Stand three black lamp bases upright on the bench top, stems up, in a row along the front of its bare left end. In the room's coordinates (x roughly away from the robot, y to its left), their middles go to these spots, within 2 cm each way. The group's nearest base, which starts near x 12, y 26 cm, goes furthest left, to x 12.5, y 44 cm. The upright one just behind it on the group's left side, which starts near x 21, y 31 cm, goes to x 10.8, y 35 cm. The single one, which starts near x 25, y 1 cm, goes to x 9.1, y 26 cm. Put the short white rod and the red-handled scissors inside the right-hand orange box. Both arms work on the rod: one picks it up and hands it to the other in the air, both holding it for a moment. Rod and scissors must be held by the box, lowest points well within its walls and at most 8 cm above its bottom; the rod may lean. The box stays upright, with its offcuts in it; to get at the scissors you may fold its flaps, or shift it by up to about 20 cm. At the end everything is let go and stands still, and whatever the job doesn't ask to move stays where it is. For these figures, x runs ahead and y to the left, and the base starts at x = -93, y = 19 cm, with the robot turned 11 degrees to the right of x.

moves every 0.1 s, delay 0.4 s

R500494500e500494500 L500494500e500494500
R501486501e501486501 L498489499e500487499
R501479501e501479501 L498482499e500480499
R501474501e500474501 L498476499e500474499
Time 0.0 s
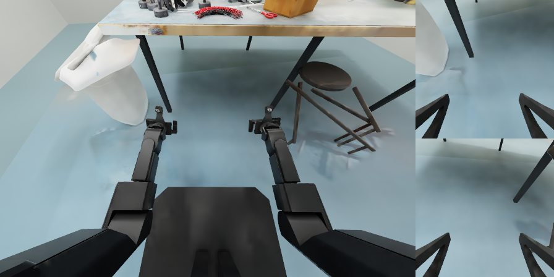C560 R571626353507550586599487500099e579606234 L441630352494555583599512499099e433606235

R501469501e500469501 L499471499e500470499
R501465501e500465501 L499467499e500466499
R500461501e500462500 L499464499e500462499
R501458501e500458500 L499459500e500458499
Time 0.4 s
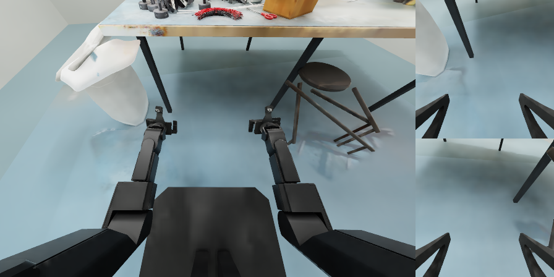C560 R571626353507550586599487500099e579606234 L441630352494555583599512499099e433606235

R502458501e500454500 L498458501e500454499
R502458501e500450499 L500459501e501450499
R501458502e498446499 L501459501e503447499
R500458502e497443499 L501458501e504443499
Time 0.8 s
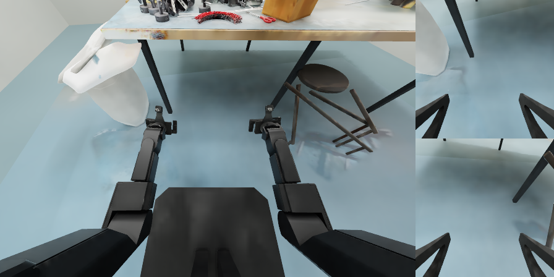C561 R575621350508551586599487499099e583602232 L446625350494556582599512499099e437602233

R501457502e496439499 L500457502e504439499
R502456503e496435499 L500456502e505435499
R501462504e494439499 L501463503e507439499
R501469504e493442499 L501469503e509442499
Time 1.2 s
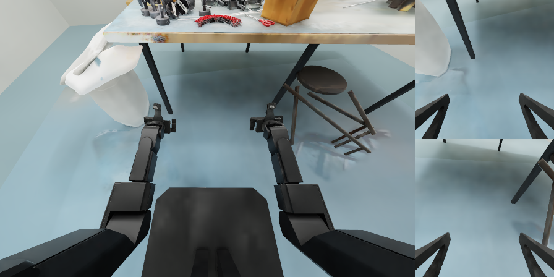C561 R572622349507552585599487500099e581606232 L441626348494557582599512500099e433607232

R501467504e492438499 L501468503e509438499
R501470503e492441499 L500471502e509441499
R501466504e492437499 L501467502e509437499
R501469503e492440499 L500471502e509440499
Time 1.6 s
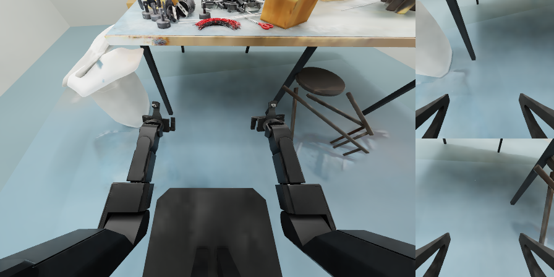C561 R571619350507551586599487499099e581606233 L440623350494556583599512499099e431606234

R501465504e492436499 L501466503e509436499
R501468504e492439499 L501469503e509439499
R501471504e492442499 L501472503e509442498
R501467504e492438499 L501468503e509438499
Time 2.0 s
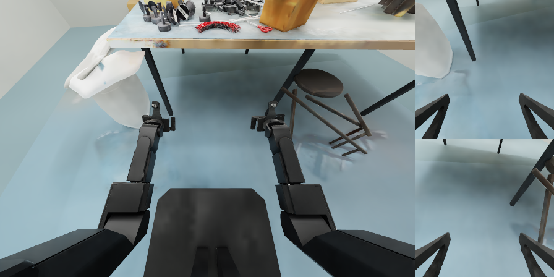C560 R572618351507551586599487499099e582605234 L442622350494556582599512500099e432605234

R501470503e492441499 L501471502e509441499
R501466504e492437499 L501467502e509437499
R501469503e492440499 L501471502e509440499
R501465504e492436499 L501466503e509436499
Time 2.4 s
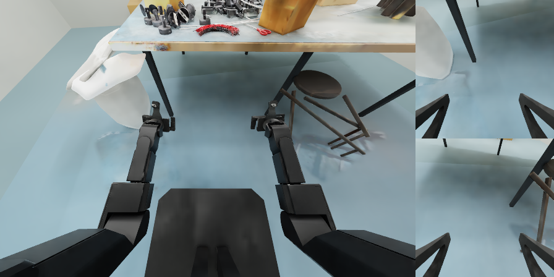C560 R572617350508551586599487499099e581604233 L441621350494556583599512499099e431604234

R501468504e492439499 L501470503e509439499
R501471504e492442499 L501472503e509442498
R501467504e492438499 L501468503e509438499
R501470503e492441499 L500471502e509441499
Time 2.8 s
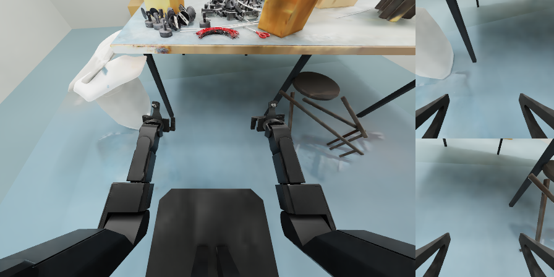C561 R576619346508551585599487499099e586606229 L445623346494556582599512499099e435606230

R501466503e492437499 L501467502e509437499
R501469503e492440499 L500471502e509440499
R501465504e492436499 L501466503e509436498
R501468504e492439499 L501470503e509439499
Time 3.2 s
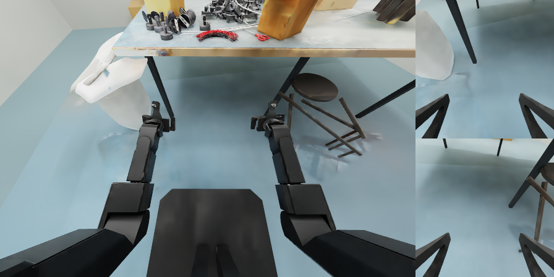C561 R572616349509551586599487498099e581603231 L442621350495556583599512498099e430603234

R501471504e492442499 L501472503e509442498
R501467504e492438499 L501468503e509438498
R501470503e492441499 L501471502e509441499
R501466504e492437499 L501467503e509437499
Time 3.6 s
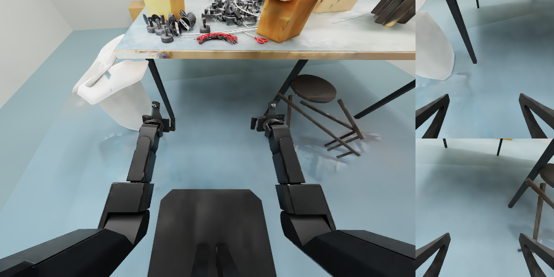C561 R573617346507551585599487500099e584603230 L442621345493556582599512500099e433604229

R501469503e492440499 L501471502e509440499
R501465504e492436499 L501467503e509436499
R501468504e492439499 L501470502e509439498
R501471504e492442499 L501472503e509442499
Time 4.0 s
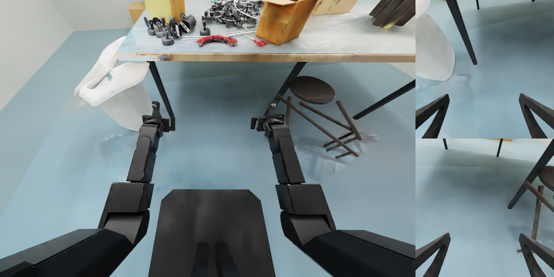C559 R567617352507551586599487499099e577604235 L437621352494556583599512500099e427604236

R501467504e492438499 L501468503e509438498
R501470503e492441499 L500472502e509441498
R501466503e492437499 L501467502e509437498
R501469503e492440499 L500471502e509440499
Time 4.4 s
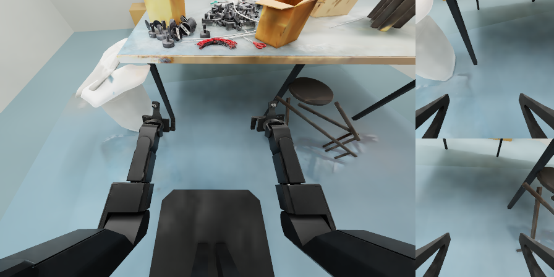C560 R569619350508551586599487499099e579606233 L438623350494556583599512499099e428606234

R501465504e492436499 L501467503e509436499
R501468504e492439499 L500470502e509439499
R501471504e492442499 L501472503e509442498
R501467504e492438499 L501468503e509438499
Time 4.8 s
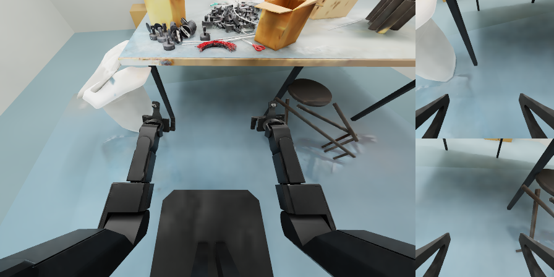C560 R573620350507551586599487500099e583607233 L442624349493556583599512500099e433607233

R501470503e492441499 L500472502e509441499
R501466503e492437499 L501467502e509437498
R501470503e492440499 L500471502e509440498
R501465504e492436499 L501467503e509436499
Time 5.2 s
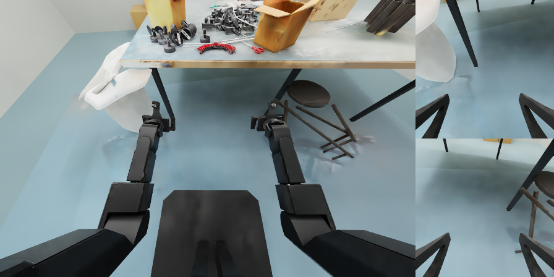C560 R573618354506551586599487500099e584605237 L443622352493556583599512501099e434605236

R501468504e492439499 L500470502e509439499
R501471504e492442499 L501472503e509442499
R501467504e492438499 L501468503e509438499
R501470503e492441499 L500472502e509441499
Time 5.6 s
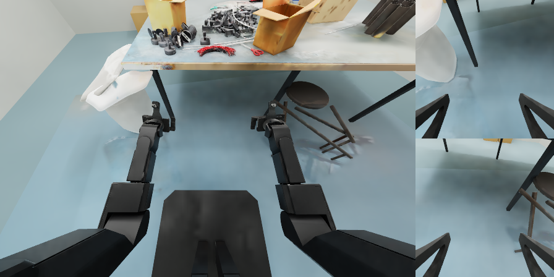C560 R573618352508551586599487499099e582605235 L442622352494556583599512499099e432605236

R501466503e492437499 L501467503e509437499
R501469504e492440499 L500471502e509440499
R501465504e492436499 L501467503e509436498
R501468504e492439499 L501470502e509439499
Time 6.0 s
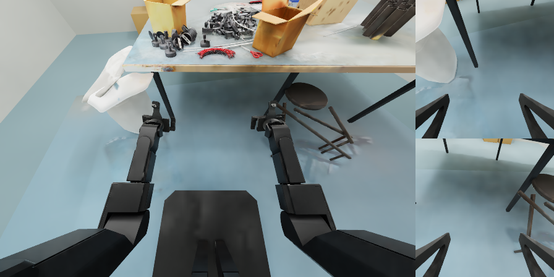C561 R575617351507551586599487499099e585604233 L445621350494556583599512500099e435604234

R501471504e492442499 L501472503e509442498
R501467504e492438499 L501468503e509438499
R501470503e492441499 L500472502e509441499
R501466504e492437499 L500467503e509437498
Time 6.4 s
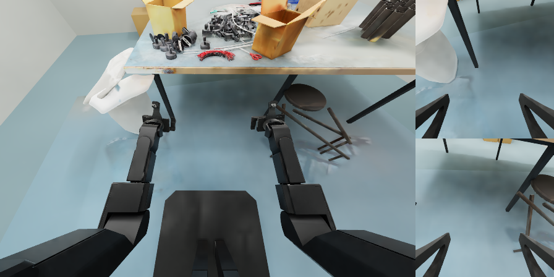C560 R572619350507551585599487499099e581605233 L441623349494556582599512499099e431606233

R501470503e492440499 L500471502e509440498
R501465504e492436499 L500466503e509436498
R501469504e492439499 L500470502e509439499
R501471504e492442499 L501472503e509442498
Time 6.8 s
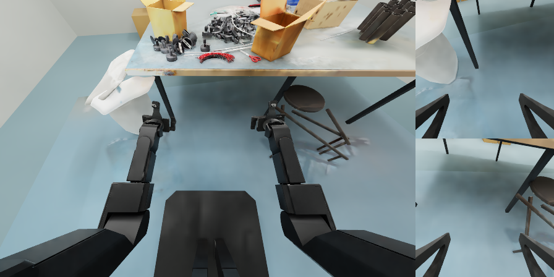C560 R573617352507551586599487499099e583604234 L443621351494556583599512500099e433604235

R501467504e492438499 L501468503e509438499
R501470503e492441499 L500472502e509441498
R501466504e492437499 L501467502e509437499
R501469503e492440499 L500471502e509440499
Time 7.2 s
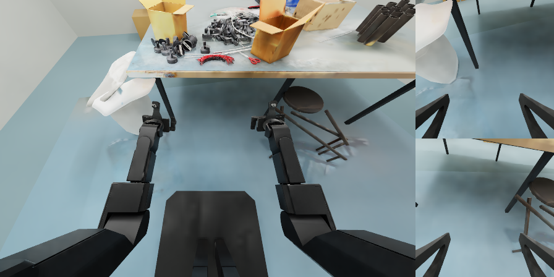C560 R575618352507551585599487499099e585605235 L444622352494556582599512500099e434605236

R501465504e492436499 L501467503e509436499
R501468504e492439499 L500470502e509439498
R501471504e492442499 L501472503e509442498
R501467504e492438499 L500468503e509438498
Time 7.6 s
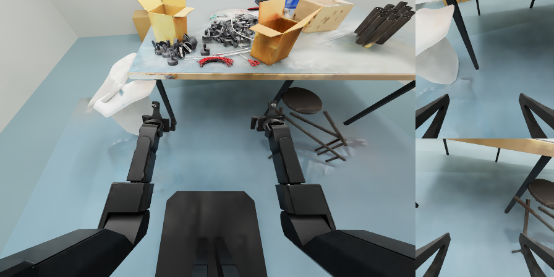C561 R570618353507551586599487500099e580604236 L439622352493556582599512500099e430605236

R501470503e492441499 L500471502e509441498
R501466503e492437499 L500467502e509437498
R501470503e492440499 L500471502e509440498
R501465504e492436499 L500466503e509436498
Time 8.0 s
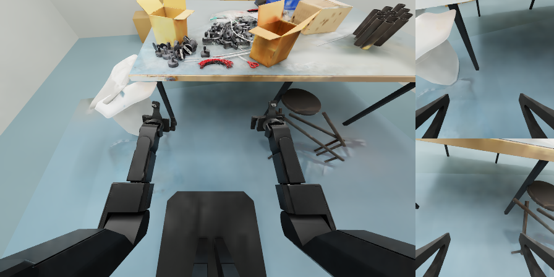C560 R572617351507551586599487500099e582604234 L441622350494556583599512500099e432605234

R501469504e492439499 L500470502e509439498
R501471504e492442499 L501472503e509442498
R501467504e492438499 L501468503e509438499
R501470503e492441499 L500472502e509441498
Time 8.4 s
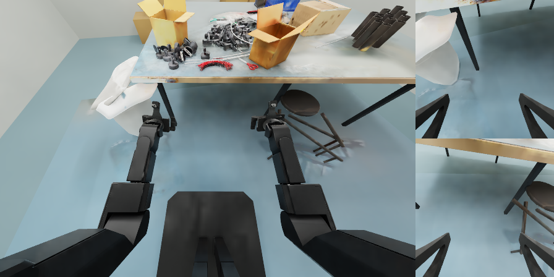C561 R571619347510551585599487497099e577606230 L440623351496556583599512497099e427606235

R501466504e492437499 L501467502e509437498
R501470503e492440499 L500471502e509440499
R501465504e492436499 L501466503e509436499
R501468504e492439499 L500470502e509439499
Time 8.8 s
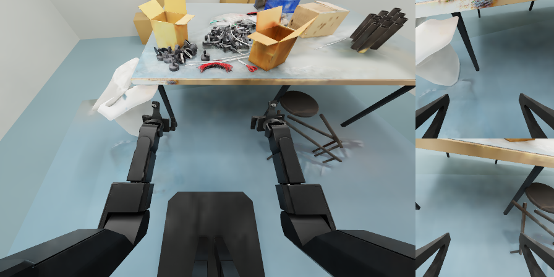C560 R572618348508551586599487498099e581605231 L442622349495556583599512499099e431605233

R501471504e492442499 L501472503e509442498
R501467504e492438499 L501468503e509438499
R502470503e492441499 L500472502e509441498
R501466504e492437499 L501467503e509437499
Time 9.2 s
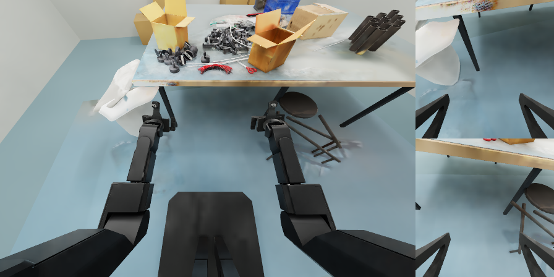C560 R573618352508551585599487499099e582605235 L443623352494556582599512499099e432605236

R501470503e492440499 L500471502e509440499
R501465504e492436499 L501467503e509436498
R501469504e492439499 L500470502e509439498
R501471504e492442499 L501472503e509442498
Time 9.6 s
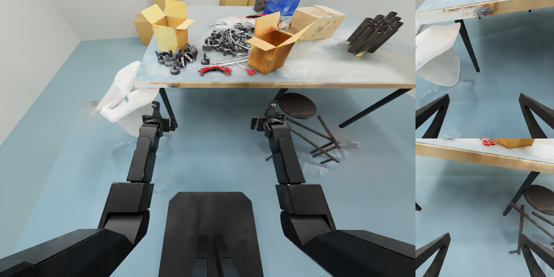C560 R573618353507551586599487500099e583605236 L442622352493556583599512500099e433605236

R501467504e492438499 L500468503e509438498
R502470503e492441499 L500472502e509441498
R501466504e492437499 L500467502e509437498
R502470503e492440499 L500471502e509440498
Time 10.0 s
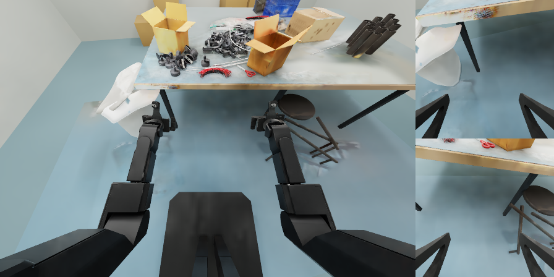C561 R573619348507551586599487500099e583606231 L442624347493556583599512500099e433606231

R501465504e492436499 L500467503e509436498
R502469504e492439499 L500470502e509439498
R501471504e492442499 L501472503e509442498
R501467504e492438499 L500468503e509438498
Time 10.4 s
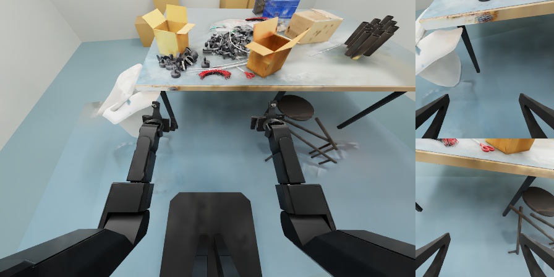C560 R571618347508551586599487498099e579605230 L440622349495556583599512498099e429605233

R502470503e492441499 L500472502e509441498
R501466504e492437499 L500467503e509437498
R502470503e492440499 L500471502e509440498
R501465504e492436499 L500467502e509436498
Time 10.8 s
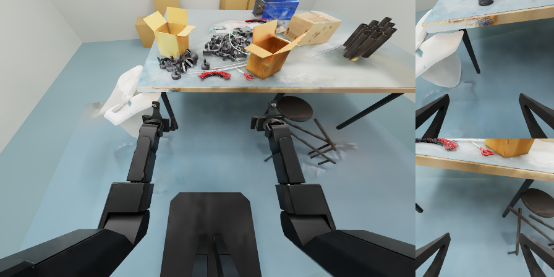C560 R571619355507551586599487500099e582606237 L441623353493556583599512500099e432607237

R502469504e492439499 L500470502e509439499
R501471504e492442499 L501472503e509442499
R501467504e492438499 L501468503e509438499
R502470503e492441499 L500472502e509441498
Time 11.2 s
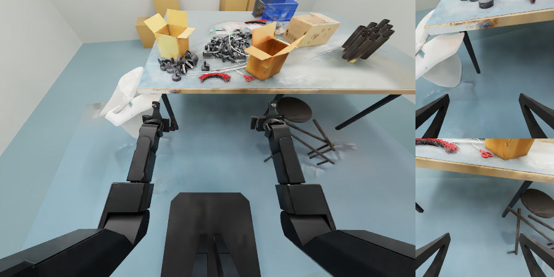C561 R571620349507551586599487500099e582606232 L440624347493556582599512500099e431607231

R501472504e492443499 L501473502e509443498
R502476503e492446499 L500477502e509446498
R502479503e492449499 L500479502e509449498
R501482502e492452499 L500483501e508452498
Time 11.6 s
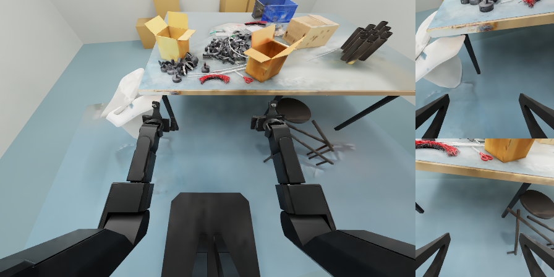C559 R567615360507551586599487500099e578602242 L437619358493556583599512500099e428602242

R501483502e493455499 L500484500e508455499
R501482502e493458499 L501483501e508458499
R500482501e493461499 L501483500e508461499
R499482501e493464499 L501484500e507464499
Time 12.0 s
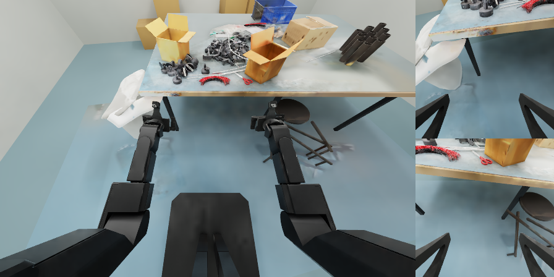C561 R572620351507550586599487500099e582606233 L442624351494555584599512499099e432606234

R499482501e493467499 L499483500e505466499
R500483500e495469499 L498484500e504469499
R501483500e497472499 L498484499e503472499
R500484500e497475499 L499484499e503475499
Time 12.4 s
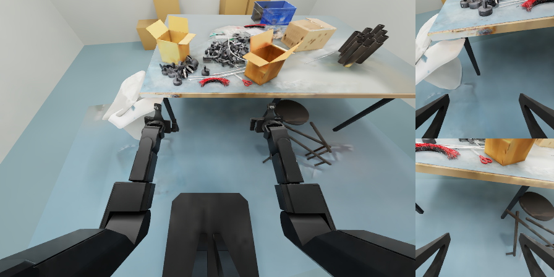C560 R572622349507550586599486500099e582605231 L442626349494555583599512499099e433606232

R500484500e498478499 L500484499e502477499
R499484499e499480499 L500484500e501480499
R500485500e500483499 L500486500e500483500
R500488500e500486499 L500489499e500486499
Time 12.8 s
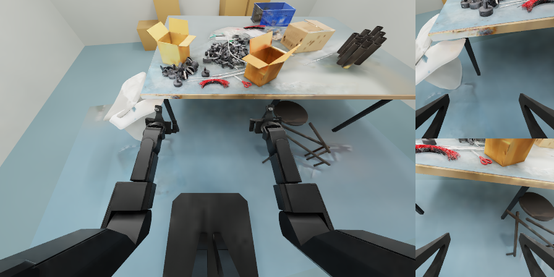C560 R571623351508550586599486499099e579604233 L441627351495555583599512499099e431605234

R500491500e500489499 L500492499e500489499
R500494500 L500494500
R500496500 L501496501
R500497501
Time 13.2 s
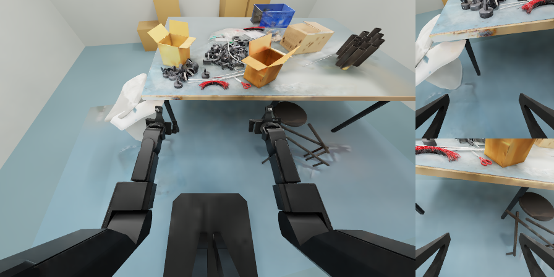C560 R573626350507551586599486499099e581607232 L443630350494555583599512499099e434607233

R500498500
R500497500
R500498500
R500498500
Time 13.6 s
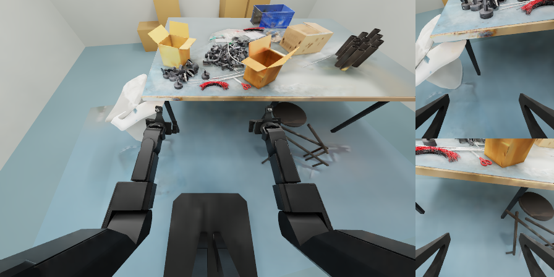C560 R573627350507551586599486499099e581607232 L443631350494556583599512499099e434607233

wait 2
R492490493497496500488 L491493489498500499492
R485481485494492500488 L483487478496501499492
R485471485496491500494 L475479474497500500496
R485474481495491500487 L471480472497499500491
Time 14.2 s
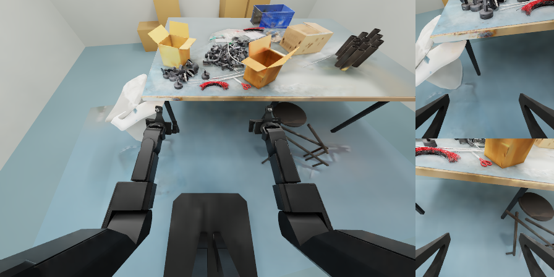C560 R573627350507551586599486499099e581607232 L443631350494555583599512499099e434607232

R483478478493490500487 L476478473497500499491
R481477478493490500492 L475478472496501499494
R490484487497494499500 L481484482
R489484487497493500486 L481484482499500501490
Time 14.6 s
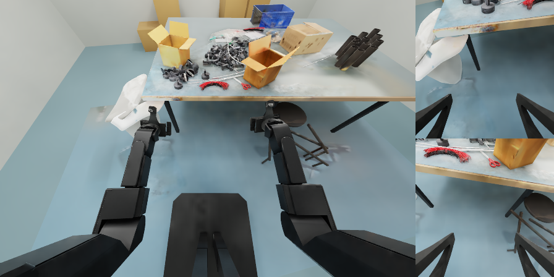C560 R568619346499557582599488509084e583606231 L438627343496561579600509497089e429606228

R485483482493491500486 L482485476496500499490
R483474482494490499493 L474481470496500500495
R488480490498494500500 L480484481
R489478492498494500488 L482484481498500501491
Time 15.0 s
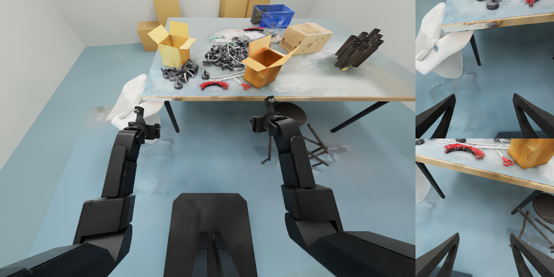C560 R561612340489564576597491522070e586605231 L431621334499565576600507496079e423604221

R486476488494491500488 L483485476496501499491
R483469488496490500493 L474480471496500501494
R490477495500494499500 L481485481
R490482494500495499490e519489513 L484484483499500500491
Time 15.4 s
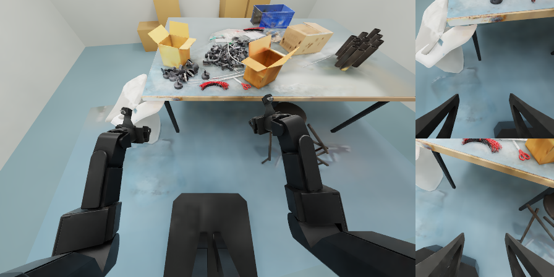C560 R555607332481572567594495533056e587605232 L424616326501569572600505495069e417601215

R490485491496494500490e524486515 L485486478497501499491
R492481492498493498495 L477485475496500502495
R492482496499495499500 L483486481497501501500
R493491497499496500500e519487512 L487487486498501500493
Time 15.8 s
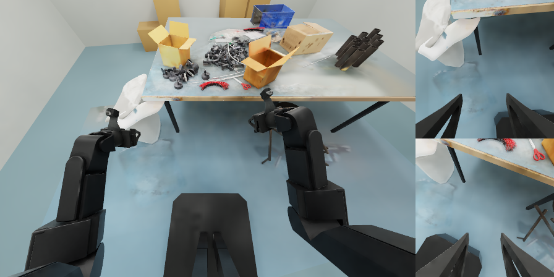C560 R549599327473576559591499542044e589603236 L418611318502573568600502494060e411597209

R497494501e525484510 L489490487498500500493
R504498500501499497500 L490492488
R500497501 L494493490e487487490
R498498500e516488507 L495494491499501500500e486486491
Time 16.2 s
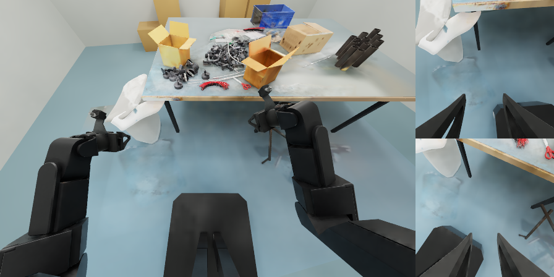C560 R546595324469579553588502548035e595600240 L412607310504576565600500493051e407593204

R498498500e521484509 L495494491498502501500
R504498500501498496500 L496495493
R501497501 L495495492499500501500
L495495493
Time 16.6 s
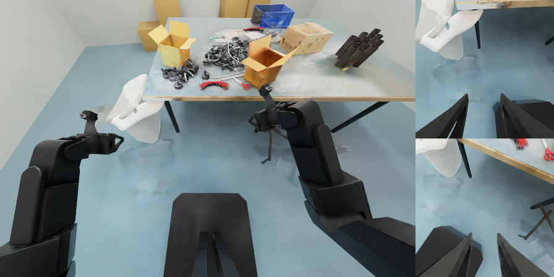C560 R546594324469579554588502548035e601596242 L409605307505577564600499493045e404590201

Re515487507 L498495496e490489496
Re515487507 L499497497e491490497
R503501499 L500498497
L504500497
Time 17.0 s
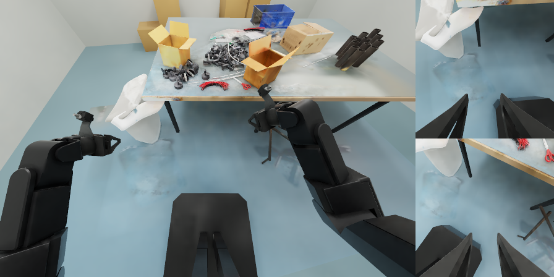C560 R546594324470579553587499550035e606593244 L407604305505578562600500493045e401588199

L505501497
L504501498
L502500499
hold
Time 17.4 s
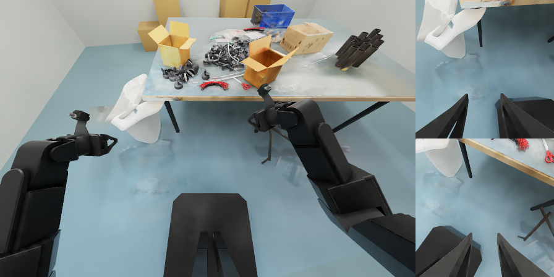C560 R546594324470579554587499550035e608591246 L405602304503578563600501494045e399586198

hold
hold
hold
B505499500
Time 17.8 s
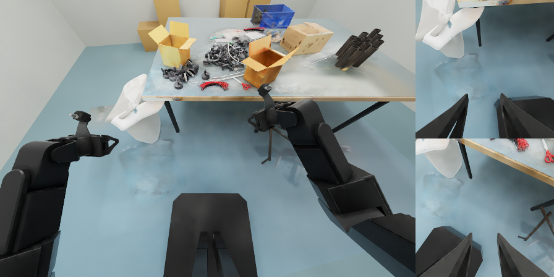C560 R546594324470578554587500549035e608591246 L407603304504578562600500493045e399586198

B510499500
B515498500
B519497500
B521497500
B521496500
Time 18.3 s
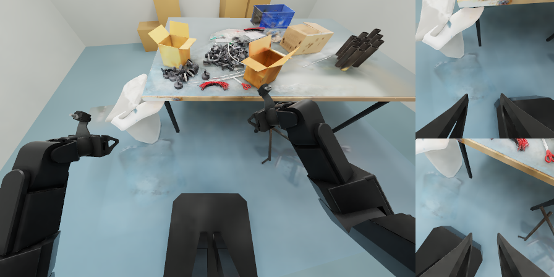C560 R546594324470579554587499550035e609591246 L407603304504578562600500493045e399585198

B521496500
B521496500
B520497500
B520497500
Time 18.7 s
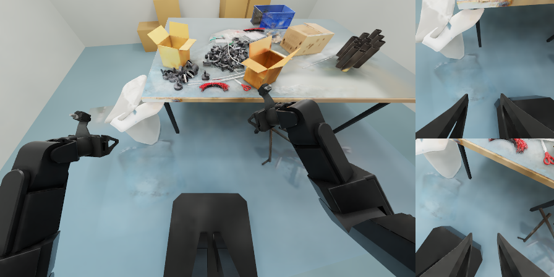C561 R546594327469579554586499551035e609591249 L407603305504578562600501494045e400586199

B520497500
B521496500
B521496500
B521496500
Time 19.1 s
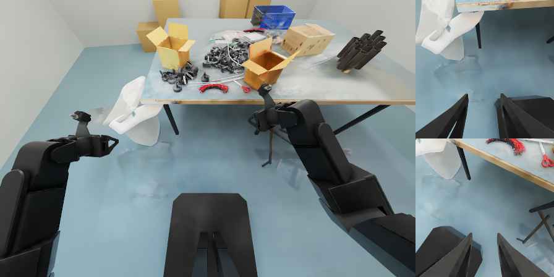C560 R546592326469579554586499551035e609589248 L407601304503578562600500494045e400584198

B521496500
B521496500
B520496500
B520496500
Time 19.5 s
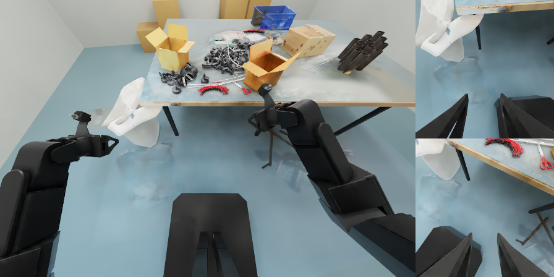C561 R545595327470579554587499550035e608592249 L406604307504578562600500493045e398587201

B520497500
B521497500
B521497500
B521496500
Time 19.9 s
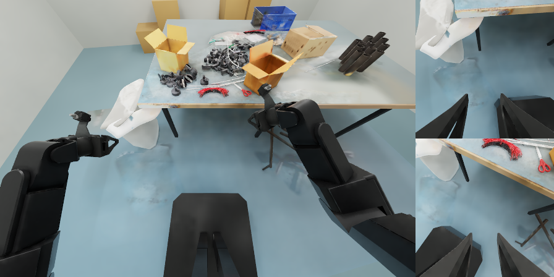C560 R546593327469579554587499550035e609590249 L407603306504578562600500493045e399585200

B521496500
B521496500
B521496500
B521496500
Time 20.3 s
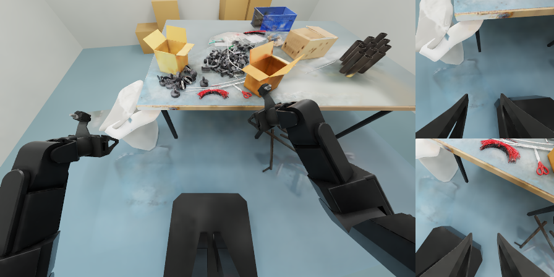C561 R543594326470579554587499549035e605591247 L404603307505578562600500492045e395586201

B520496500
B520496500
B520497500
B520497500
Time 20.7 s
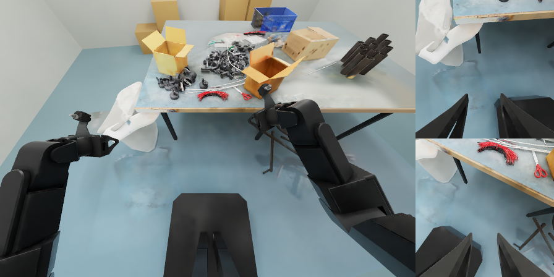C560 R545593326469579554587499550035e609590248 L406602305504578562600500493045e399585199

B521497500
B521496500
B521496500
B521496500
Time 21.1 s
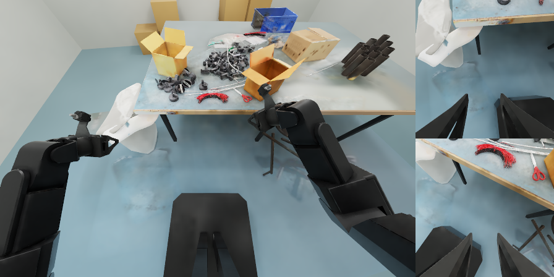C560 R545592324469579554586499550035e608589247 L406601303504578562600500494045e399584197

B521496500
B521496500
B521496500
B520497500
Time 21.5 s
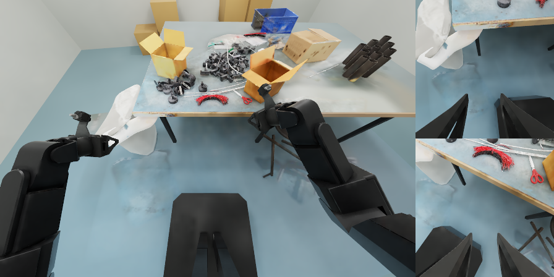C560 R548598326470579554587499550035e611595248 L409607305504578562600500493045e402590199

B520497500
B520497500
B520496500
B521496500
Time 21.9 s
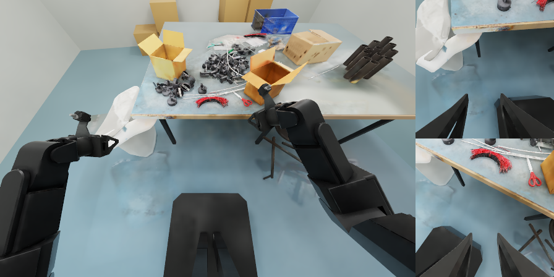C560 R547591323470579554587499550035e610588245 L408600302504578562600500493045e401583196

B521496500
B521496500
B521496500
B521496500
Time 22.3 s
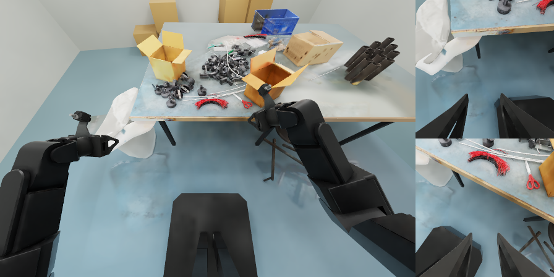C561 R546594325470579554587499550035e609591247 L406603304504578562600500493045e399586198

B521497500
B521497500
B521497500
B520496500
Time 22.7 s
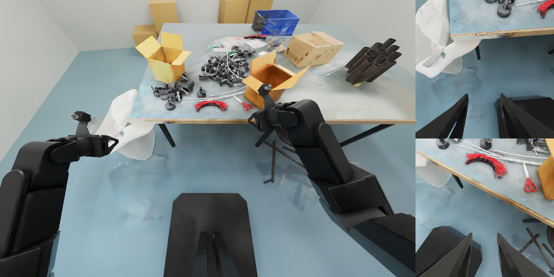C560 R544597326470579554587499550035e607594248 L405606306504578562600500493045e397589200

B520496500
B520496500
B520496500
B521496500
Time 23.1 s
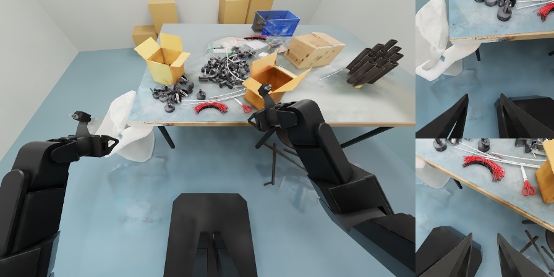C560 R550594326470579554587499550035e613591248 L411603306504578562600500493045e403586200

B521496500
B521497500
B521497500
B521497500
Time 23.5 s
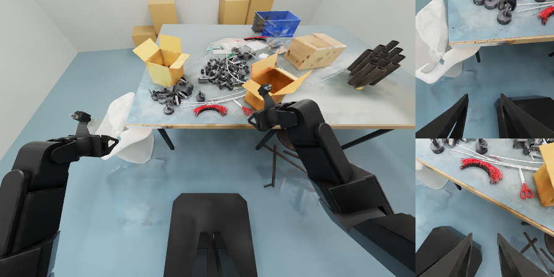C561 R547592328469579554586499550035e610588251 L408601307504578562600500493045e401583201

B521496500
B521496500
B520496500
B520496500
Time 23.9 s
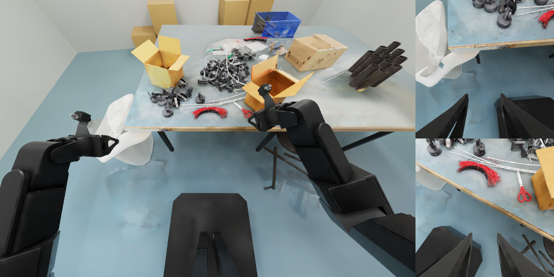C560 R547596324470579554587499549035e610593246 L408605304504578562600500492045e400588199

B520496500
B520496500
B521496500
B521497500
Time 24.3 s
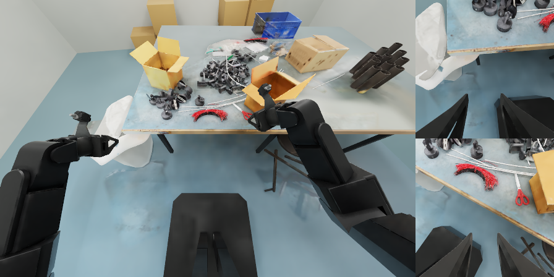C561 R546593321470579554587499549035e609590243 L407602301504578562600500492045e399585196

B521497500
B521497500
B521496500
B521496500
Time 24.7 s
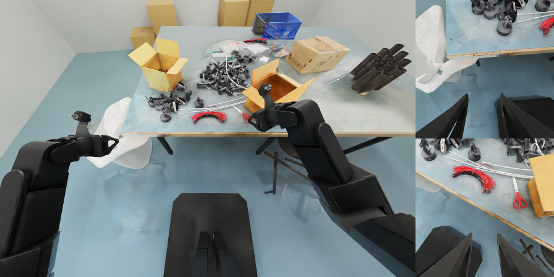C559 R547590330470579554587499550035e610587252 L407599309504578562600500493045e400582203

B521496500
B521496500
B520496500
B520496500
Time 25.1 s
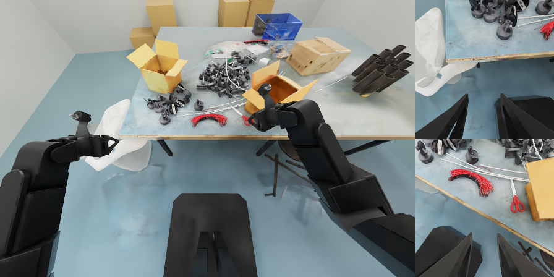C560 R546591328469579554587499550035e609588250 L407600307504578562600500493045e399583201

B520496500
B520497500
B521497500
B521497500
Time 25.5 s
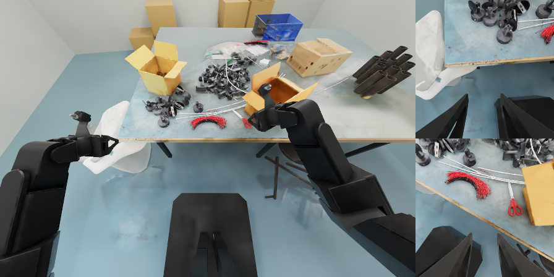C560 R546592328469579554586499550035e609589250 L407601306504578562600500493045e400584200

B521496500
B521496500
B521496500
B521496500
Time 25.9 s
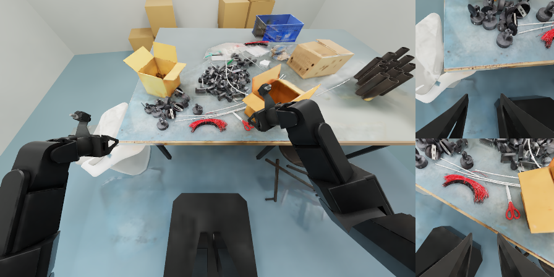C561 R547592325469579554587499550035e611589247 L408601304504578562600500493045e401584198

B521496500
B520496500
B520497500
B520497500
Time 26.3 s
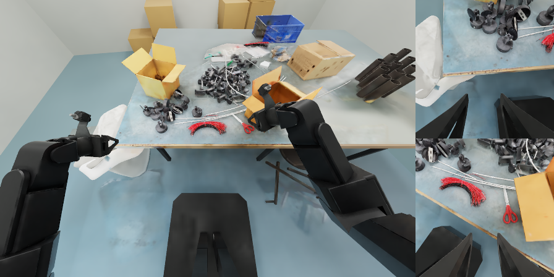C560 R546589324469579554587499550035e609586246 L406598303504578562600500493045e399581197

B520497500
B521496500
B521496500
B521496500
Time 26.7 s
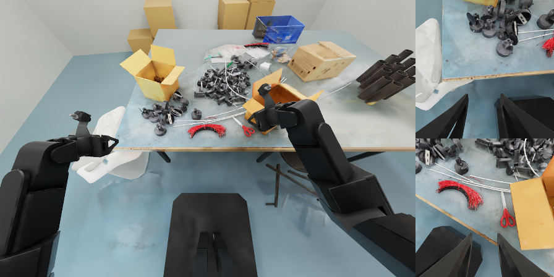C560 R545592327469579554587499550035e608589250 L406601306504578562600500493045e399584200

B521496500
B521496501
B521496500
B521497500
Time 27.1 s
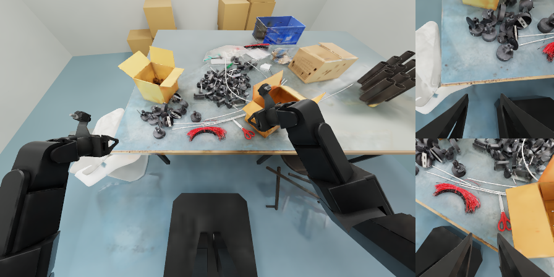C560 R546594327470579554587499550035e609591249 L406603306504578562600500493045e399586200

B520497500
B520497500
B520496500
B520496500
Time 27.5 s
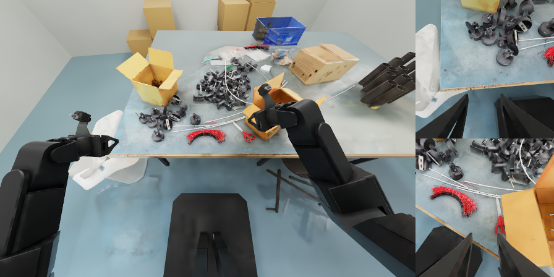C561 R546592326469579554587499550035e610589248 L407601304504578562600500493045e400584198

B521496500
B521496500
B521496500
B521496500
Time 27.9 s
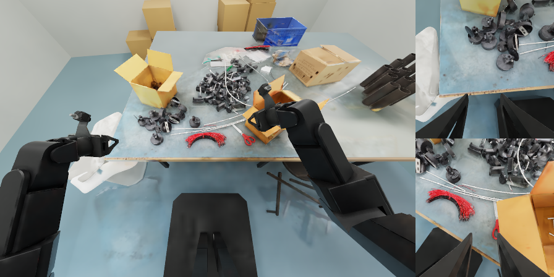C560 R546596326469579554587499550035e610593248 L407605305504578562600500493045e400588199

B521496500
B521497500
B521497500
B520497500
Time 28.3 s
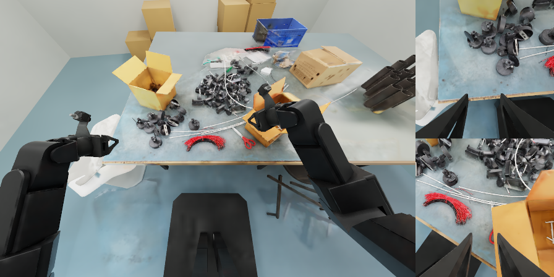C561 R551593325470579554587499549035e613590246 L411602305504578562600500492045e403585199

B515497500
B510497500
B506498500
hold
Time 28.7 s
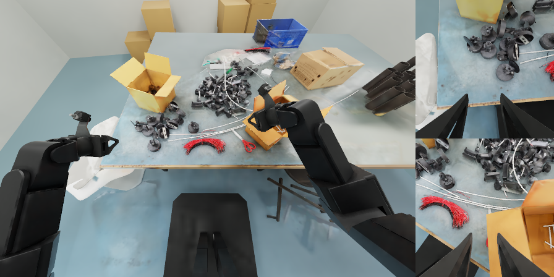C560 R545595327469579553586499551035e609592250 L406604305503578562600500494045e400587198

hold
hold
hold
L504505503499507500500
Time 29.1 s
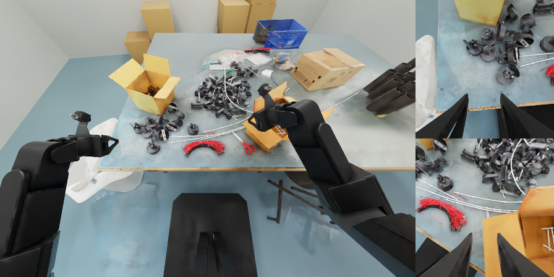C561 R546595326469579554587499550035e609592248 L407604305504578562600500493045e400586199

L509510506498515500500
L507516506496517501500
L504518506496516501500
L506516509497516501500
L506515510497516501500
L506515510497516500500
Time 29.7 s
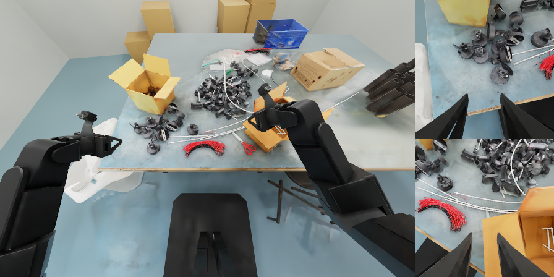C561 R546595326469579554587499550035e609592248 L411605306513579561598501478045e396584200

L506516510497516501500
L505516510497516501500
L506515510497516501500
L504514510497515501500
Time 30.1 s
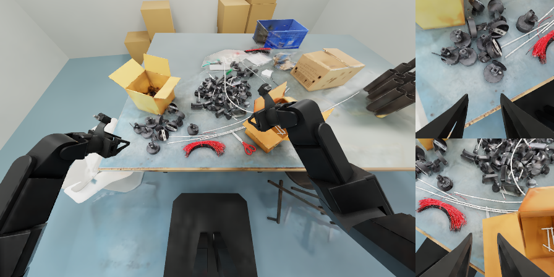C561 R546595326469579554587499550035e609592248 L415611308526581553588502453045e389578206

L505513510497515501500
L500510508498508501500
L499509507498507501500
L501509505498509501500
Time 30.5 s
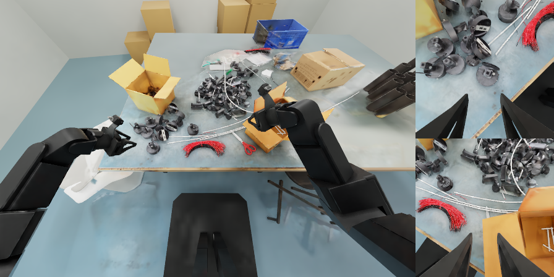C561 R546595326469579554587499550035e609592248 L420616311537583542573502432045e385575216

L501508508499508501500
L498506507499505501500
L499507505499505501500
L501506506499506501500
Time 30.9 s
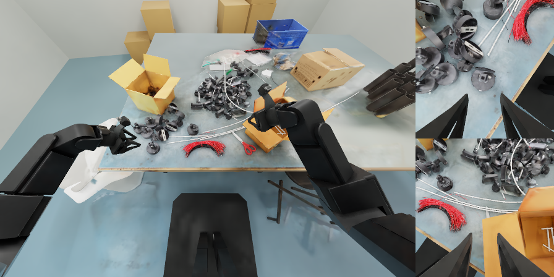C561 R546595326469579554587499550035e609592248 L422619312543583535562500422045e384574223

L502506506499506501500
L502505506499505500500
L500504504
L500503504
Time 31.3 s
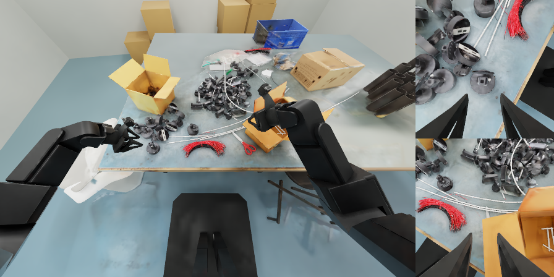C561 R546595326469579554587499550035e609592248 L424622314546584528552500414045e384573229

L501502503
L501502503
L501501503
L501501503
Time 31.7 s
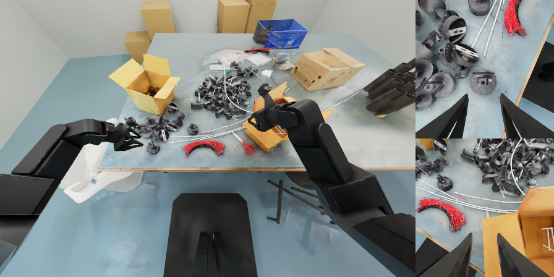C561 R546595326469579554587499550035e609592248 L424623315547585524546500411045e384573232

L502501502
hold
hold
hold
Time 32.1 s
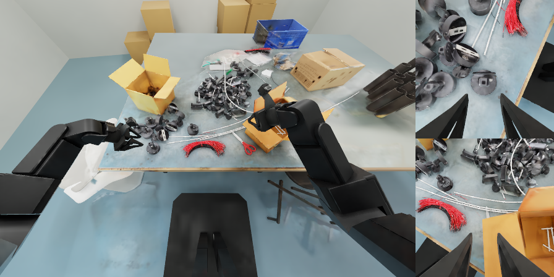C561 R546595326469579554587499550035e609592248 L424623315547585524547500412045e384573232

hold
L505512502
L508522504
L512520503
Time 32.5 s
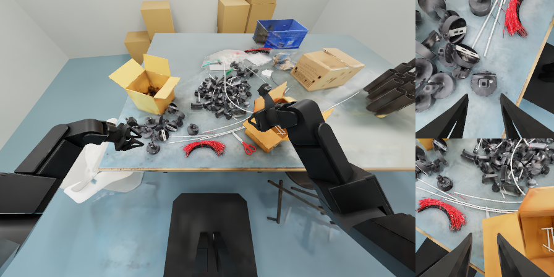C561 R546595326469579554587499550035e609592248 L424624315547585524547499412045e384574233

L507516503
L502514503
L503513503
L504510501
L502507501
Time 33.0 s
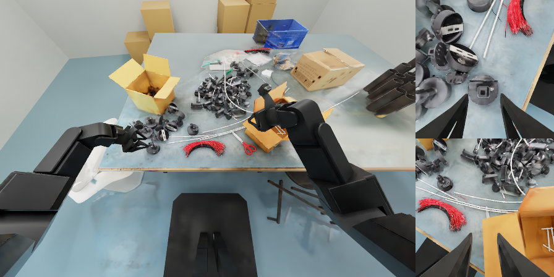C561 R546595326469579554587499550035e609592248 L427631316547585524546500411045e388578234

L501507501
L501507501
L502507500
L502506500
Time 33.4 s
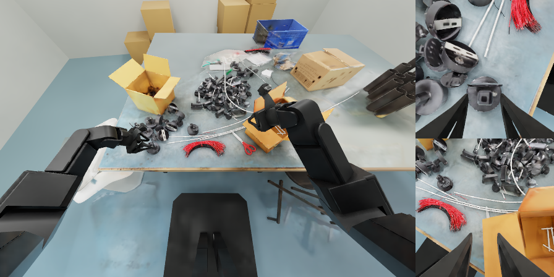C561 R546595326469579554587499550035e609592248 L428636317547585525547500412045e390581235

L502505500
L501502500
hold
hold
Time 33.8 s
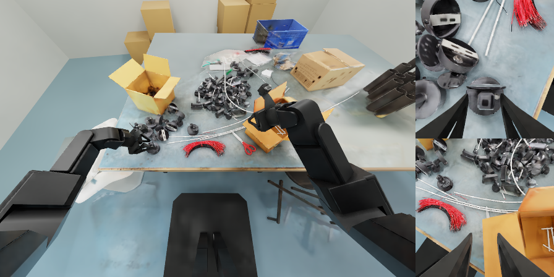C561 R546595326469579554587499550035e609592248 L428639318547585525547500412045e391582236

hold
L501499500500500500460
L501499500500500500460
L501499500501500500469
L501499500500500500482
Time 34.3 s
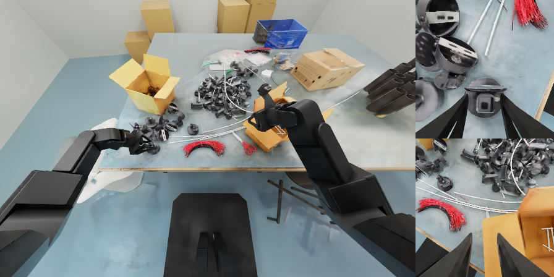C561 R546595326469579554587499550035e609592248 L428640318547585525547500412045e392582236

L501499500500500500482
L501499500500500500482
L498481496
L495462493500499500490
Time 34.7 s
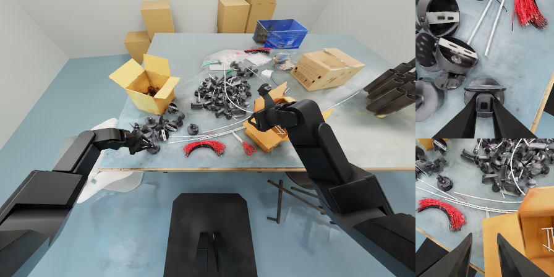C561 R546595326469579554587499550035e609592248 L428640318547585525547500412019e392582236

L478466492502496502490
L461481490502492503490
L459492489500490502490
L459496490500489500490
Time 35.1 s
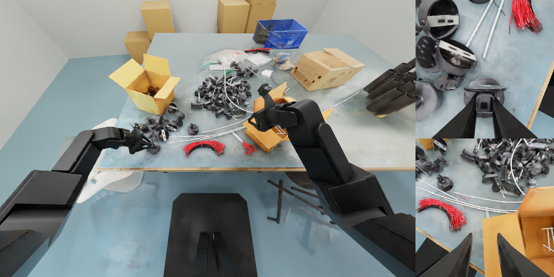C561 R546595326469579554587499550035e609592248 L430636317548584523548497412019e391581235

L457498492500489501490
L453501491499488501490
L466502492498491501490
L465502492498491502490
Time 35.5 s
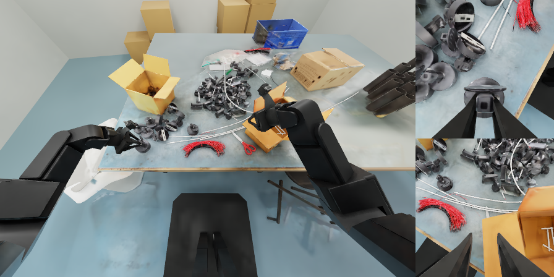C561 R546595326469579554587499550035e609592248 L419628315545584530556500417019e386576229

L462501492499490501490
L451502490499487502490
L463501491498491502490
L466503491498492502490
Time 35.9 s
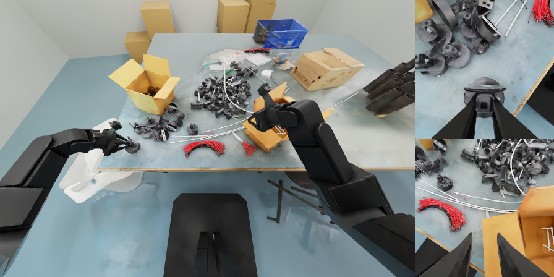C561 R546595326469579554586499550035e609592248 L407628314541584536565500424019e383573224

L464503493499491501490
L458505491498490502490
L465510491498491502490
L475513492499494501490
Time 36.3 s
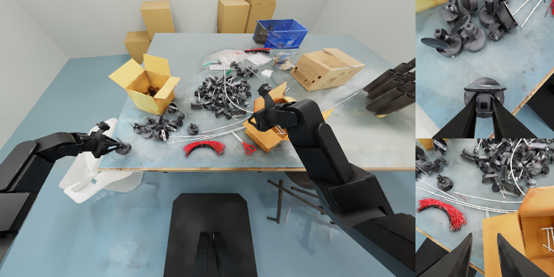C561 R546595326469579554586499550035e609592248 L396629312537584540574500432019e382571221

L482514492499496501490
L487513494498497501490
L494511496
L497511497
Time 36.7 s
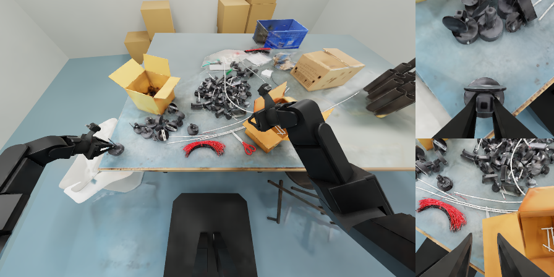C561 R546595326469579554587499550035e609592248 L386631311532584544580501440019e381570220

L498508499
L497506500
L498505500
L498506500
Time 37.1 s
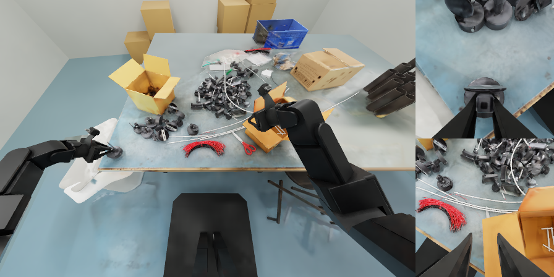C561 R546595326469579554587499550035e609592248 L382636309530585543582501442019e381570220

L498506500
L498503501
L498500501
L498499501
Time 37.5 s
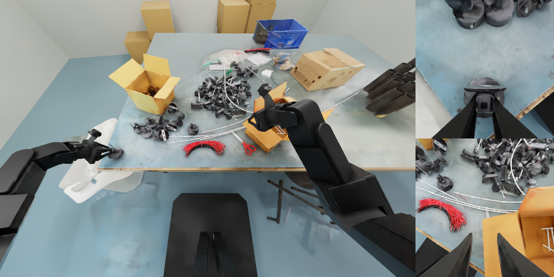C561 R546595326469579554587499550035e609592248 L382638309530585544582501442019e382571221

hold
hold
hold
hold
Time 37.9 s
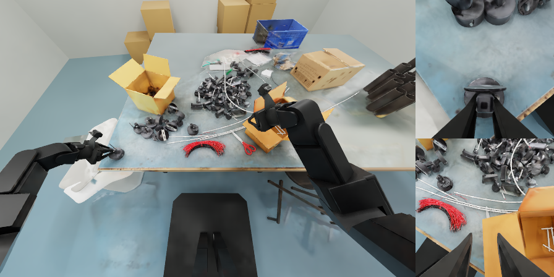C561 R546595326469579554587499550035e609592248 L382639309530585543582500443019e382571221

hold
L499500499500500500535
L500499500500500500535
L499499500500499500530
L500499500500499500510
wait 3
L498480495
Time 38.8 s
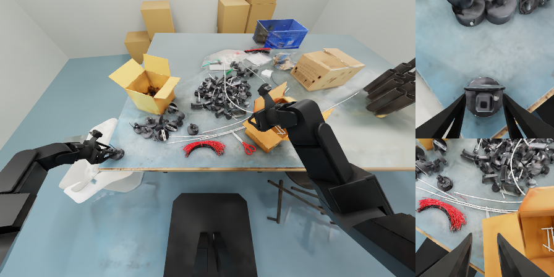C561 R546595326469579554587499550035e609592248 L381640309530585543582500443052e382571221

L495462490
L494449493501499503500
L498445500501496503500
L516467513502494502500
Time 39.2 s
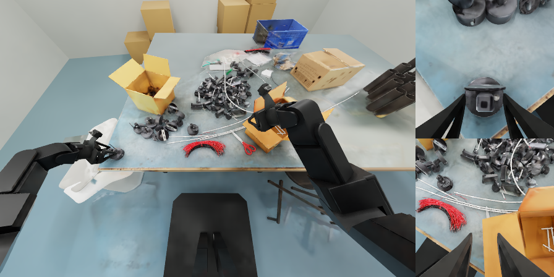C561 R546595326469579554587499550035e609592248 L381640309530585543582500443052e382571221

L526490520502492503500
L534501524501492500500
L530499520502496499500
L525495522503496500496
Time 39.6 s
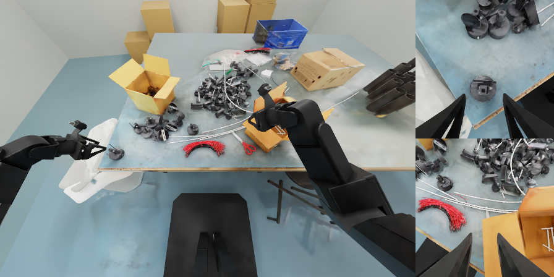C561 R546595326469579554587499550035e609592248 L381623308529585544586497449052e379566215

L523498523501492502500
L535499529502491500500
L531498521502496499500
L527497520502496500500
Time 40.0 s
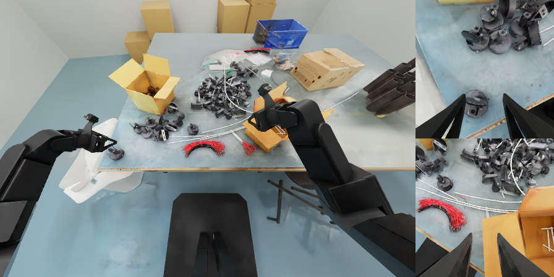C561 R546595326469579554587499550035e609592248 L389622316521585548593499462052e385575217

L520498521501492501500
L530496525502493499500
L528498520501495500500
L515495512
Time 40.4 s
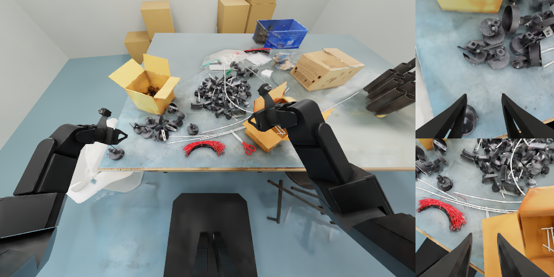C561 R546595326469579554587499550035e609592248 L398624324514585550597499474049e392584222

L511495510502499500500
L510497510501497501500
L513497511501497501500
L514497510
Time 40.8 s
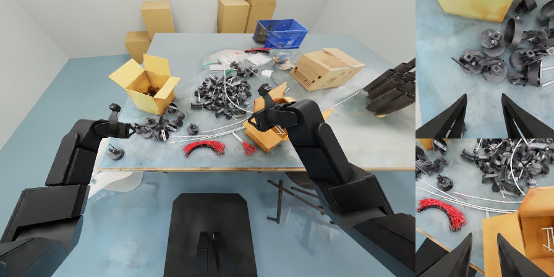C561 R546595326469579554587499550035e609592248 L405624331509585551599499485049e399590228

L510496508501499501500
L507496508501498501500
L510496508501499500500
L510497508501499500500
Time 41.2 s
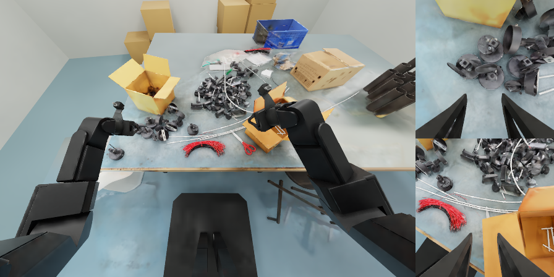C561 R546595326469579554587499550035e609592248 L408625334506585552599499490049e402592231

L507496507
L505496504
L502497503
L502497502
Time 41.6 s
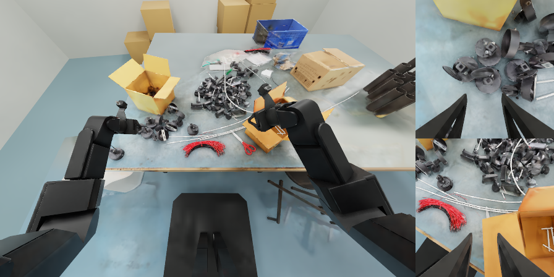C561 R546595326469579554587499550035e609592248 L410625336504585552600499493049e404594232

L502497502
L501497502
L502497502
L501497502
L501498501
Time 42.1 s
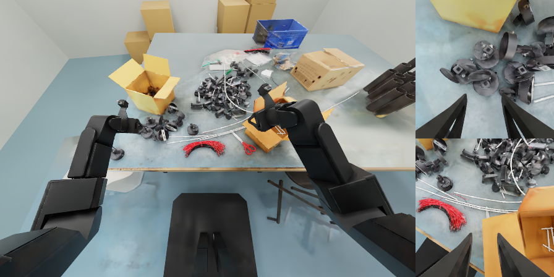C561 R546595326469579554587499550035e609592248 L412625337504585553600499493049e405594233

hold
hold
hold
hold
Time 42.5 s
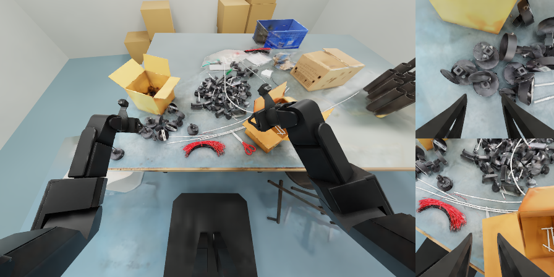C561 R546595326469579554587499550035e609592248 L412624337504585553600499493049e405594234

L502511506499497500500
L503520511499495500500
L506521509499497499500
L500524503497498499500
L496521502498498500500
L496520502498498500500
L499517500498498499500
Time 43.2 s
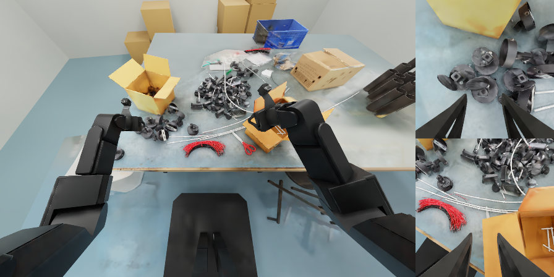C561 R546595326469579554587499550036e609592248 L414626341502584555600500496049e407595236

L498516499497498499500
L499518497497499499500
L498516499
L496513499
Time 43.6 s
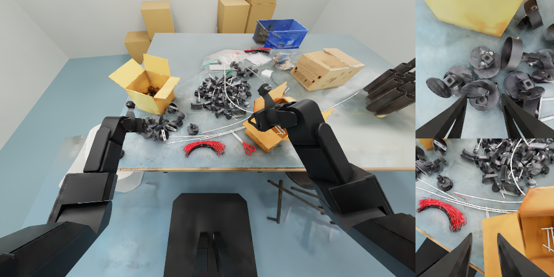C561 R546595326469579554587499550036e609592248 L414631343501583555600501498049e409596238

L497513499
L498511499
L498508498
L498506498
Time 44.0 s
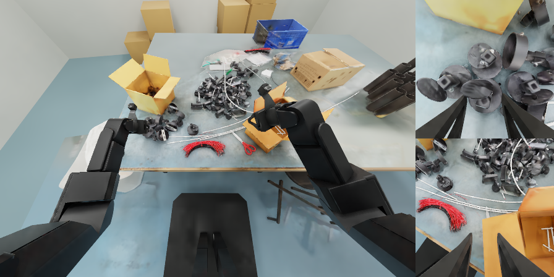C561 R546595326469579554587499550036e609592248 L414636343501584555600500498049e410597238

L498505498
L498505498
L498505498
L498504499
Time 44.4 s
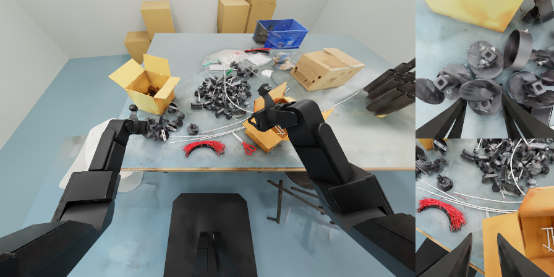C561 R546595326469579554587499550036e609592248 L414637343501584554600500499049e410597239

L499502499
hold
hold
hold
L500500500500500500460
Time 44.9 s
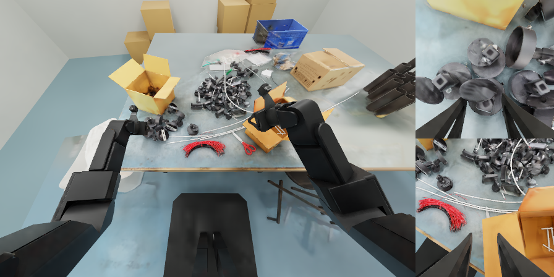C561 R546595326469579554587499550036e609592248 L413639343501585553600500499049e410597239

L500499500500500500460
L500499500500500500466
L500500500500500500479
L500499500500500500479
L500499500500500500479
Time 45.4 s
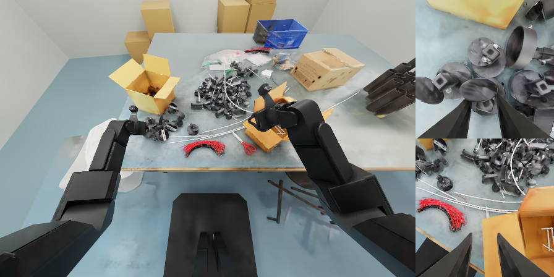C561 R546595326469579554587499550036e609592248 L413639343501585553600500499029e410597239

L498480497
L496460494
L492451483
L483451472504500502490
L481476460
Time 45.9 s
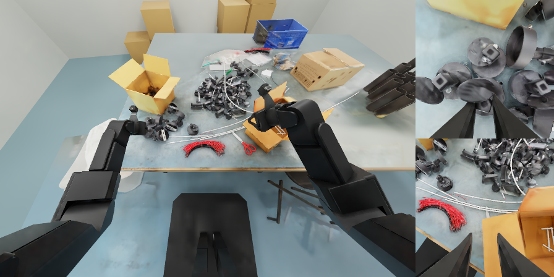C561 R546595326469579554587499550036e609592248 L413639342501585552600500499022e410597238

L486496459
L488504460
L490501472
L488499473
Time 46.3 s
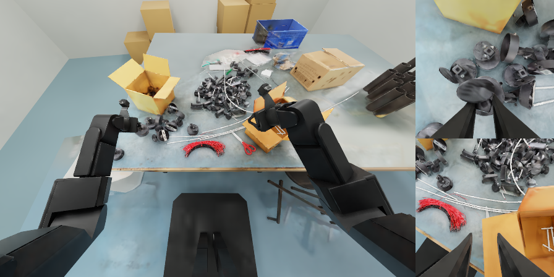C561 R546595326469579554587499550036e609592248 L412625336501585552600500498022e407595233

L489500470
L487505463
L491502476
L493501487
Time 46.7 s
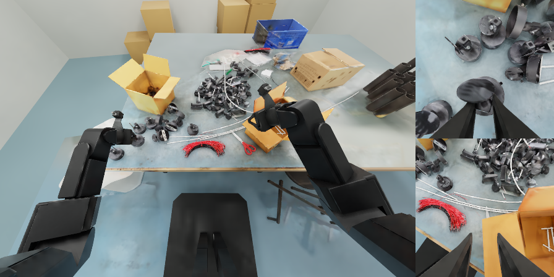C561 R546595326469579554586499550036e609592248 L409627323501586552600500498022e405595219

L493504491
L492509487
L493508487
L493508492
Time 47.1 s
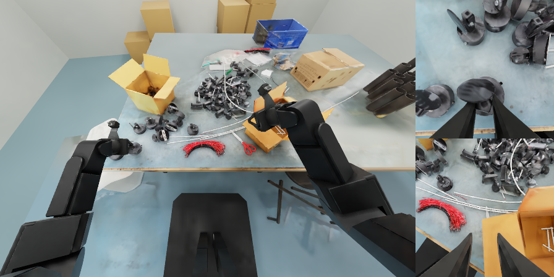C561 R546595326469579554586499550036e609592248 L407631314501586552600500498022e404593210

L493508495
L493510494
L495510494
L497509494
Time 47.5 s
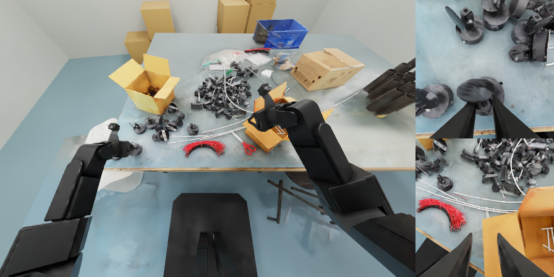C561 R546595326469579554587499550036e609592248 L407632312502584554600500497022e404593208

L497509494
L498510494
L499509494
L500507494
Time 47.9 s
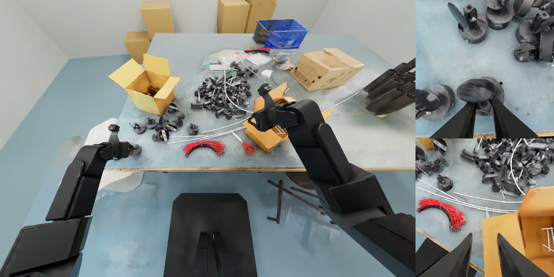C561 R546595326469579554587499550036e609592248 L405635313501584554600500498022e404593208

L500505495
L500504495
L500503495
L500503495
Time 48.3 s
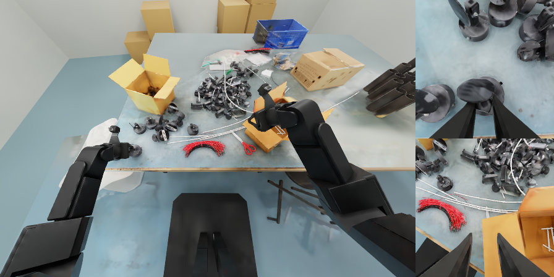C561 R546595326469579554587499550036e609592248 L404637312500584554600500499022e405593208

L500503495
L500502496
L500501498
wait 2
L502499500
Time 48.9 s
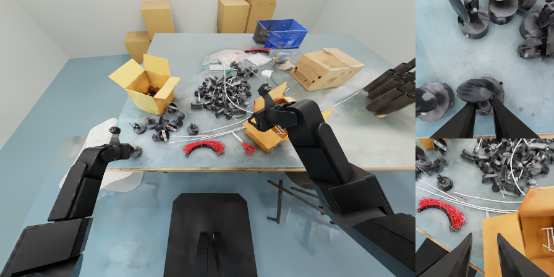C561 R546595326469579554587499550036e609592248 L404638311500585553600500499022e405593207

L504499500
L506499500
L507499500
L505498501
L504497501
L504497501
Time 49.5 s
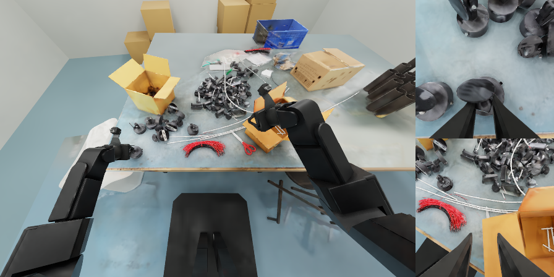C561 R546595326469579554587499550036e609592248 L405638311500585553600500498022e405593207

L504497501
L503497501501500499535
L503497501501500499535
L502497501501500500530
L501498501501500500510
hold
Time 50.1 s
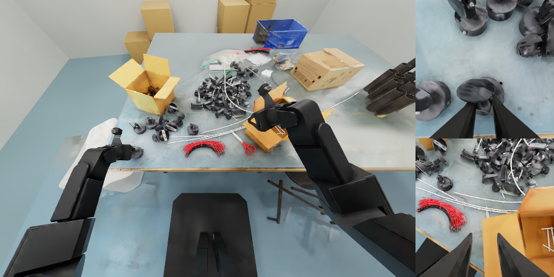C561 R546595326469579554587499550036e609592248 L406639311500585553600500499024e406594207

hold
hold
L500479494
L500459489
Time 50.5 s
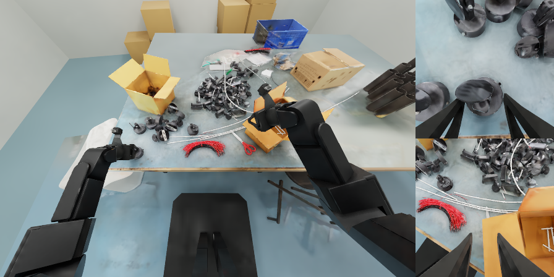C561 R546595326469579554587499550036e609592248 L406638311501585553600500499055e406594207

L506443494
L508439502503499502500
L521459513504499501500
L528478522505499501500
L535491527503499500500
L529494521e508509523
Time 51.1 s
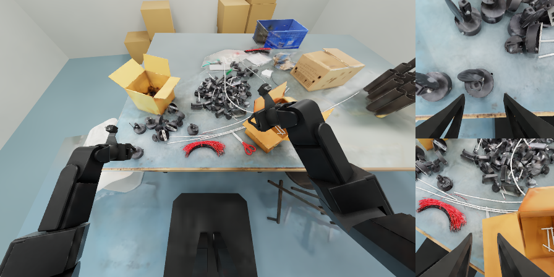C561 R546595326469579554587499550036e609592248 L410627306501587549600499500055e406593204

L525493521503499499496e505506523
L525493521
L533492526503499500500
L527493521
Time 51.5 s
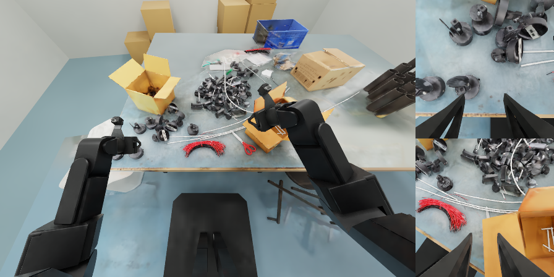C561 R546595326469579554587499550036e609592248 L420621311499586551600500502055e410597210

L526495519501499499500
L524496521e512505528
L536495527502499498500e517507533
L524498520
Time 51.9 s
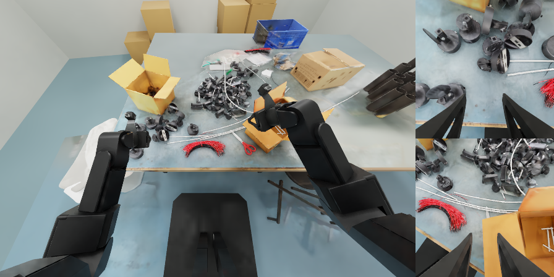C561 R546595326469579554587499550036e609592248 L430621317497585552600500505051e415601218

L523501518500499499500
L524501520500497501500
L534499525
L526499520500499499500
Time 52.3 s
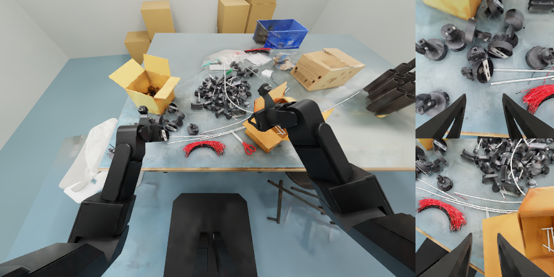C561 R546595326469579554587499550036e609592248 L441619323497585553600500507051e422604227

L521502519499498500495
L524504520499498501495e518500524
L535504524e524500528
L524502518500500500500
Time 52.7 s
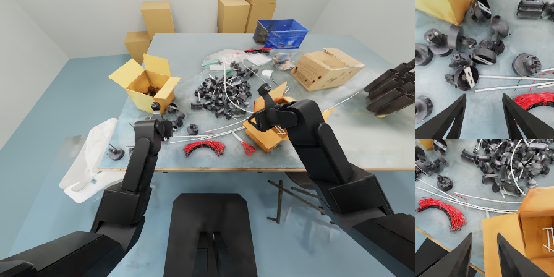C561 R546595326469579554587499550036e609592248 L452620329495584553600500509051e431607234

L521507517
L521510518
L527510518
L523507516
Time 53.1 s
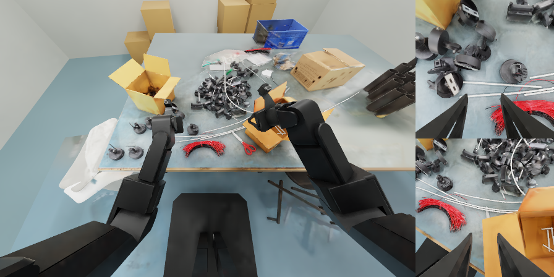C561 R546595326469579554587499550036e609592248 L463621335495585553599499511046e439608241

L510504512
L506503510
L507502511
L510502511
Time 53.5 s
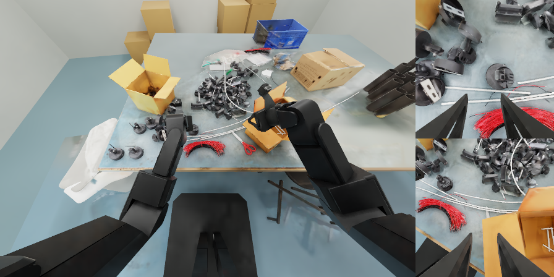C561 R546595326469579554587499550036e609592248 L472625339495585553599499512046e446608245

L509501510e500495514
L505502509e496495514
L504501510
L499502510
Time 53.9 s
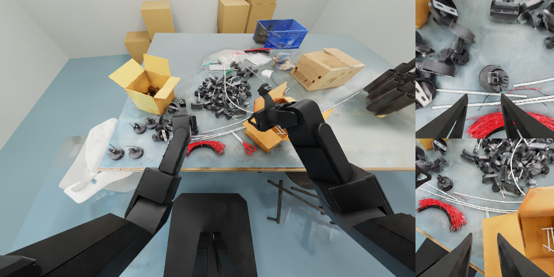C561 R546595326469579554587499550036e609592248 L476627341495585552599499512046e449608247

L501502510
L501501508
L501498507
L501497507e495496510
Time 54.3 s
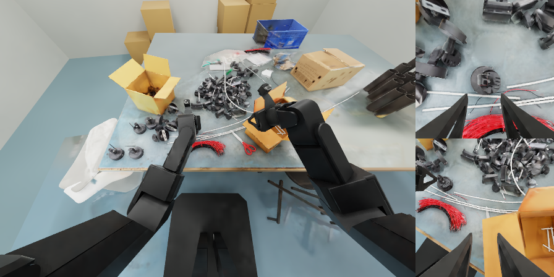C561 R546595326469579554587499550036e609592248 L479628342495585552599499512046e450608250

L500497507e495496510
L498497507
L492498507
L493498505
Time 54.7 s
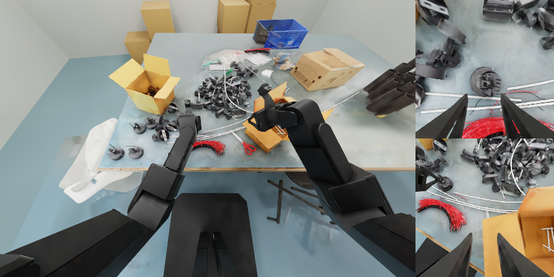C561 R546595326469579554587499550036e609592248 L480630343494585552599499512046e450607250

L496499503
L498499501
hold
hold
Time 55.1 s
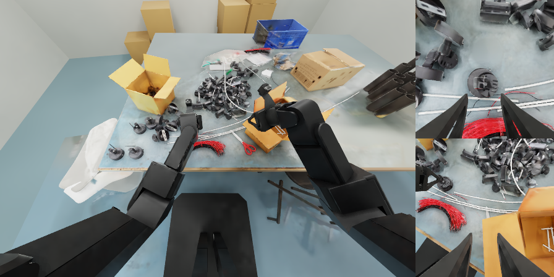C561 R546595326469579554587499550036e609592248 L481629344494585552599499512046e450607252

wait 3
L500507505
L499513509
L498516508
L499514506
L500511504
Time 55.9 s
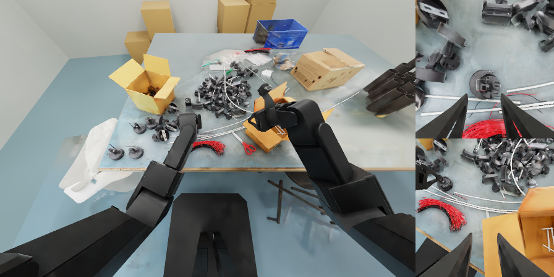C561 R546595326469579554587499550036e609592248 L480629345494585553599500512046e449607253

L500509503
L501508502e497497505
L502507502e496497506
L500506503
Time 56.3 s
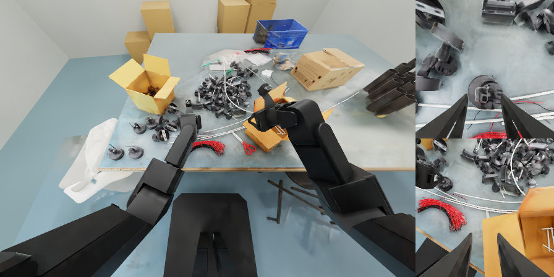C561 R546595326469579554587499550036e609592248 L479634348493585553599500512046e449606254

L501508501
L502506499
L503502499
L503500499
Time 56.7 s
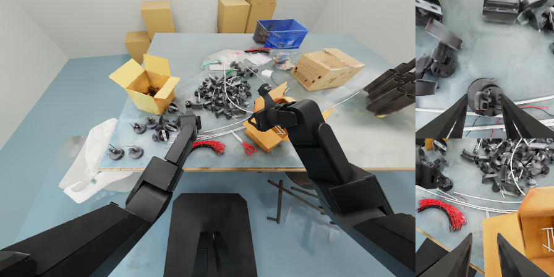C561 R546595326469579554587499550036e609592248 L479637349494585553599499513046e448605256

L503500499
L503500499
L503500499
L503500499
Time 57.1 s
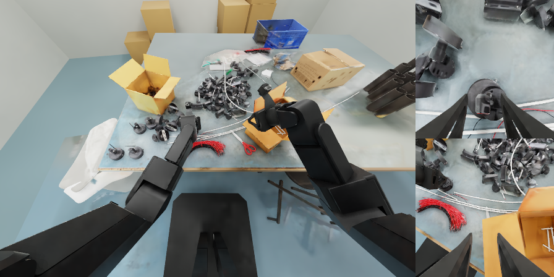C561 R546595326469579554587499550036e609592248 L479639349494585552599500513046e448605256

L503500499
L502500499
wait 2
L501500500500499500460
L501500500500499500460
L502500500500500500469
L501500500500500500483
L501500499500500500483
L501500499500500500483
L500480496
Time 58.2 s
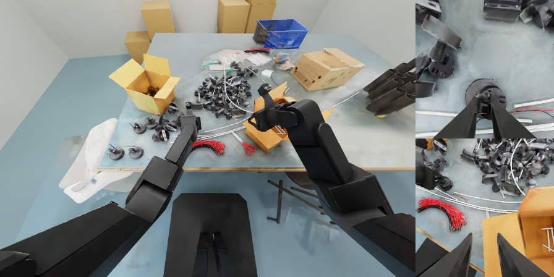C561 R546595326469579554587499550036e609592248 L479639349493585553599500513018e448605256

L500460493
L492449487503500499490
L480448481506500499490
L470468475505500501490
L470489468
L471499466
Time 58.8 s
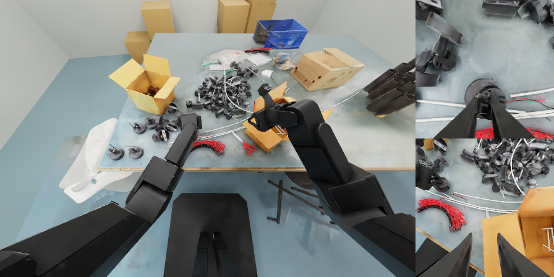C561 R546595326469579554587499550036e609592248 L480633346494587548599500513017e447605255

L479496478
L477494480
L473494477
L465498470
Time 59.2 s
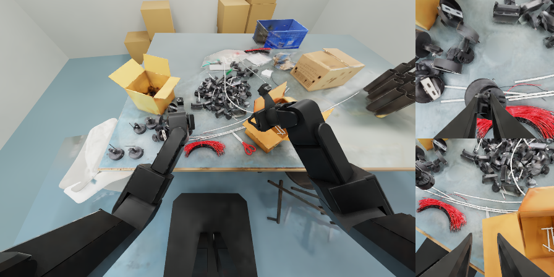C561 R546595326469579554587499550036e609592248 L472623337493586551599501512017e439606249

L473498479
L474496483
L471496482
L459499476
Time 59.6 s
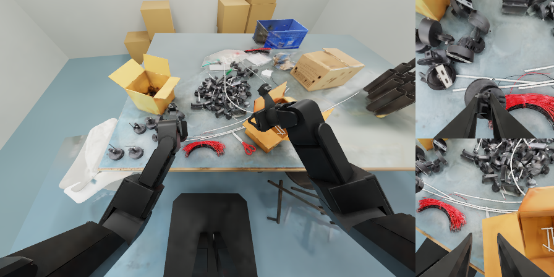C561 R546595326469579554587499550036e609592248 L464623328494586551599500512017e432606240

L470498482
L471496487
L469497489
L456501483
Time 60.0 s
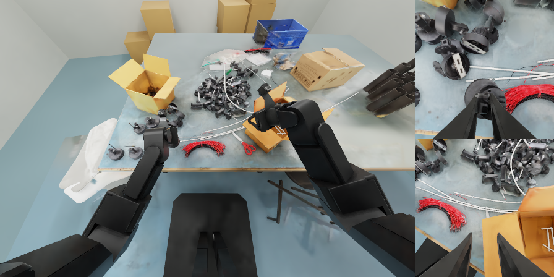C561 R546595326469579554587499550036e609592248 L455624321494586551599500512017e425605231

L467500488
L470500490
L470501491e477484482
L460505486e474481479
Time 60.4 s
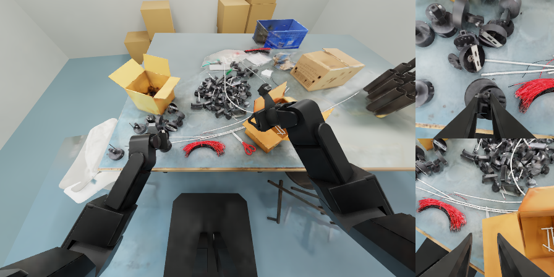C561 R546595326469579554587499550036e609592248 L445626316495585552599499512017e417602223

L467509489
L480512493
L485515493
L487509494
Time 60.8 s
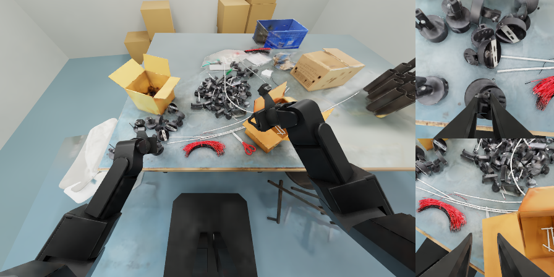C561 R546595326469579554587499550036e609592248 L435628313495585553599498511017e410598217

L489507495
L492506497
L492508496
L494509496
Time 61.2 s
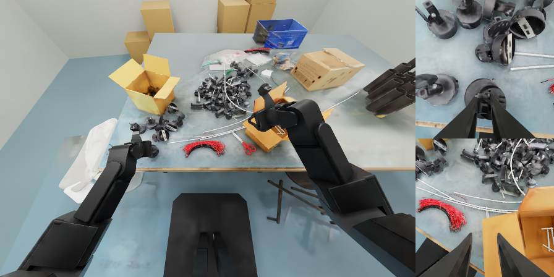C561 R546595326469579554587499550036e609592248 L429632311495585553599499511017e406595213

L495507495
L496507495
L497508495
L498508495
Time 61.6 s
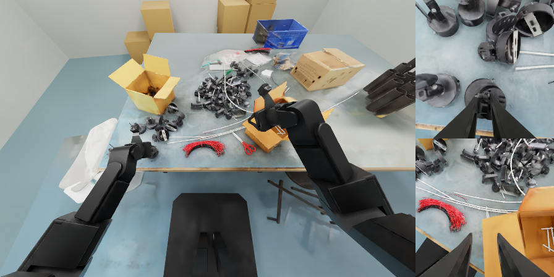C561 R546595326469579554587499550036e609592248 L428635311494584553599500512017e406595213

L499505495
L500502496
L500501496
L499501496
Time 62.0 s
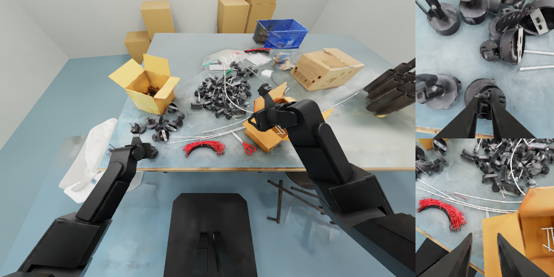C561 R546595326469579554587499550036e609592248 L427636312493584554599501512017e406595212

L499501496
L500501497
hold
hold
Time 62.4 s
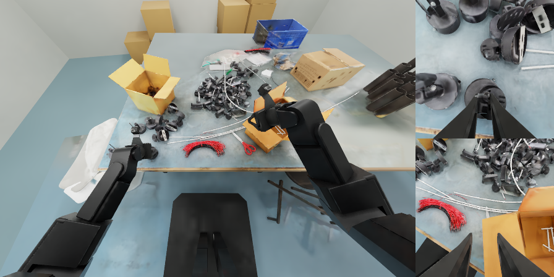C561 R546595326469579554587499550036e609592248 L427638311493584553599501512017e407595212

hold
hold
L499498500
L499498500
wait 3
L499499500500500500535
L499499500500500500535
L499500500500500500530
L500500500500500500510
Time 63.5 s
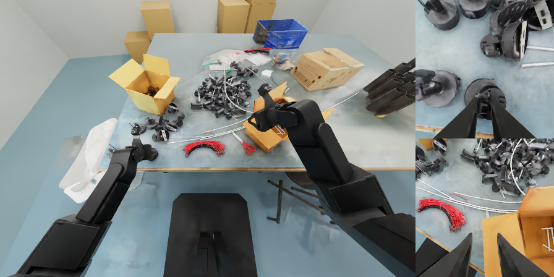C561 R546595326469579554587499550036e609592248 L427638310493585552599500512017e407595212

hold
hold
hold
R500507498496500498500 L501485496
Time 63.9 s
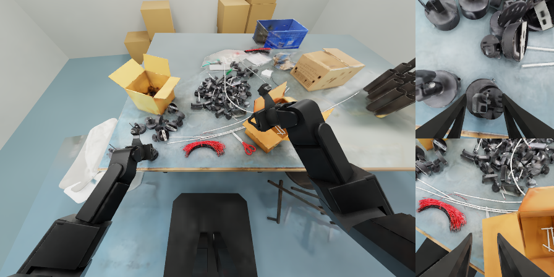C561 R546595326469579554587499550036e609592248 L427638310493585552599500512050e406595211

R500515495492500496500 L501470492
R499518496491500496500e508489512 L501462494503501500500
R499523498491500495500e511486515 L502458497503504502500
R502528499490499493500 L504459496501506502500
R502527499491500494500 L504462498502507502500
R499530501493500497500e505492509 L506476504501511503500
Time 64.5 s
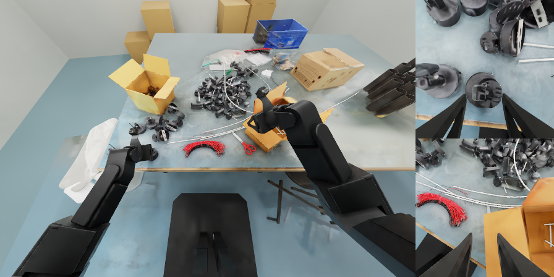C561 R546599324471583548587501550036e610591249 L427634307494586550599499513050e405594210

R497533504496500498500e505491509 L510489508498516503500
R503525502497499497500 L507495508499511503500
R505526504 L507496513500512504494
R502531505 L511501513497517504494
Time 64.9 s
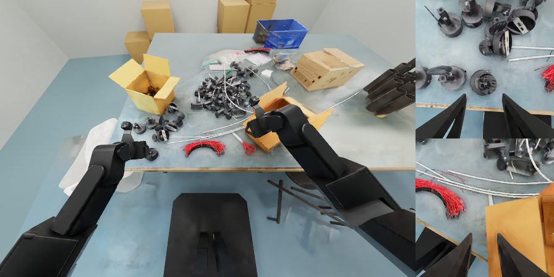C561 R546609322477590538586501550036e612588252 L428621305496586550600501505050e400590210

R503542504497501498500e498500501 L508501515496519505493e479481531
R503546503497501498500e497501502 L505501516497518505500e480480532
R503545504496500498500 L507502514496518505495
R505542508497501499500 L508503514496518505500
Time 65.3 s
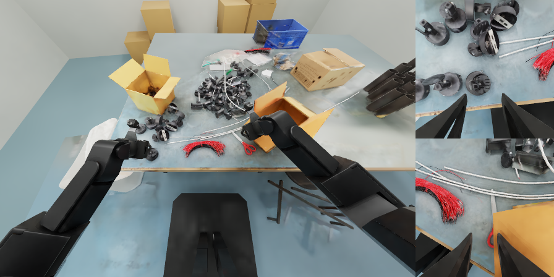C561 R545618325477590537586501551036e613587254 L433620306504588547599504485047e395586214

R502540509 L508503515496518505495
R499538508 L506503515496517505500
R499524505 L506503515496517505500
R499512500 L506503515496518505500e493484535
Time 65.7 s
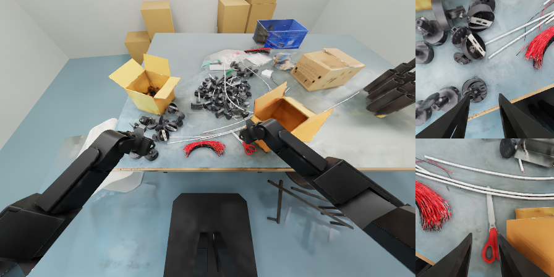C561 R547632328479590537586499551036e612587255 L437621310511591540591507458040e389580225

R497501501 L506503515496518505494e494482536
R496500501 L503502515497518506494
R496500501 L505502515496517505494
R496500501 L507503514496517505500
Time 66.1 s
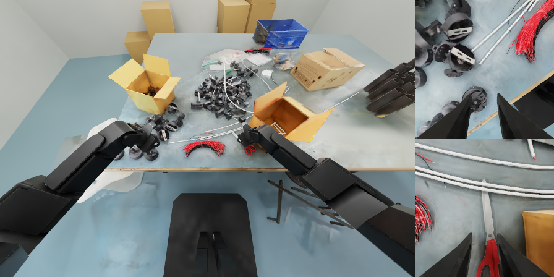C561 R548644330479591535586500550036e609589255 L442623314517594531575508435036e387577235

R496500501 L508503517497517505495
R497499501 L512503515496517504500e508488538
L512504515495517504495e509486539
R500498502 L509503516496518505500
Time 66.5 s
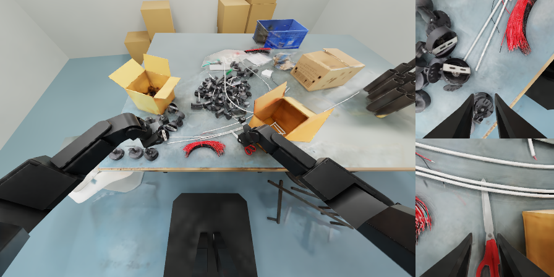C561 R548644330479591535587501550036e609589255 L445624317517596521554508416028e387572247

R500499502 L512509520496517504500
L516514521496517504500
L514521524497512504500e525496538
L510523524499506503500e523497531
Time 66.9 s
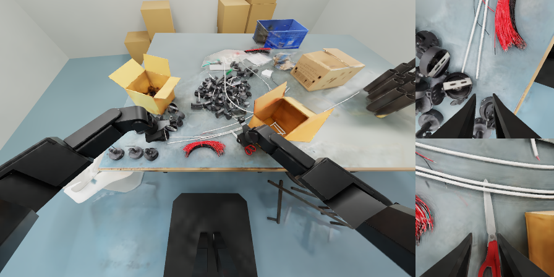C561 R547644330479591535586501550036e609589255 L449625320517598511533505406023e389569258

L504522520499504504500
L504518517499502503500
L503508513
L502505511
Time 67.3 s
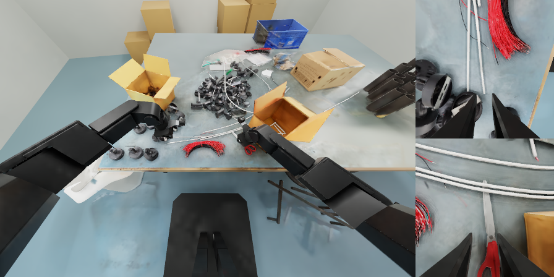C561 R547644330479591535586501550036e609589256 L456632327515599503508501400021e398569272

L501506511
L503507511
L504504511
L502503511
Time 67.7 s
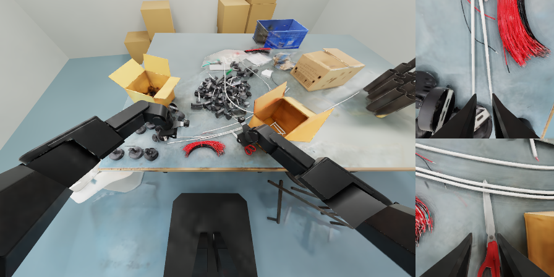C561 R547644330479591535586501550036e609589256 L457639331513599501506500400021e403570278

L501503510
L501503510
L502503510
L501500509
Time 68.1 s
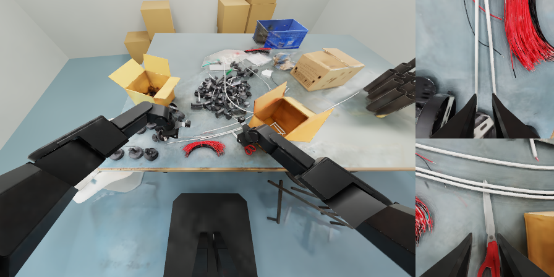C561 R547644330479591535586501550036e609589256 L459642333513599500506500400021e406571279

L501498507
L500496506
L500496507
L500496507
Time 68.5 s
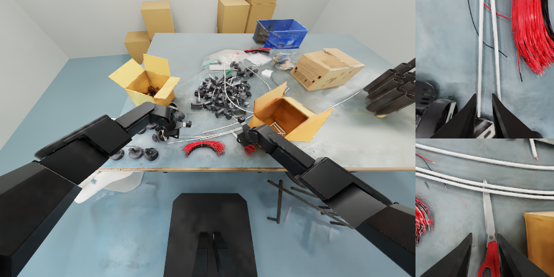C561 R547644330479591535586501550036e609589256 L459645334513599500506500400021e408571281

L500496507
L500497505
L500499502
hold
hold
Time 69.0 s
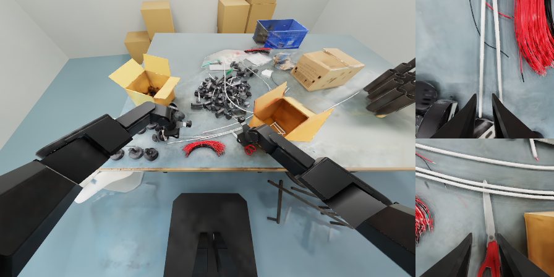C561 R547644330479591535586501550036e609589256 L459645335512599501506500400021e408571281

hold
hold
hold
hold
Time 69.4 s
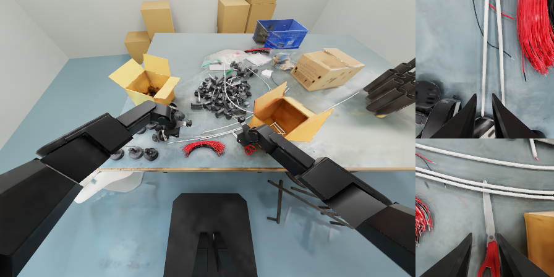C561 R547644330479591535586501550036e608589256 L459644336512599501506501400021e408570282

R502504504
R504510509
R504511507
R503509503
R501508499
R500507499
R500507499
R499507499
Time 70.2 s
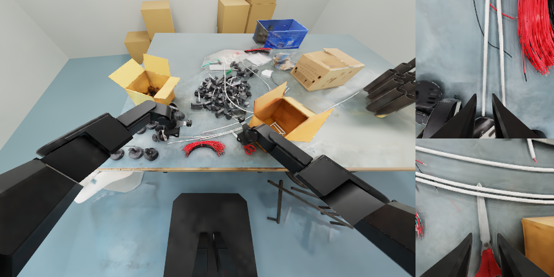C561 R548647333479591535586501550036e608589257 L459644336512599501505501400021e408570282

R500505498500500500465
R500504498499500500465
R499505496498500499479
R500504496499500499487
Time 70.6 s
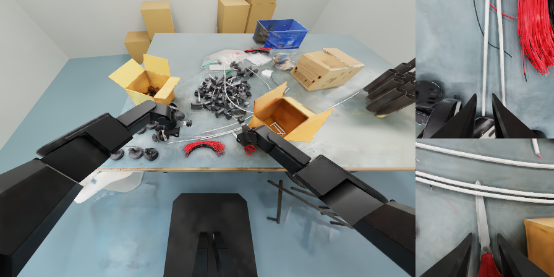C561 R548649333479591535586501550036e607589257 L459644336512599501505501400021e409570282

R500504496499500500487
R501504495499500499487
R507500486
R512494477
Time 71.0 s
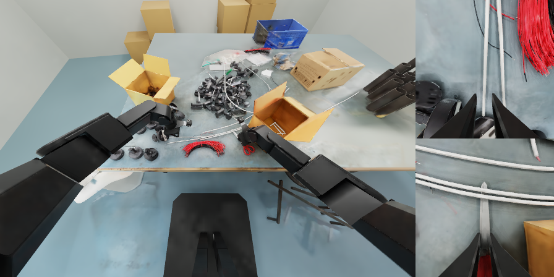C561 R548649334478591536586501550014e607590258 L459644336512599501505501400021e409570282

R514485468
R516478466
R508469475
R502463481502499502490
R498474489502499503490
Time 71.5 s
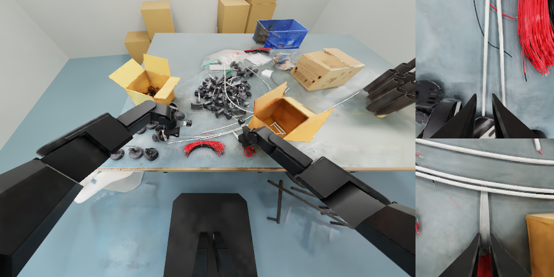C561 R549649329480592535586500550014e609589255 L459644336512599501505501400021e409570282

R500486495502499502490
R503495497
R503496497
R503496497
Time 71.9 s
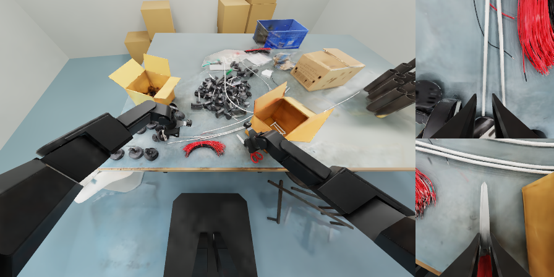C561 R552641320480592534586500551014e616587248 L459644336512599501505501400021e409570282

R503496497
R503497497
R502497499
R500498499
hold
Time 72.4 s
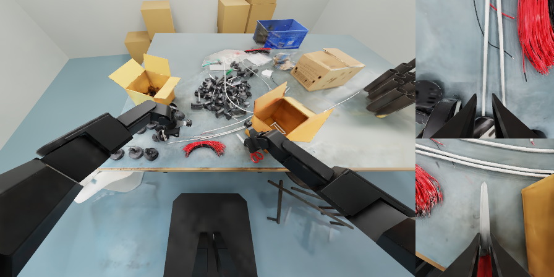C561 R552639320479591535586501551014e616586248 L459644336512599501505501400021e409570282

hold
hold
hold
R501485499500497500490
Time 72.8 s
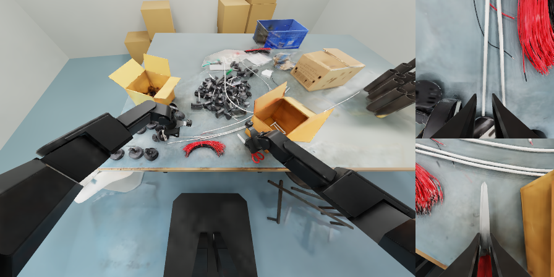C561 R552638319479591535586501551014e617586247 L459644336512599501505501400021e409570282

R500470497500494500490
R501463501503493500490
R498460503503492500490
R498456505503492500490
R498451508505492501490
R499466507504495500490
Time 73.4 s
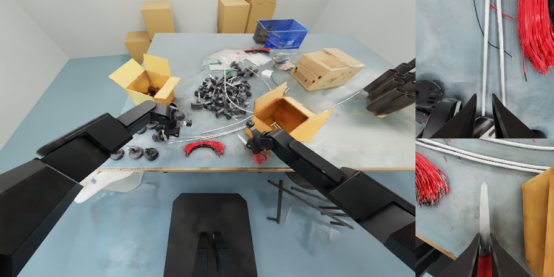C561 R553634316477592531584502555014e620584247 L459644336512599501505501400021e409570282

R501467508504493500490
R503463507502490500490
R509454512504490499490e518466519
R515457518504488498490e520459521
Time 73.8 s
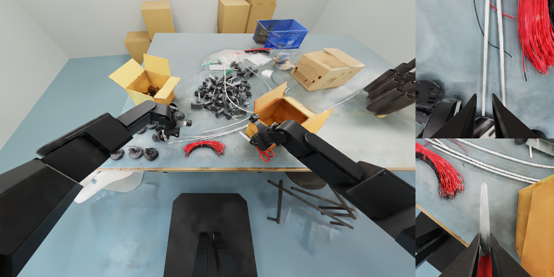C561 R553621314474592529577502563014e624578248 L459644336512599501505501400021e409570282

R520464518503483496490
R518479517502490497490
R525489523500492497490
R528492523499487496490e508468516
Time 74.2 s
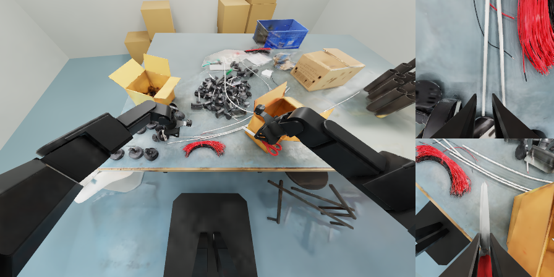C561 R554608315469592525568503574014e629570252 L459644336512599501505501400021e409570282

R528491528501494496490e507469516
R532493527500494495490
R529499524498488496490
R526498527499493497490
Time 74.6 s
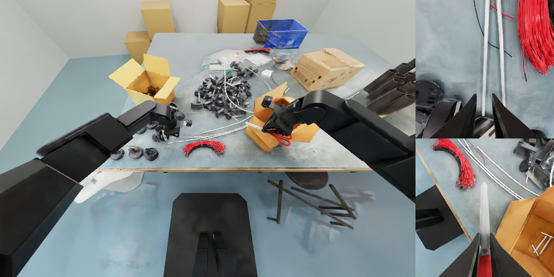C561 R559600318465592517548502588014e634559256 L459644336512599501505501400021e409570282

R527497531500494497490e497481520
R526501527499487497490e493481525
R524500526499493497490
R520508528499494498490
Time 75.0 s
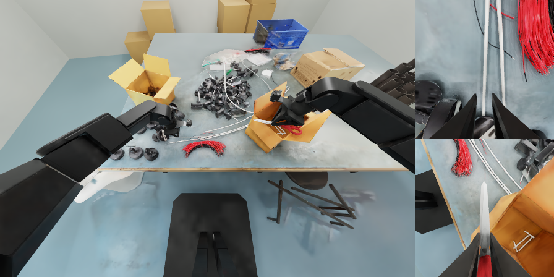C561 R570598325468594512533500594014e635550262 L459644336512599501505501400021e409570282

R517517525499486497490
R513514525499493497490
R508516522500496499490 L500502500500501500500
R506524518501492499490 L500505500499502501500
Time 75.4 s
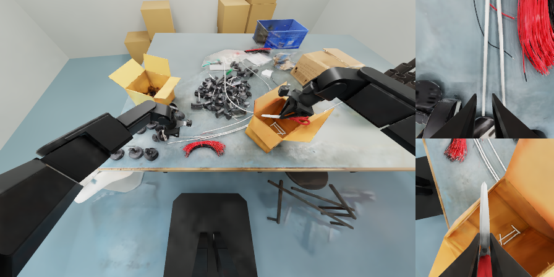C561 R579599332469595506518500598014e634545268 L459644336512599501505501400021e409570282

R500531521499493500490e474520522 L500507500
R497536513499496501490e475525515 L502506502500501502500
R499537507498499501490 L501506502
R497533505499499503490 L501506502500501501500
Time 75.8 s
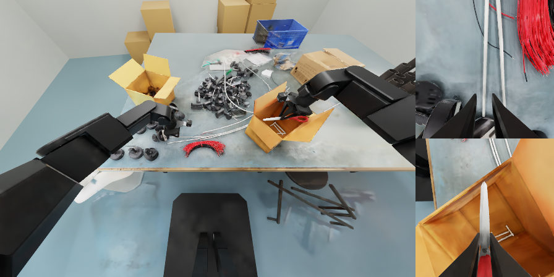C561 R585607338474597501500499600014e628549275 L459645336512599501504500400021e409570282

R493534503498500503490 L501503502
R494534502e494490513 L502500501
R500535498498499498490e495487514 L501498501
R508528498498499496490 L501498501
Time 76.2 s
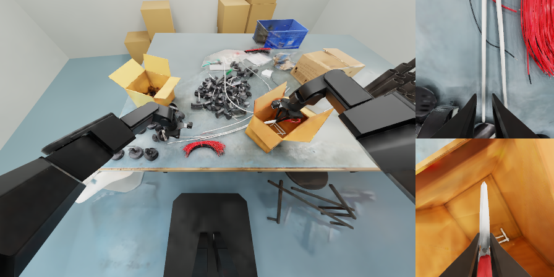C561 R588620343476597499493499600014e620557279 L459648336510600500503500400021e410571283

R510516507501501497490 L501498501
R505512507 L501498501
R503510506 L502498501
R499508506e491494512 L502499500
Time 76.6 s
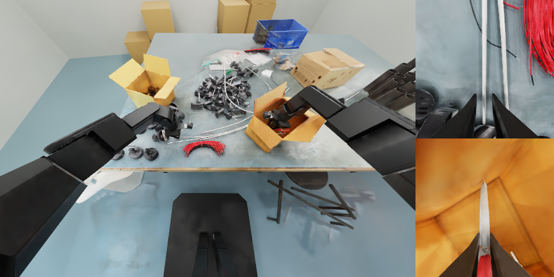C561 R584636341472596497492501600014e617558282 L459649336509600500503500400021e411571284

R497507507e491493512
R499504507
R500502508
R499502508
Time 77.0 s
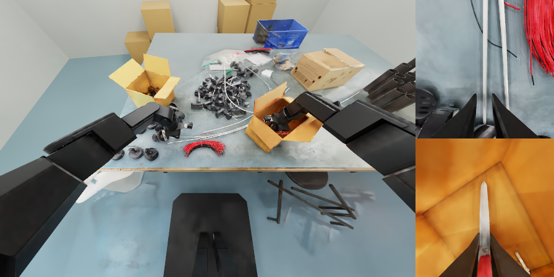C561 R587642341473596498494500600014e616558283 L459648336509600500503500400021e411571284

R499502508
R498503507
R498501507500499498519
R498500507500499498519
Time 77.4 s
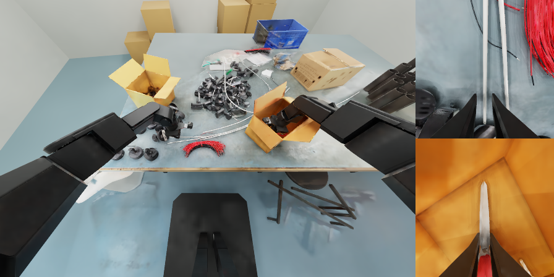C561 R587645341472596497494501600014e615557285 L459648336509600500502500400021e411571284

R498498507501499499516
R499496508
R500496507
R500496507
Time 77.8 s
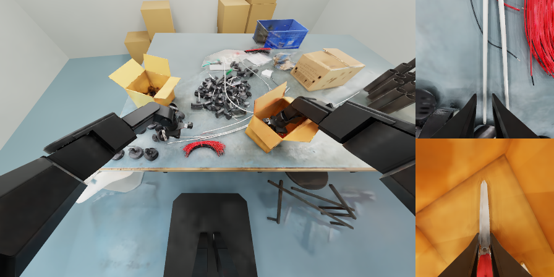C561 R587647341472596497494501600022e614558286 L459648336509600500502500400021e411571284

R498496506
R498498504
hold
hold
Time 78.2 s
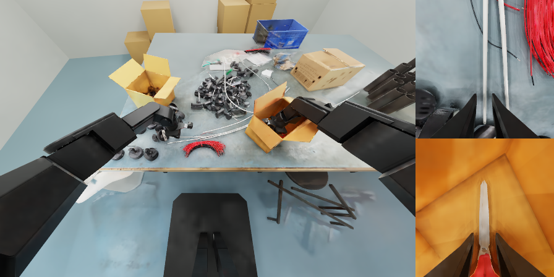C561 R587647341473596497493501600031e613558286 L459648336509600500502500400021e411571284

hold
hold
hold
hold
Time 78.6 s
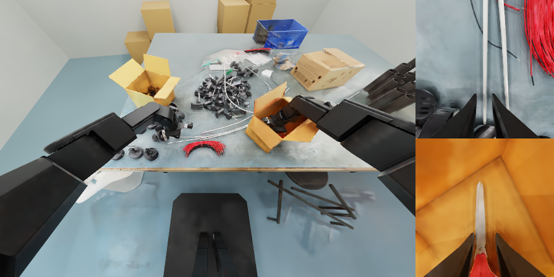C561 R587647342473596498493500600031e613557287 L459648336509600500502500400021e411571284

hold
R500484500 L500502500
R500469500 L500503500
R496461504502500502500 L499504500
R503458505 L497505500
R502459502 L496506499
R501457501e517481492 L496506499
R502469502502500502500e513479496 L497505499
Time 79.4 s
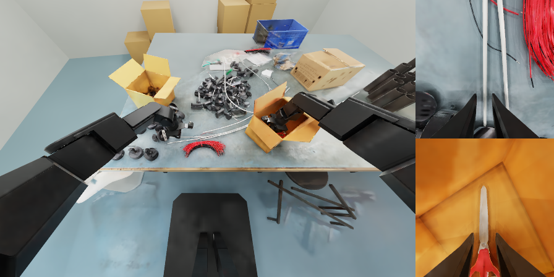C561 R586641342475597496493503600031e614556286 L460649336510599501502500400021e411571284

R508470500 L496504500500500502479
R505469493 L496503500500500502479
R502462494 L496503500500499501491
R504469499e513474495 L497503499
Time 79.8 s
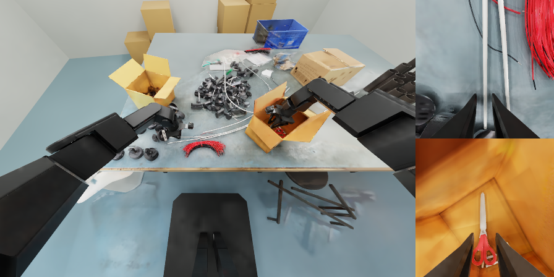C561 R585627343472596497494501600031e619552283 L460650336510599501502500400021e412571284

R502470497503500501500e514470495 L497503499
R499469487500500501500 L497502499
R498465486501499502500 L497502499
R500476491 L497502500
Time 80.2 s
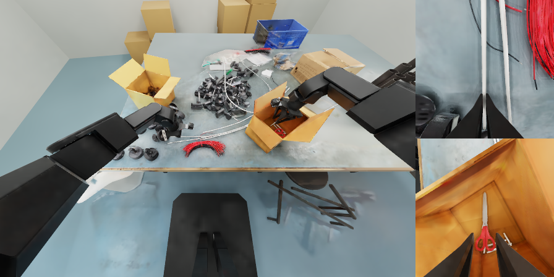C561 R585615342472596497494502600031e623546282 L460650337509600501501501400004e412571284

R492479488501501505500 L497501500
R481479483500503509500e513485486 L497502500
R481474479501502510500e516484482 L497502500
R478475478501503511500 L500490499
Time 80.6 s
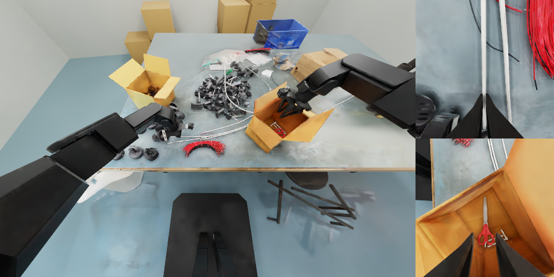C561 R583603340469595499495500600031e628536280 L460650337510600501501501400004e412571284

R474480477501503511500 L503478498500500500497
R471485475500501512500 L508469499501502497497
R470487476500501511500 L510465498502503492497
R469493475499502510500 L510466496501503488497
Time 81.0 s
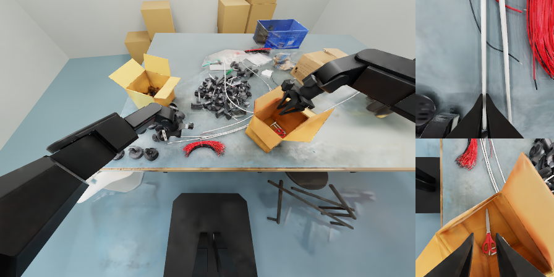C561 R576594336457590502502498600031e632531276 L460650336509600500502500400004e412571284

R467492474499501510500 L509465495501503487497
R477495478499500507500 L504474498502502492497
R477496479499499505500 L505476497502503491497
R473496481499502506500 L508475493501504488497
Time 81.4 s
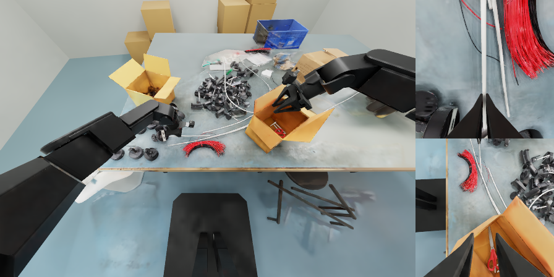C561 R564586332444583507508496600031e635530272 L463642334514599497500497400004e410570283

R464494477499500508500 L507472492501503487497
R473497479498498506500 L503478495502502491497
R472497481498498505506 L504480494502503491497
R465497483499500506506 L508478489500504488497
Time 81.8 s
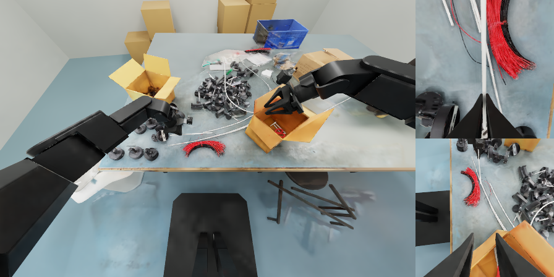C561 R554583327437577510512496599031e636532270 L466634331527596496496497400004e405568281

R457497476499499507500e492522505 L508475488500503487497
R468499478498497505500e494519503 L503482492501502492497
R470498479498497506500 L504481490500503491497
R471496485499501506500 L507479489500503488497
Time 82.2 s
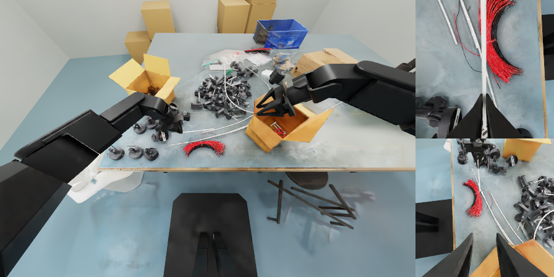C561 R544581324433573513516497599034e635534271 L469627329540591494491498400004e402567279

R467497480499499506500 L504479490501503490497
R470498479499497505500 L502482491500502492497
R483499485499498503500 L502487494500501494497
R488500488 L501489495501501495497
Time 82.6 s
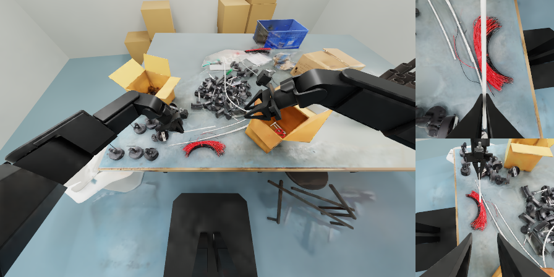C561 R533580321428568514518498598036e632540273 L472620326552585492487498401004e400566277

R488500489499500502500 L501489493501502495497e492493497
R485499487499499503500 L501488493501502495497e491491498
R486500486499498503500 L497492494501502499497
R489500488499498503500 L500489498502502498497
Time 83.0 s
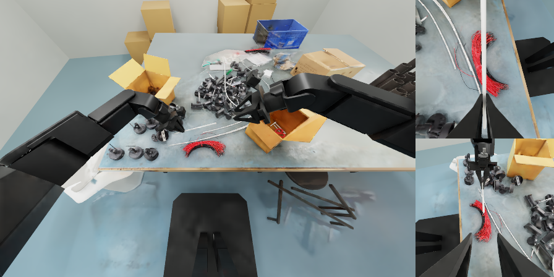C561 R524578317425565514518499598036e629543276 L474616324559580490485498401004e398566276

R490500489 L501487498502502497497
R491501489 L501486499502502497497
R490500489499499502500 L501486499502502497497
R492501489 L500487499502501497497
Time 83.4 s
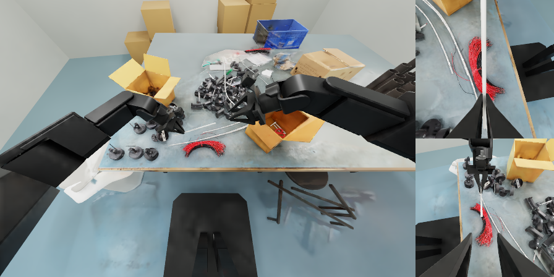C561 R520578316424563515519499598036e627545278 L475615321564576488484497401004e397565275

R495502489 L500488500502501498497e494490500
R497502491 L499489501502501498497e494490501
R498502492 L496491501503501500497
R498502492 L497493501
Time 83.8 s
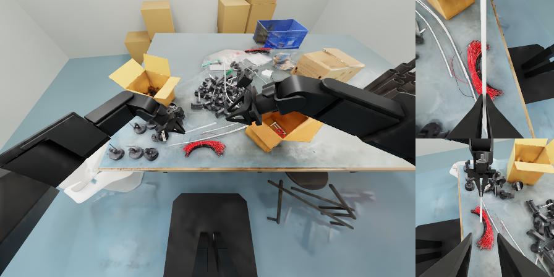C561 R517577315423562516519499598036e626546279 L475614320565574486483497402004e397565275

R499501494 L498493499
R499499497 L499495500
L499496500
L500497501
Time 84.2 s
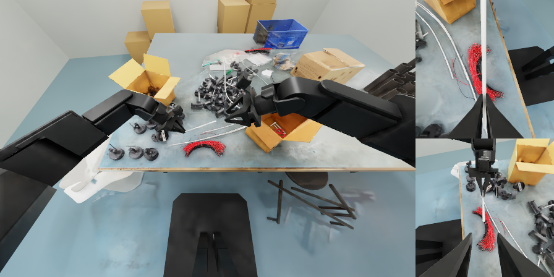C561 R516578314423562515518500598036e626547279 L476612321567573487483498402004e396564275

L499497502
L500498502
L500498502
L500498501
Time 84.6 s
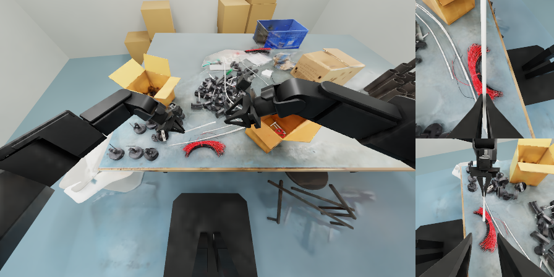C561 R516578313422562514518500598036e626548279 L475611320567573487482499402004e395563275

L500498501
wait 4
R490508502
R480516504
R483514502
R488516505
R491517509
R488519507
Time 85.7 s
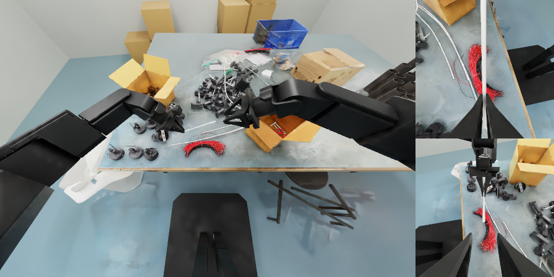C561 R514578313422561515518499598036e624549279 L475611320567573487482500402004e395563275

R488516504
R496511505
R498510505499501499494
R498510505500501499494
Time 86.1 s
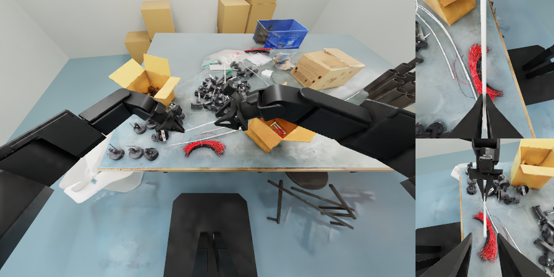C561 R507582314422560514517499599036e619553283 L475611320567573488482500402004e395563275

R496511504
R495511504
R496511504
R496511505
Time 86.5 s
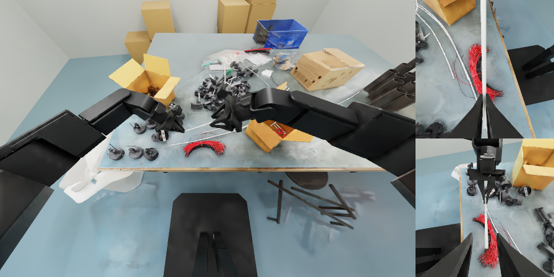C561 R504585315421560514517499599032e616555285 L475611320567573488482500402004e395563275

R498510504
R500508504
R502506503
R502506504
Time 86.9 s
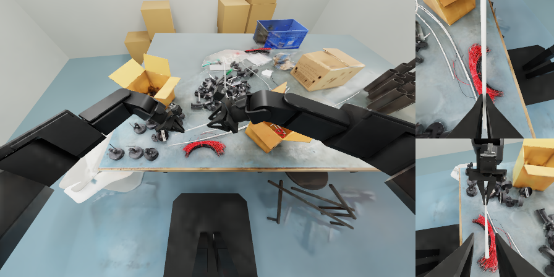C561 R502587315421560514517499599030e614557286 L475611320567573488482500402004e395563275

R502506504
R502504503
hold
hold
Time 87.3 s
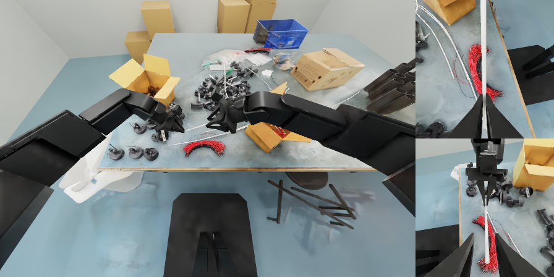C561 R501588315421560514517499599030e613558286 L475611320567573488482500402004e395563275

hold
R500500500500500500470
R500500500500500500470
R500499500500500500485
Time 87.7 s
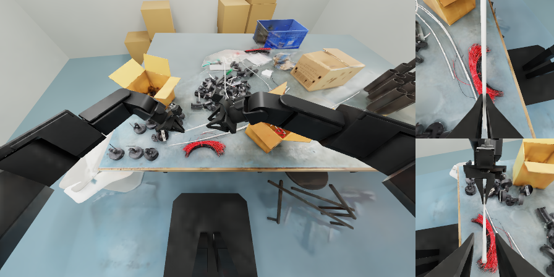C561 R501589316422561514518500598030e613558286 L475611320567573488482500402004e395563275

hold
hold
hold
hold
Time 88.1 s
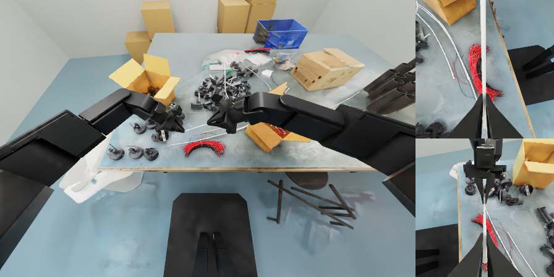C561 R501589316422561514518500598004e613558286 L475611320567573488482500402004e395563275

hold
hold
hold
L500500500500500500529
L500500500500500500529
L500500500500500500522
L500500500500500500505
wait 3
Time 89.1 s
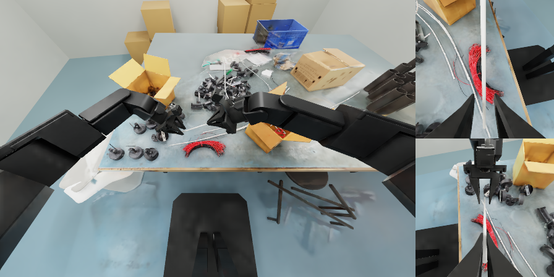C561 R501589316422561514518500598004e613558286 L475611320567573488482500402029e395563275

R517489499 L486486501500499501500
R535479497 L473473502500498501500
R547479501501502499496 L467474498501494503500
R545481506502504498496 L473486488500491504500
R537481505502502499496 L481493477499493503500
R525484502 L489498478498497502500
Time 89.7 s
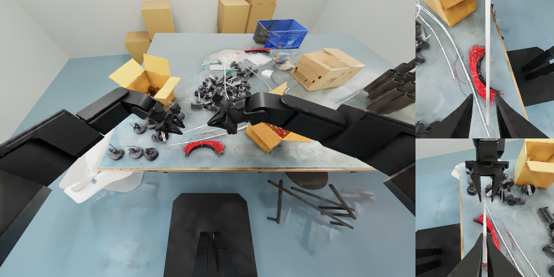C561 R504588314422561512516502599004e615556285 L473607321568572488483500401031e393561273

R528485505502503499496 L491502480497497502500
R532484504 L494500484498495501500
R540482505503503498496 L490501480498495501500
R531486508502504498496e516487481 L492502483498497501500
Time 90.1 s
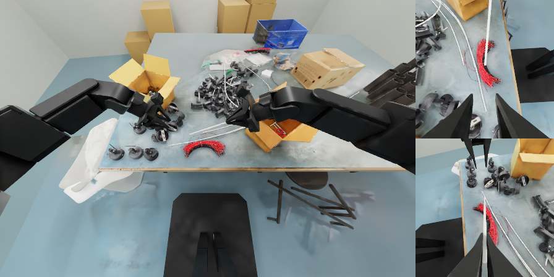C561 R519584315423563513519503598004e627549276 L461598320566576499496502400031e383551266

R528486506e513489482 L499502489
R531486504501502500496 L504503493
R544492507500505497496 L503504493
R534493508500505498496 L503504494
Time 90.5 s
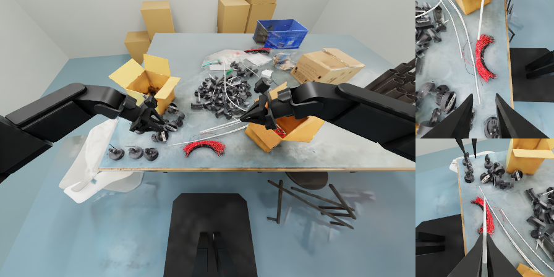C561 R531581315425564515522502598004e634542269 L457597316564577504504502400031e379548260

R530491508501504499496 L503504494
R533489505501503499496 L503503495
R544488508501505497496 L502502497
R535489510501505498496 L501501498
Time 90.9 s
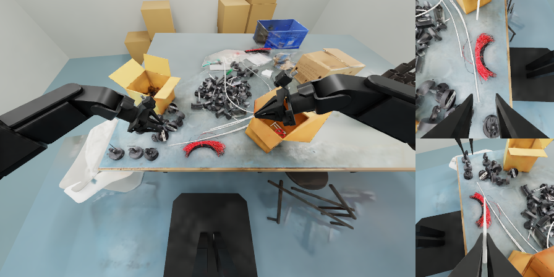C561 R542577315426565516523501597004e639537262 L457597315563577504504502400031e378548259

R531487510501504499496
R534485507501503499496
R544484510502506497496
R535486510502505498496
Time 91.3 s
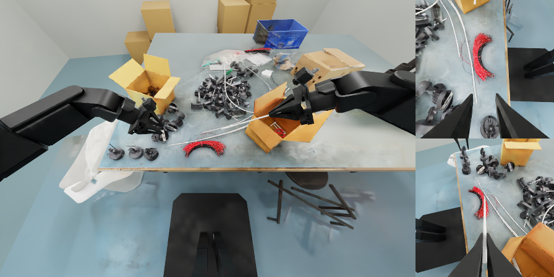C561 R554575316427566517525502597004e643532255 L457598314564577503504501400031e378548259

R532486509501506497496
R535484509500507496496
R543482509501509495496
R533486509501508496497
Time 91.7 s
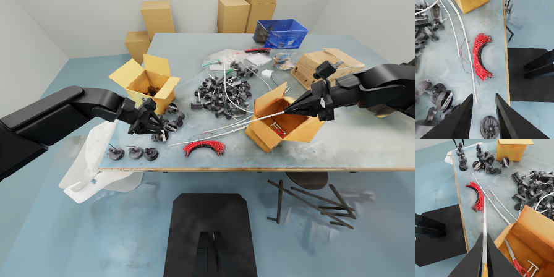C561 R565572317429568518527503596004e645527250 L457598314564577503504501400031e378548259

R531486508499510494497
R534483508498513492496
R530484507500510494496
R527490505498511493496
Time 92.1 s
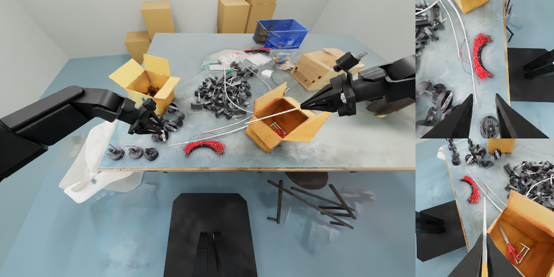C561 R577569318434572522534503594004e646523245 L457598314564577503504500400031e378548258

R527496506496514490497
R520508503496513489497
R511522499495512489497
R500521495495505493497
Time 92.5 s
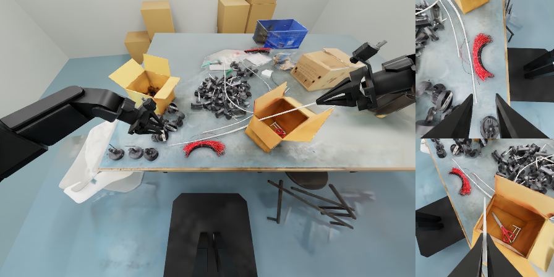C561 R588567321445579527547503588004e647519241 L457598314564577503504500400031e378548258

R493524493496502495497
R492534495495504494496
R487542491493503495496e497518513
R487528492495500497497e498515509
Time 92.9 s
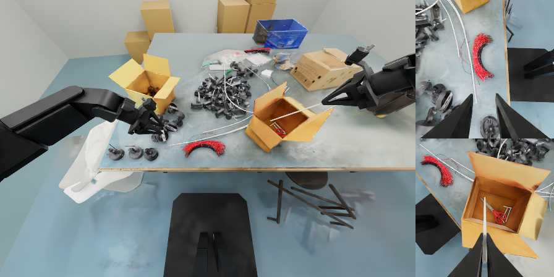C561 R596571324463587532565500576004e647519240 L457598314564577503504500400031e378548258

R489524494496501497497
R494522499497503495497
R490525496496502497497
R490526493496501498497
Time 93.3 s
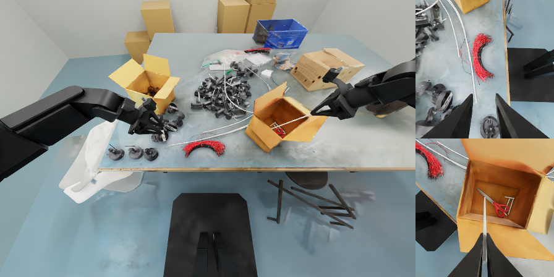C561 R595584322473592527570500571004e647522243 L457598314564577503504500400031e378548259

R493520493497500498496
R495514495498500498496
R495513495
R495511495
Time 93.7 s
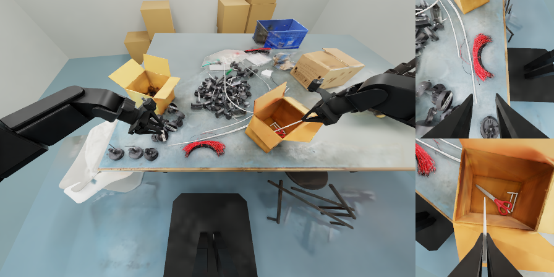C561 R594592323479594526574498567004e646527247 L457598314564577503504500400031e378548259

R497511495
R497510496
R498511496
R499511496
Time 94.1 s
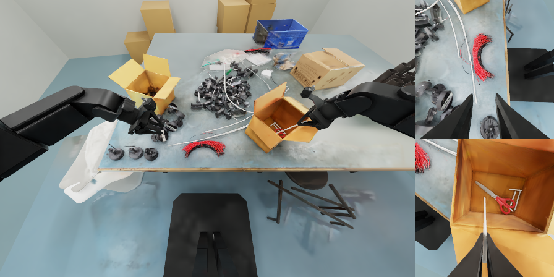C561 R593597322482595524575497566004e645529249 L457598314564577503504500400031e378548259

R500509497
R501506498
R501504498
R500503498
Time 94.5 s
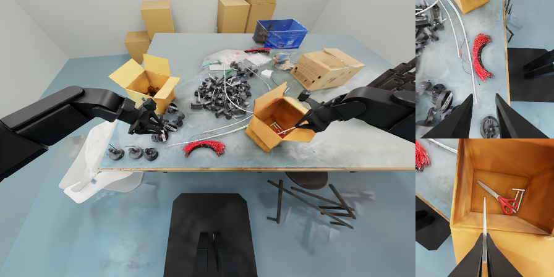C561 R593600321481595524574498567004e645530249 L457598314564577503504500400031e378548259

R500503498
R500503499
hold
hold
hold
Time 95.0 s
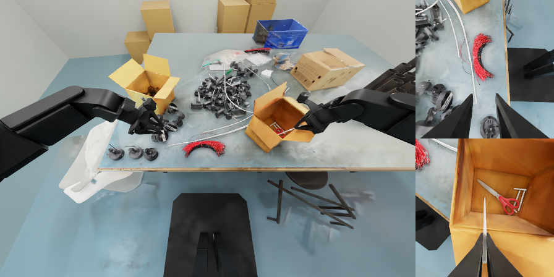C561 R593601321481595524574498567004e645530249 L457598314564577503504500400031e378548259

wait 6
R500501499499500500525
R500501499499500500525
R500500500500500500519
R500496501
R501496501
R500496501
R501496501
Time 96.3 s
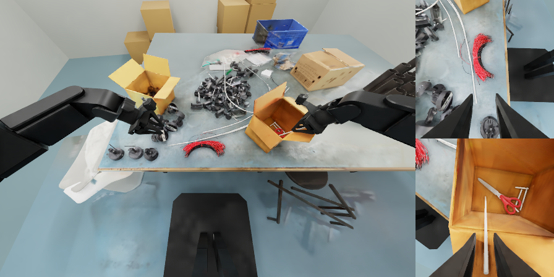C561 R593603320481596523574499567026e645531249 L457598314564577503504500400031e378548259

R503476498
R506457495502500501500
R508446491508497507500
R511446491514495511500
R513463487511496510500
R511473488508497509500
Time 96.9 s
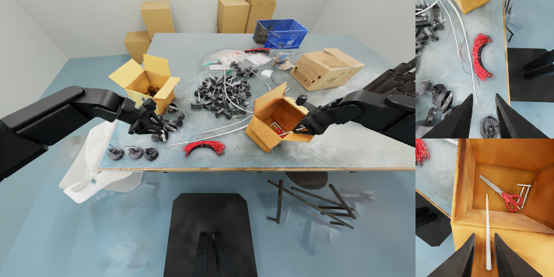C561 R593601318481596520574500567027e645529247 L457598314564577503504500400031e378548259

R504486493504498505500
R504495497
hold
hold
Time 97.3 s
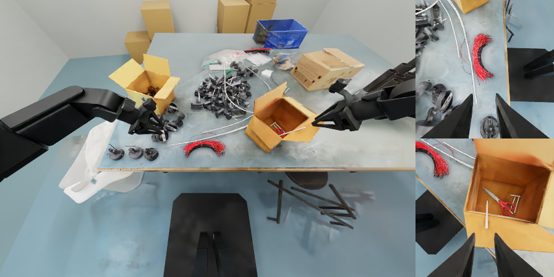C561 R596584315466588532569500572027e648518235 L457598314564577503504500400031e378548259

hold
hold
hold
hold
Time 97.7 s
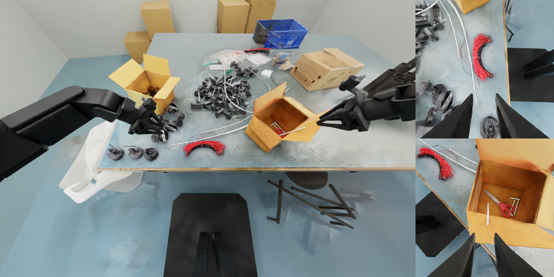C561 R597581314464587534569500573027e648515232 L457598314564577503504500400031e378548259

hold
hold
hold
hold
hold
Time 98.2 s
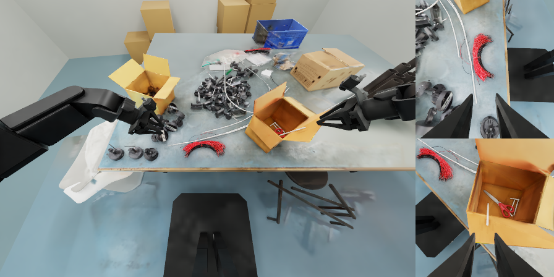C561 R597581314463587534569501573027e648515232 L457598314564577503504500400031e378548259

hold
hold
hold
hold
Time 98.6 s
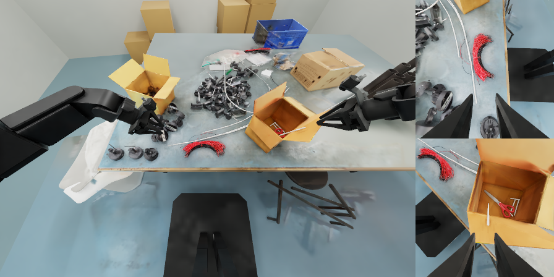C561 R597581313463587534569501573027e648515232 L457598314564577503504500400032e378548259

done
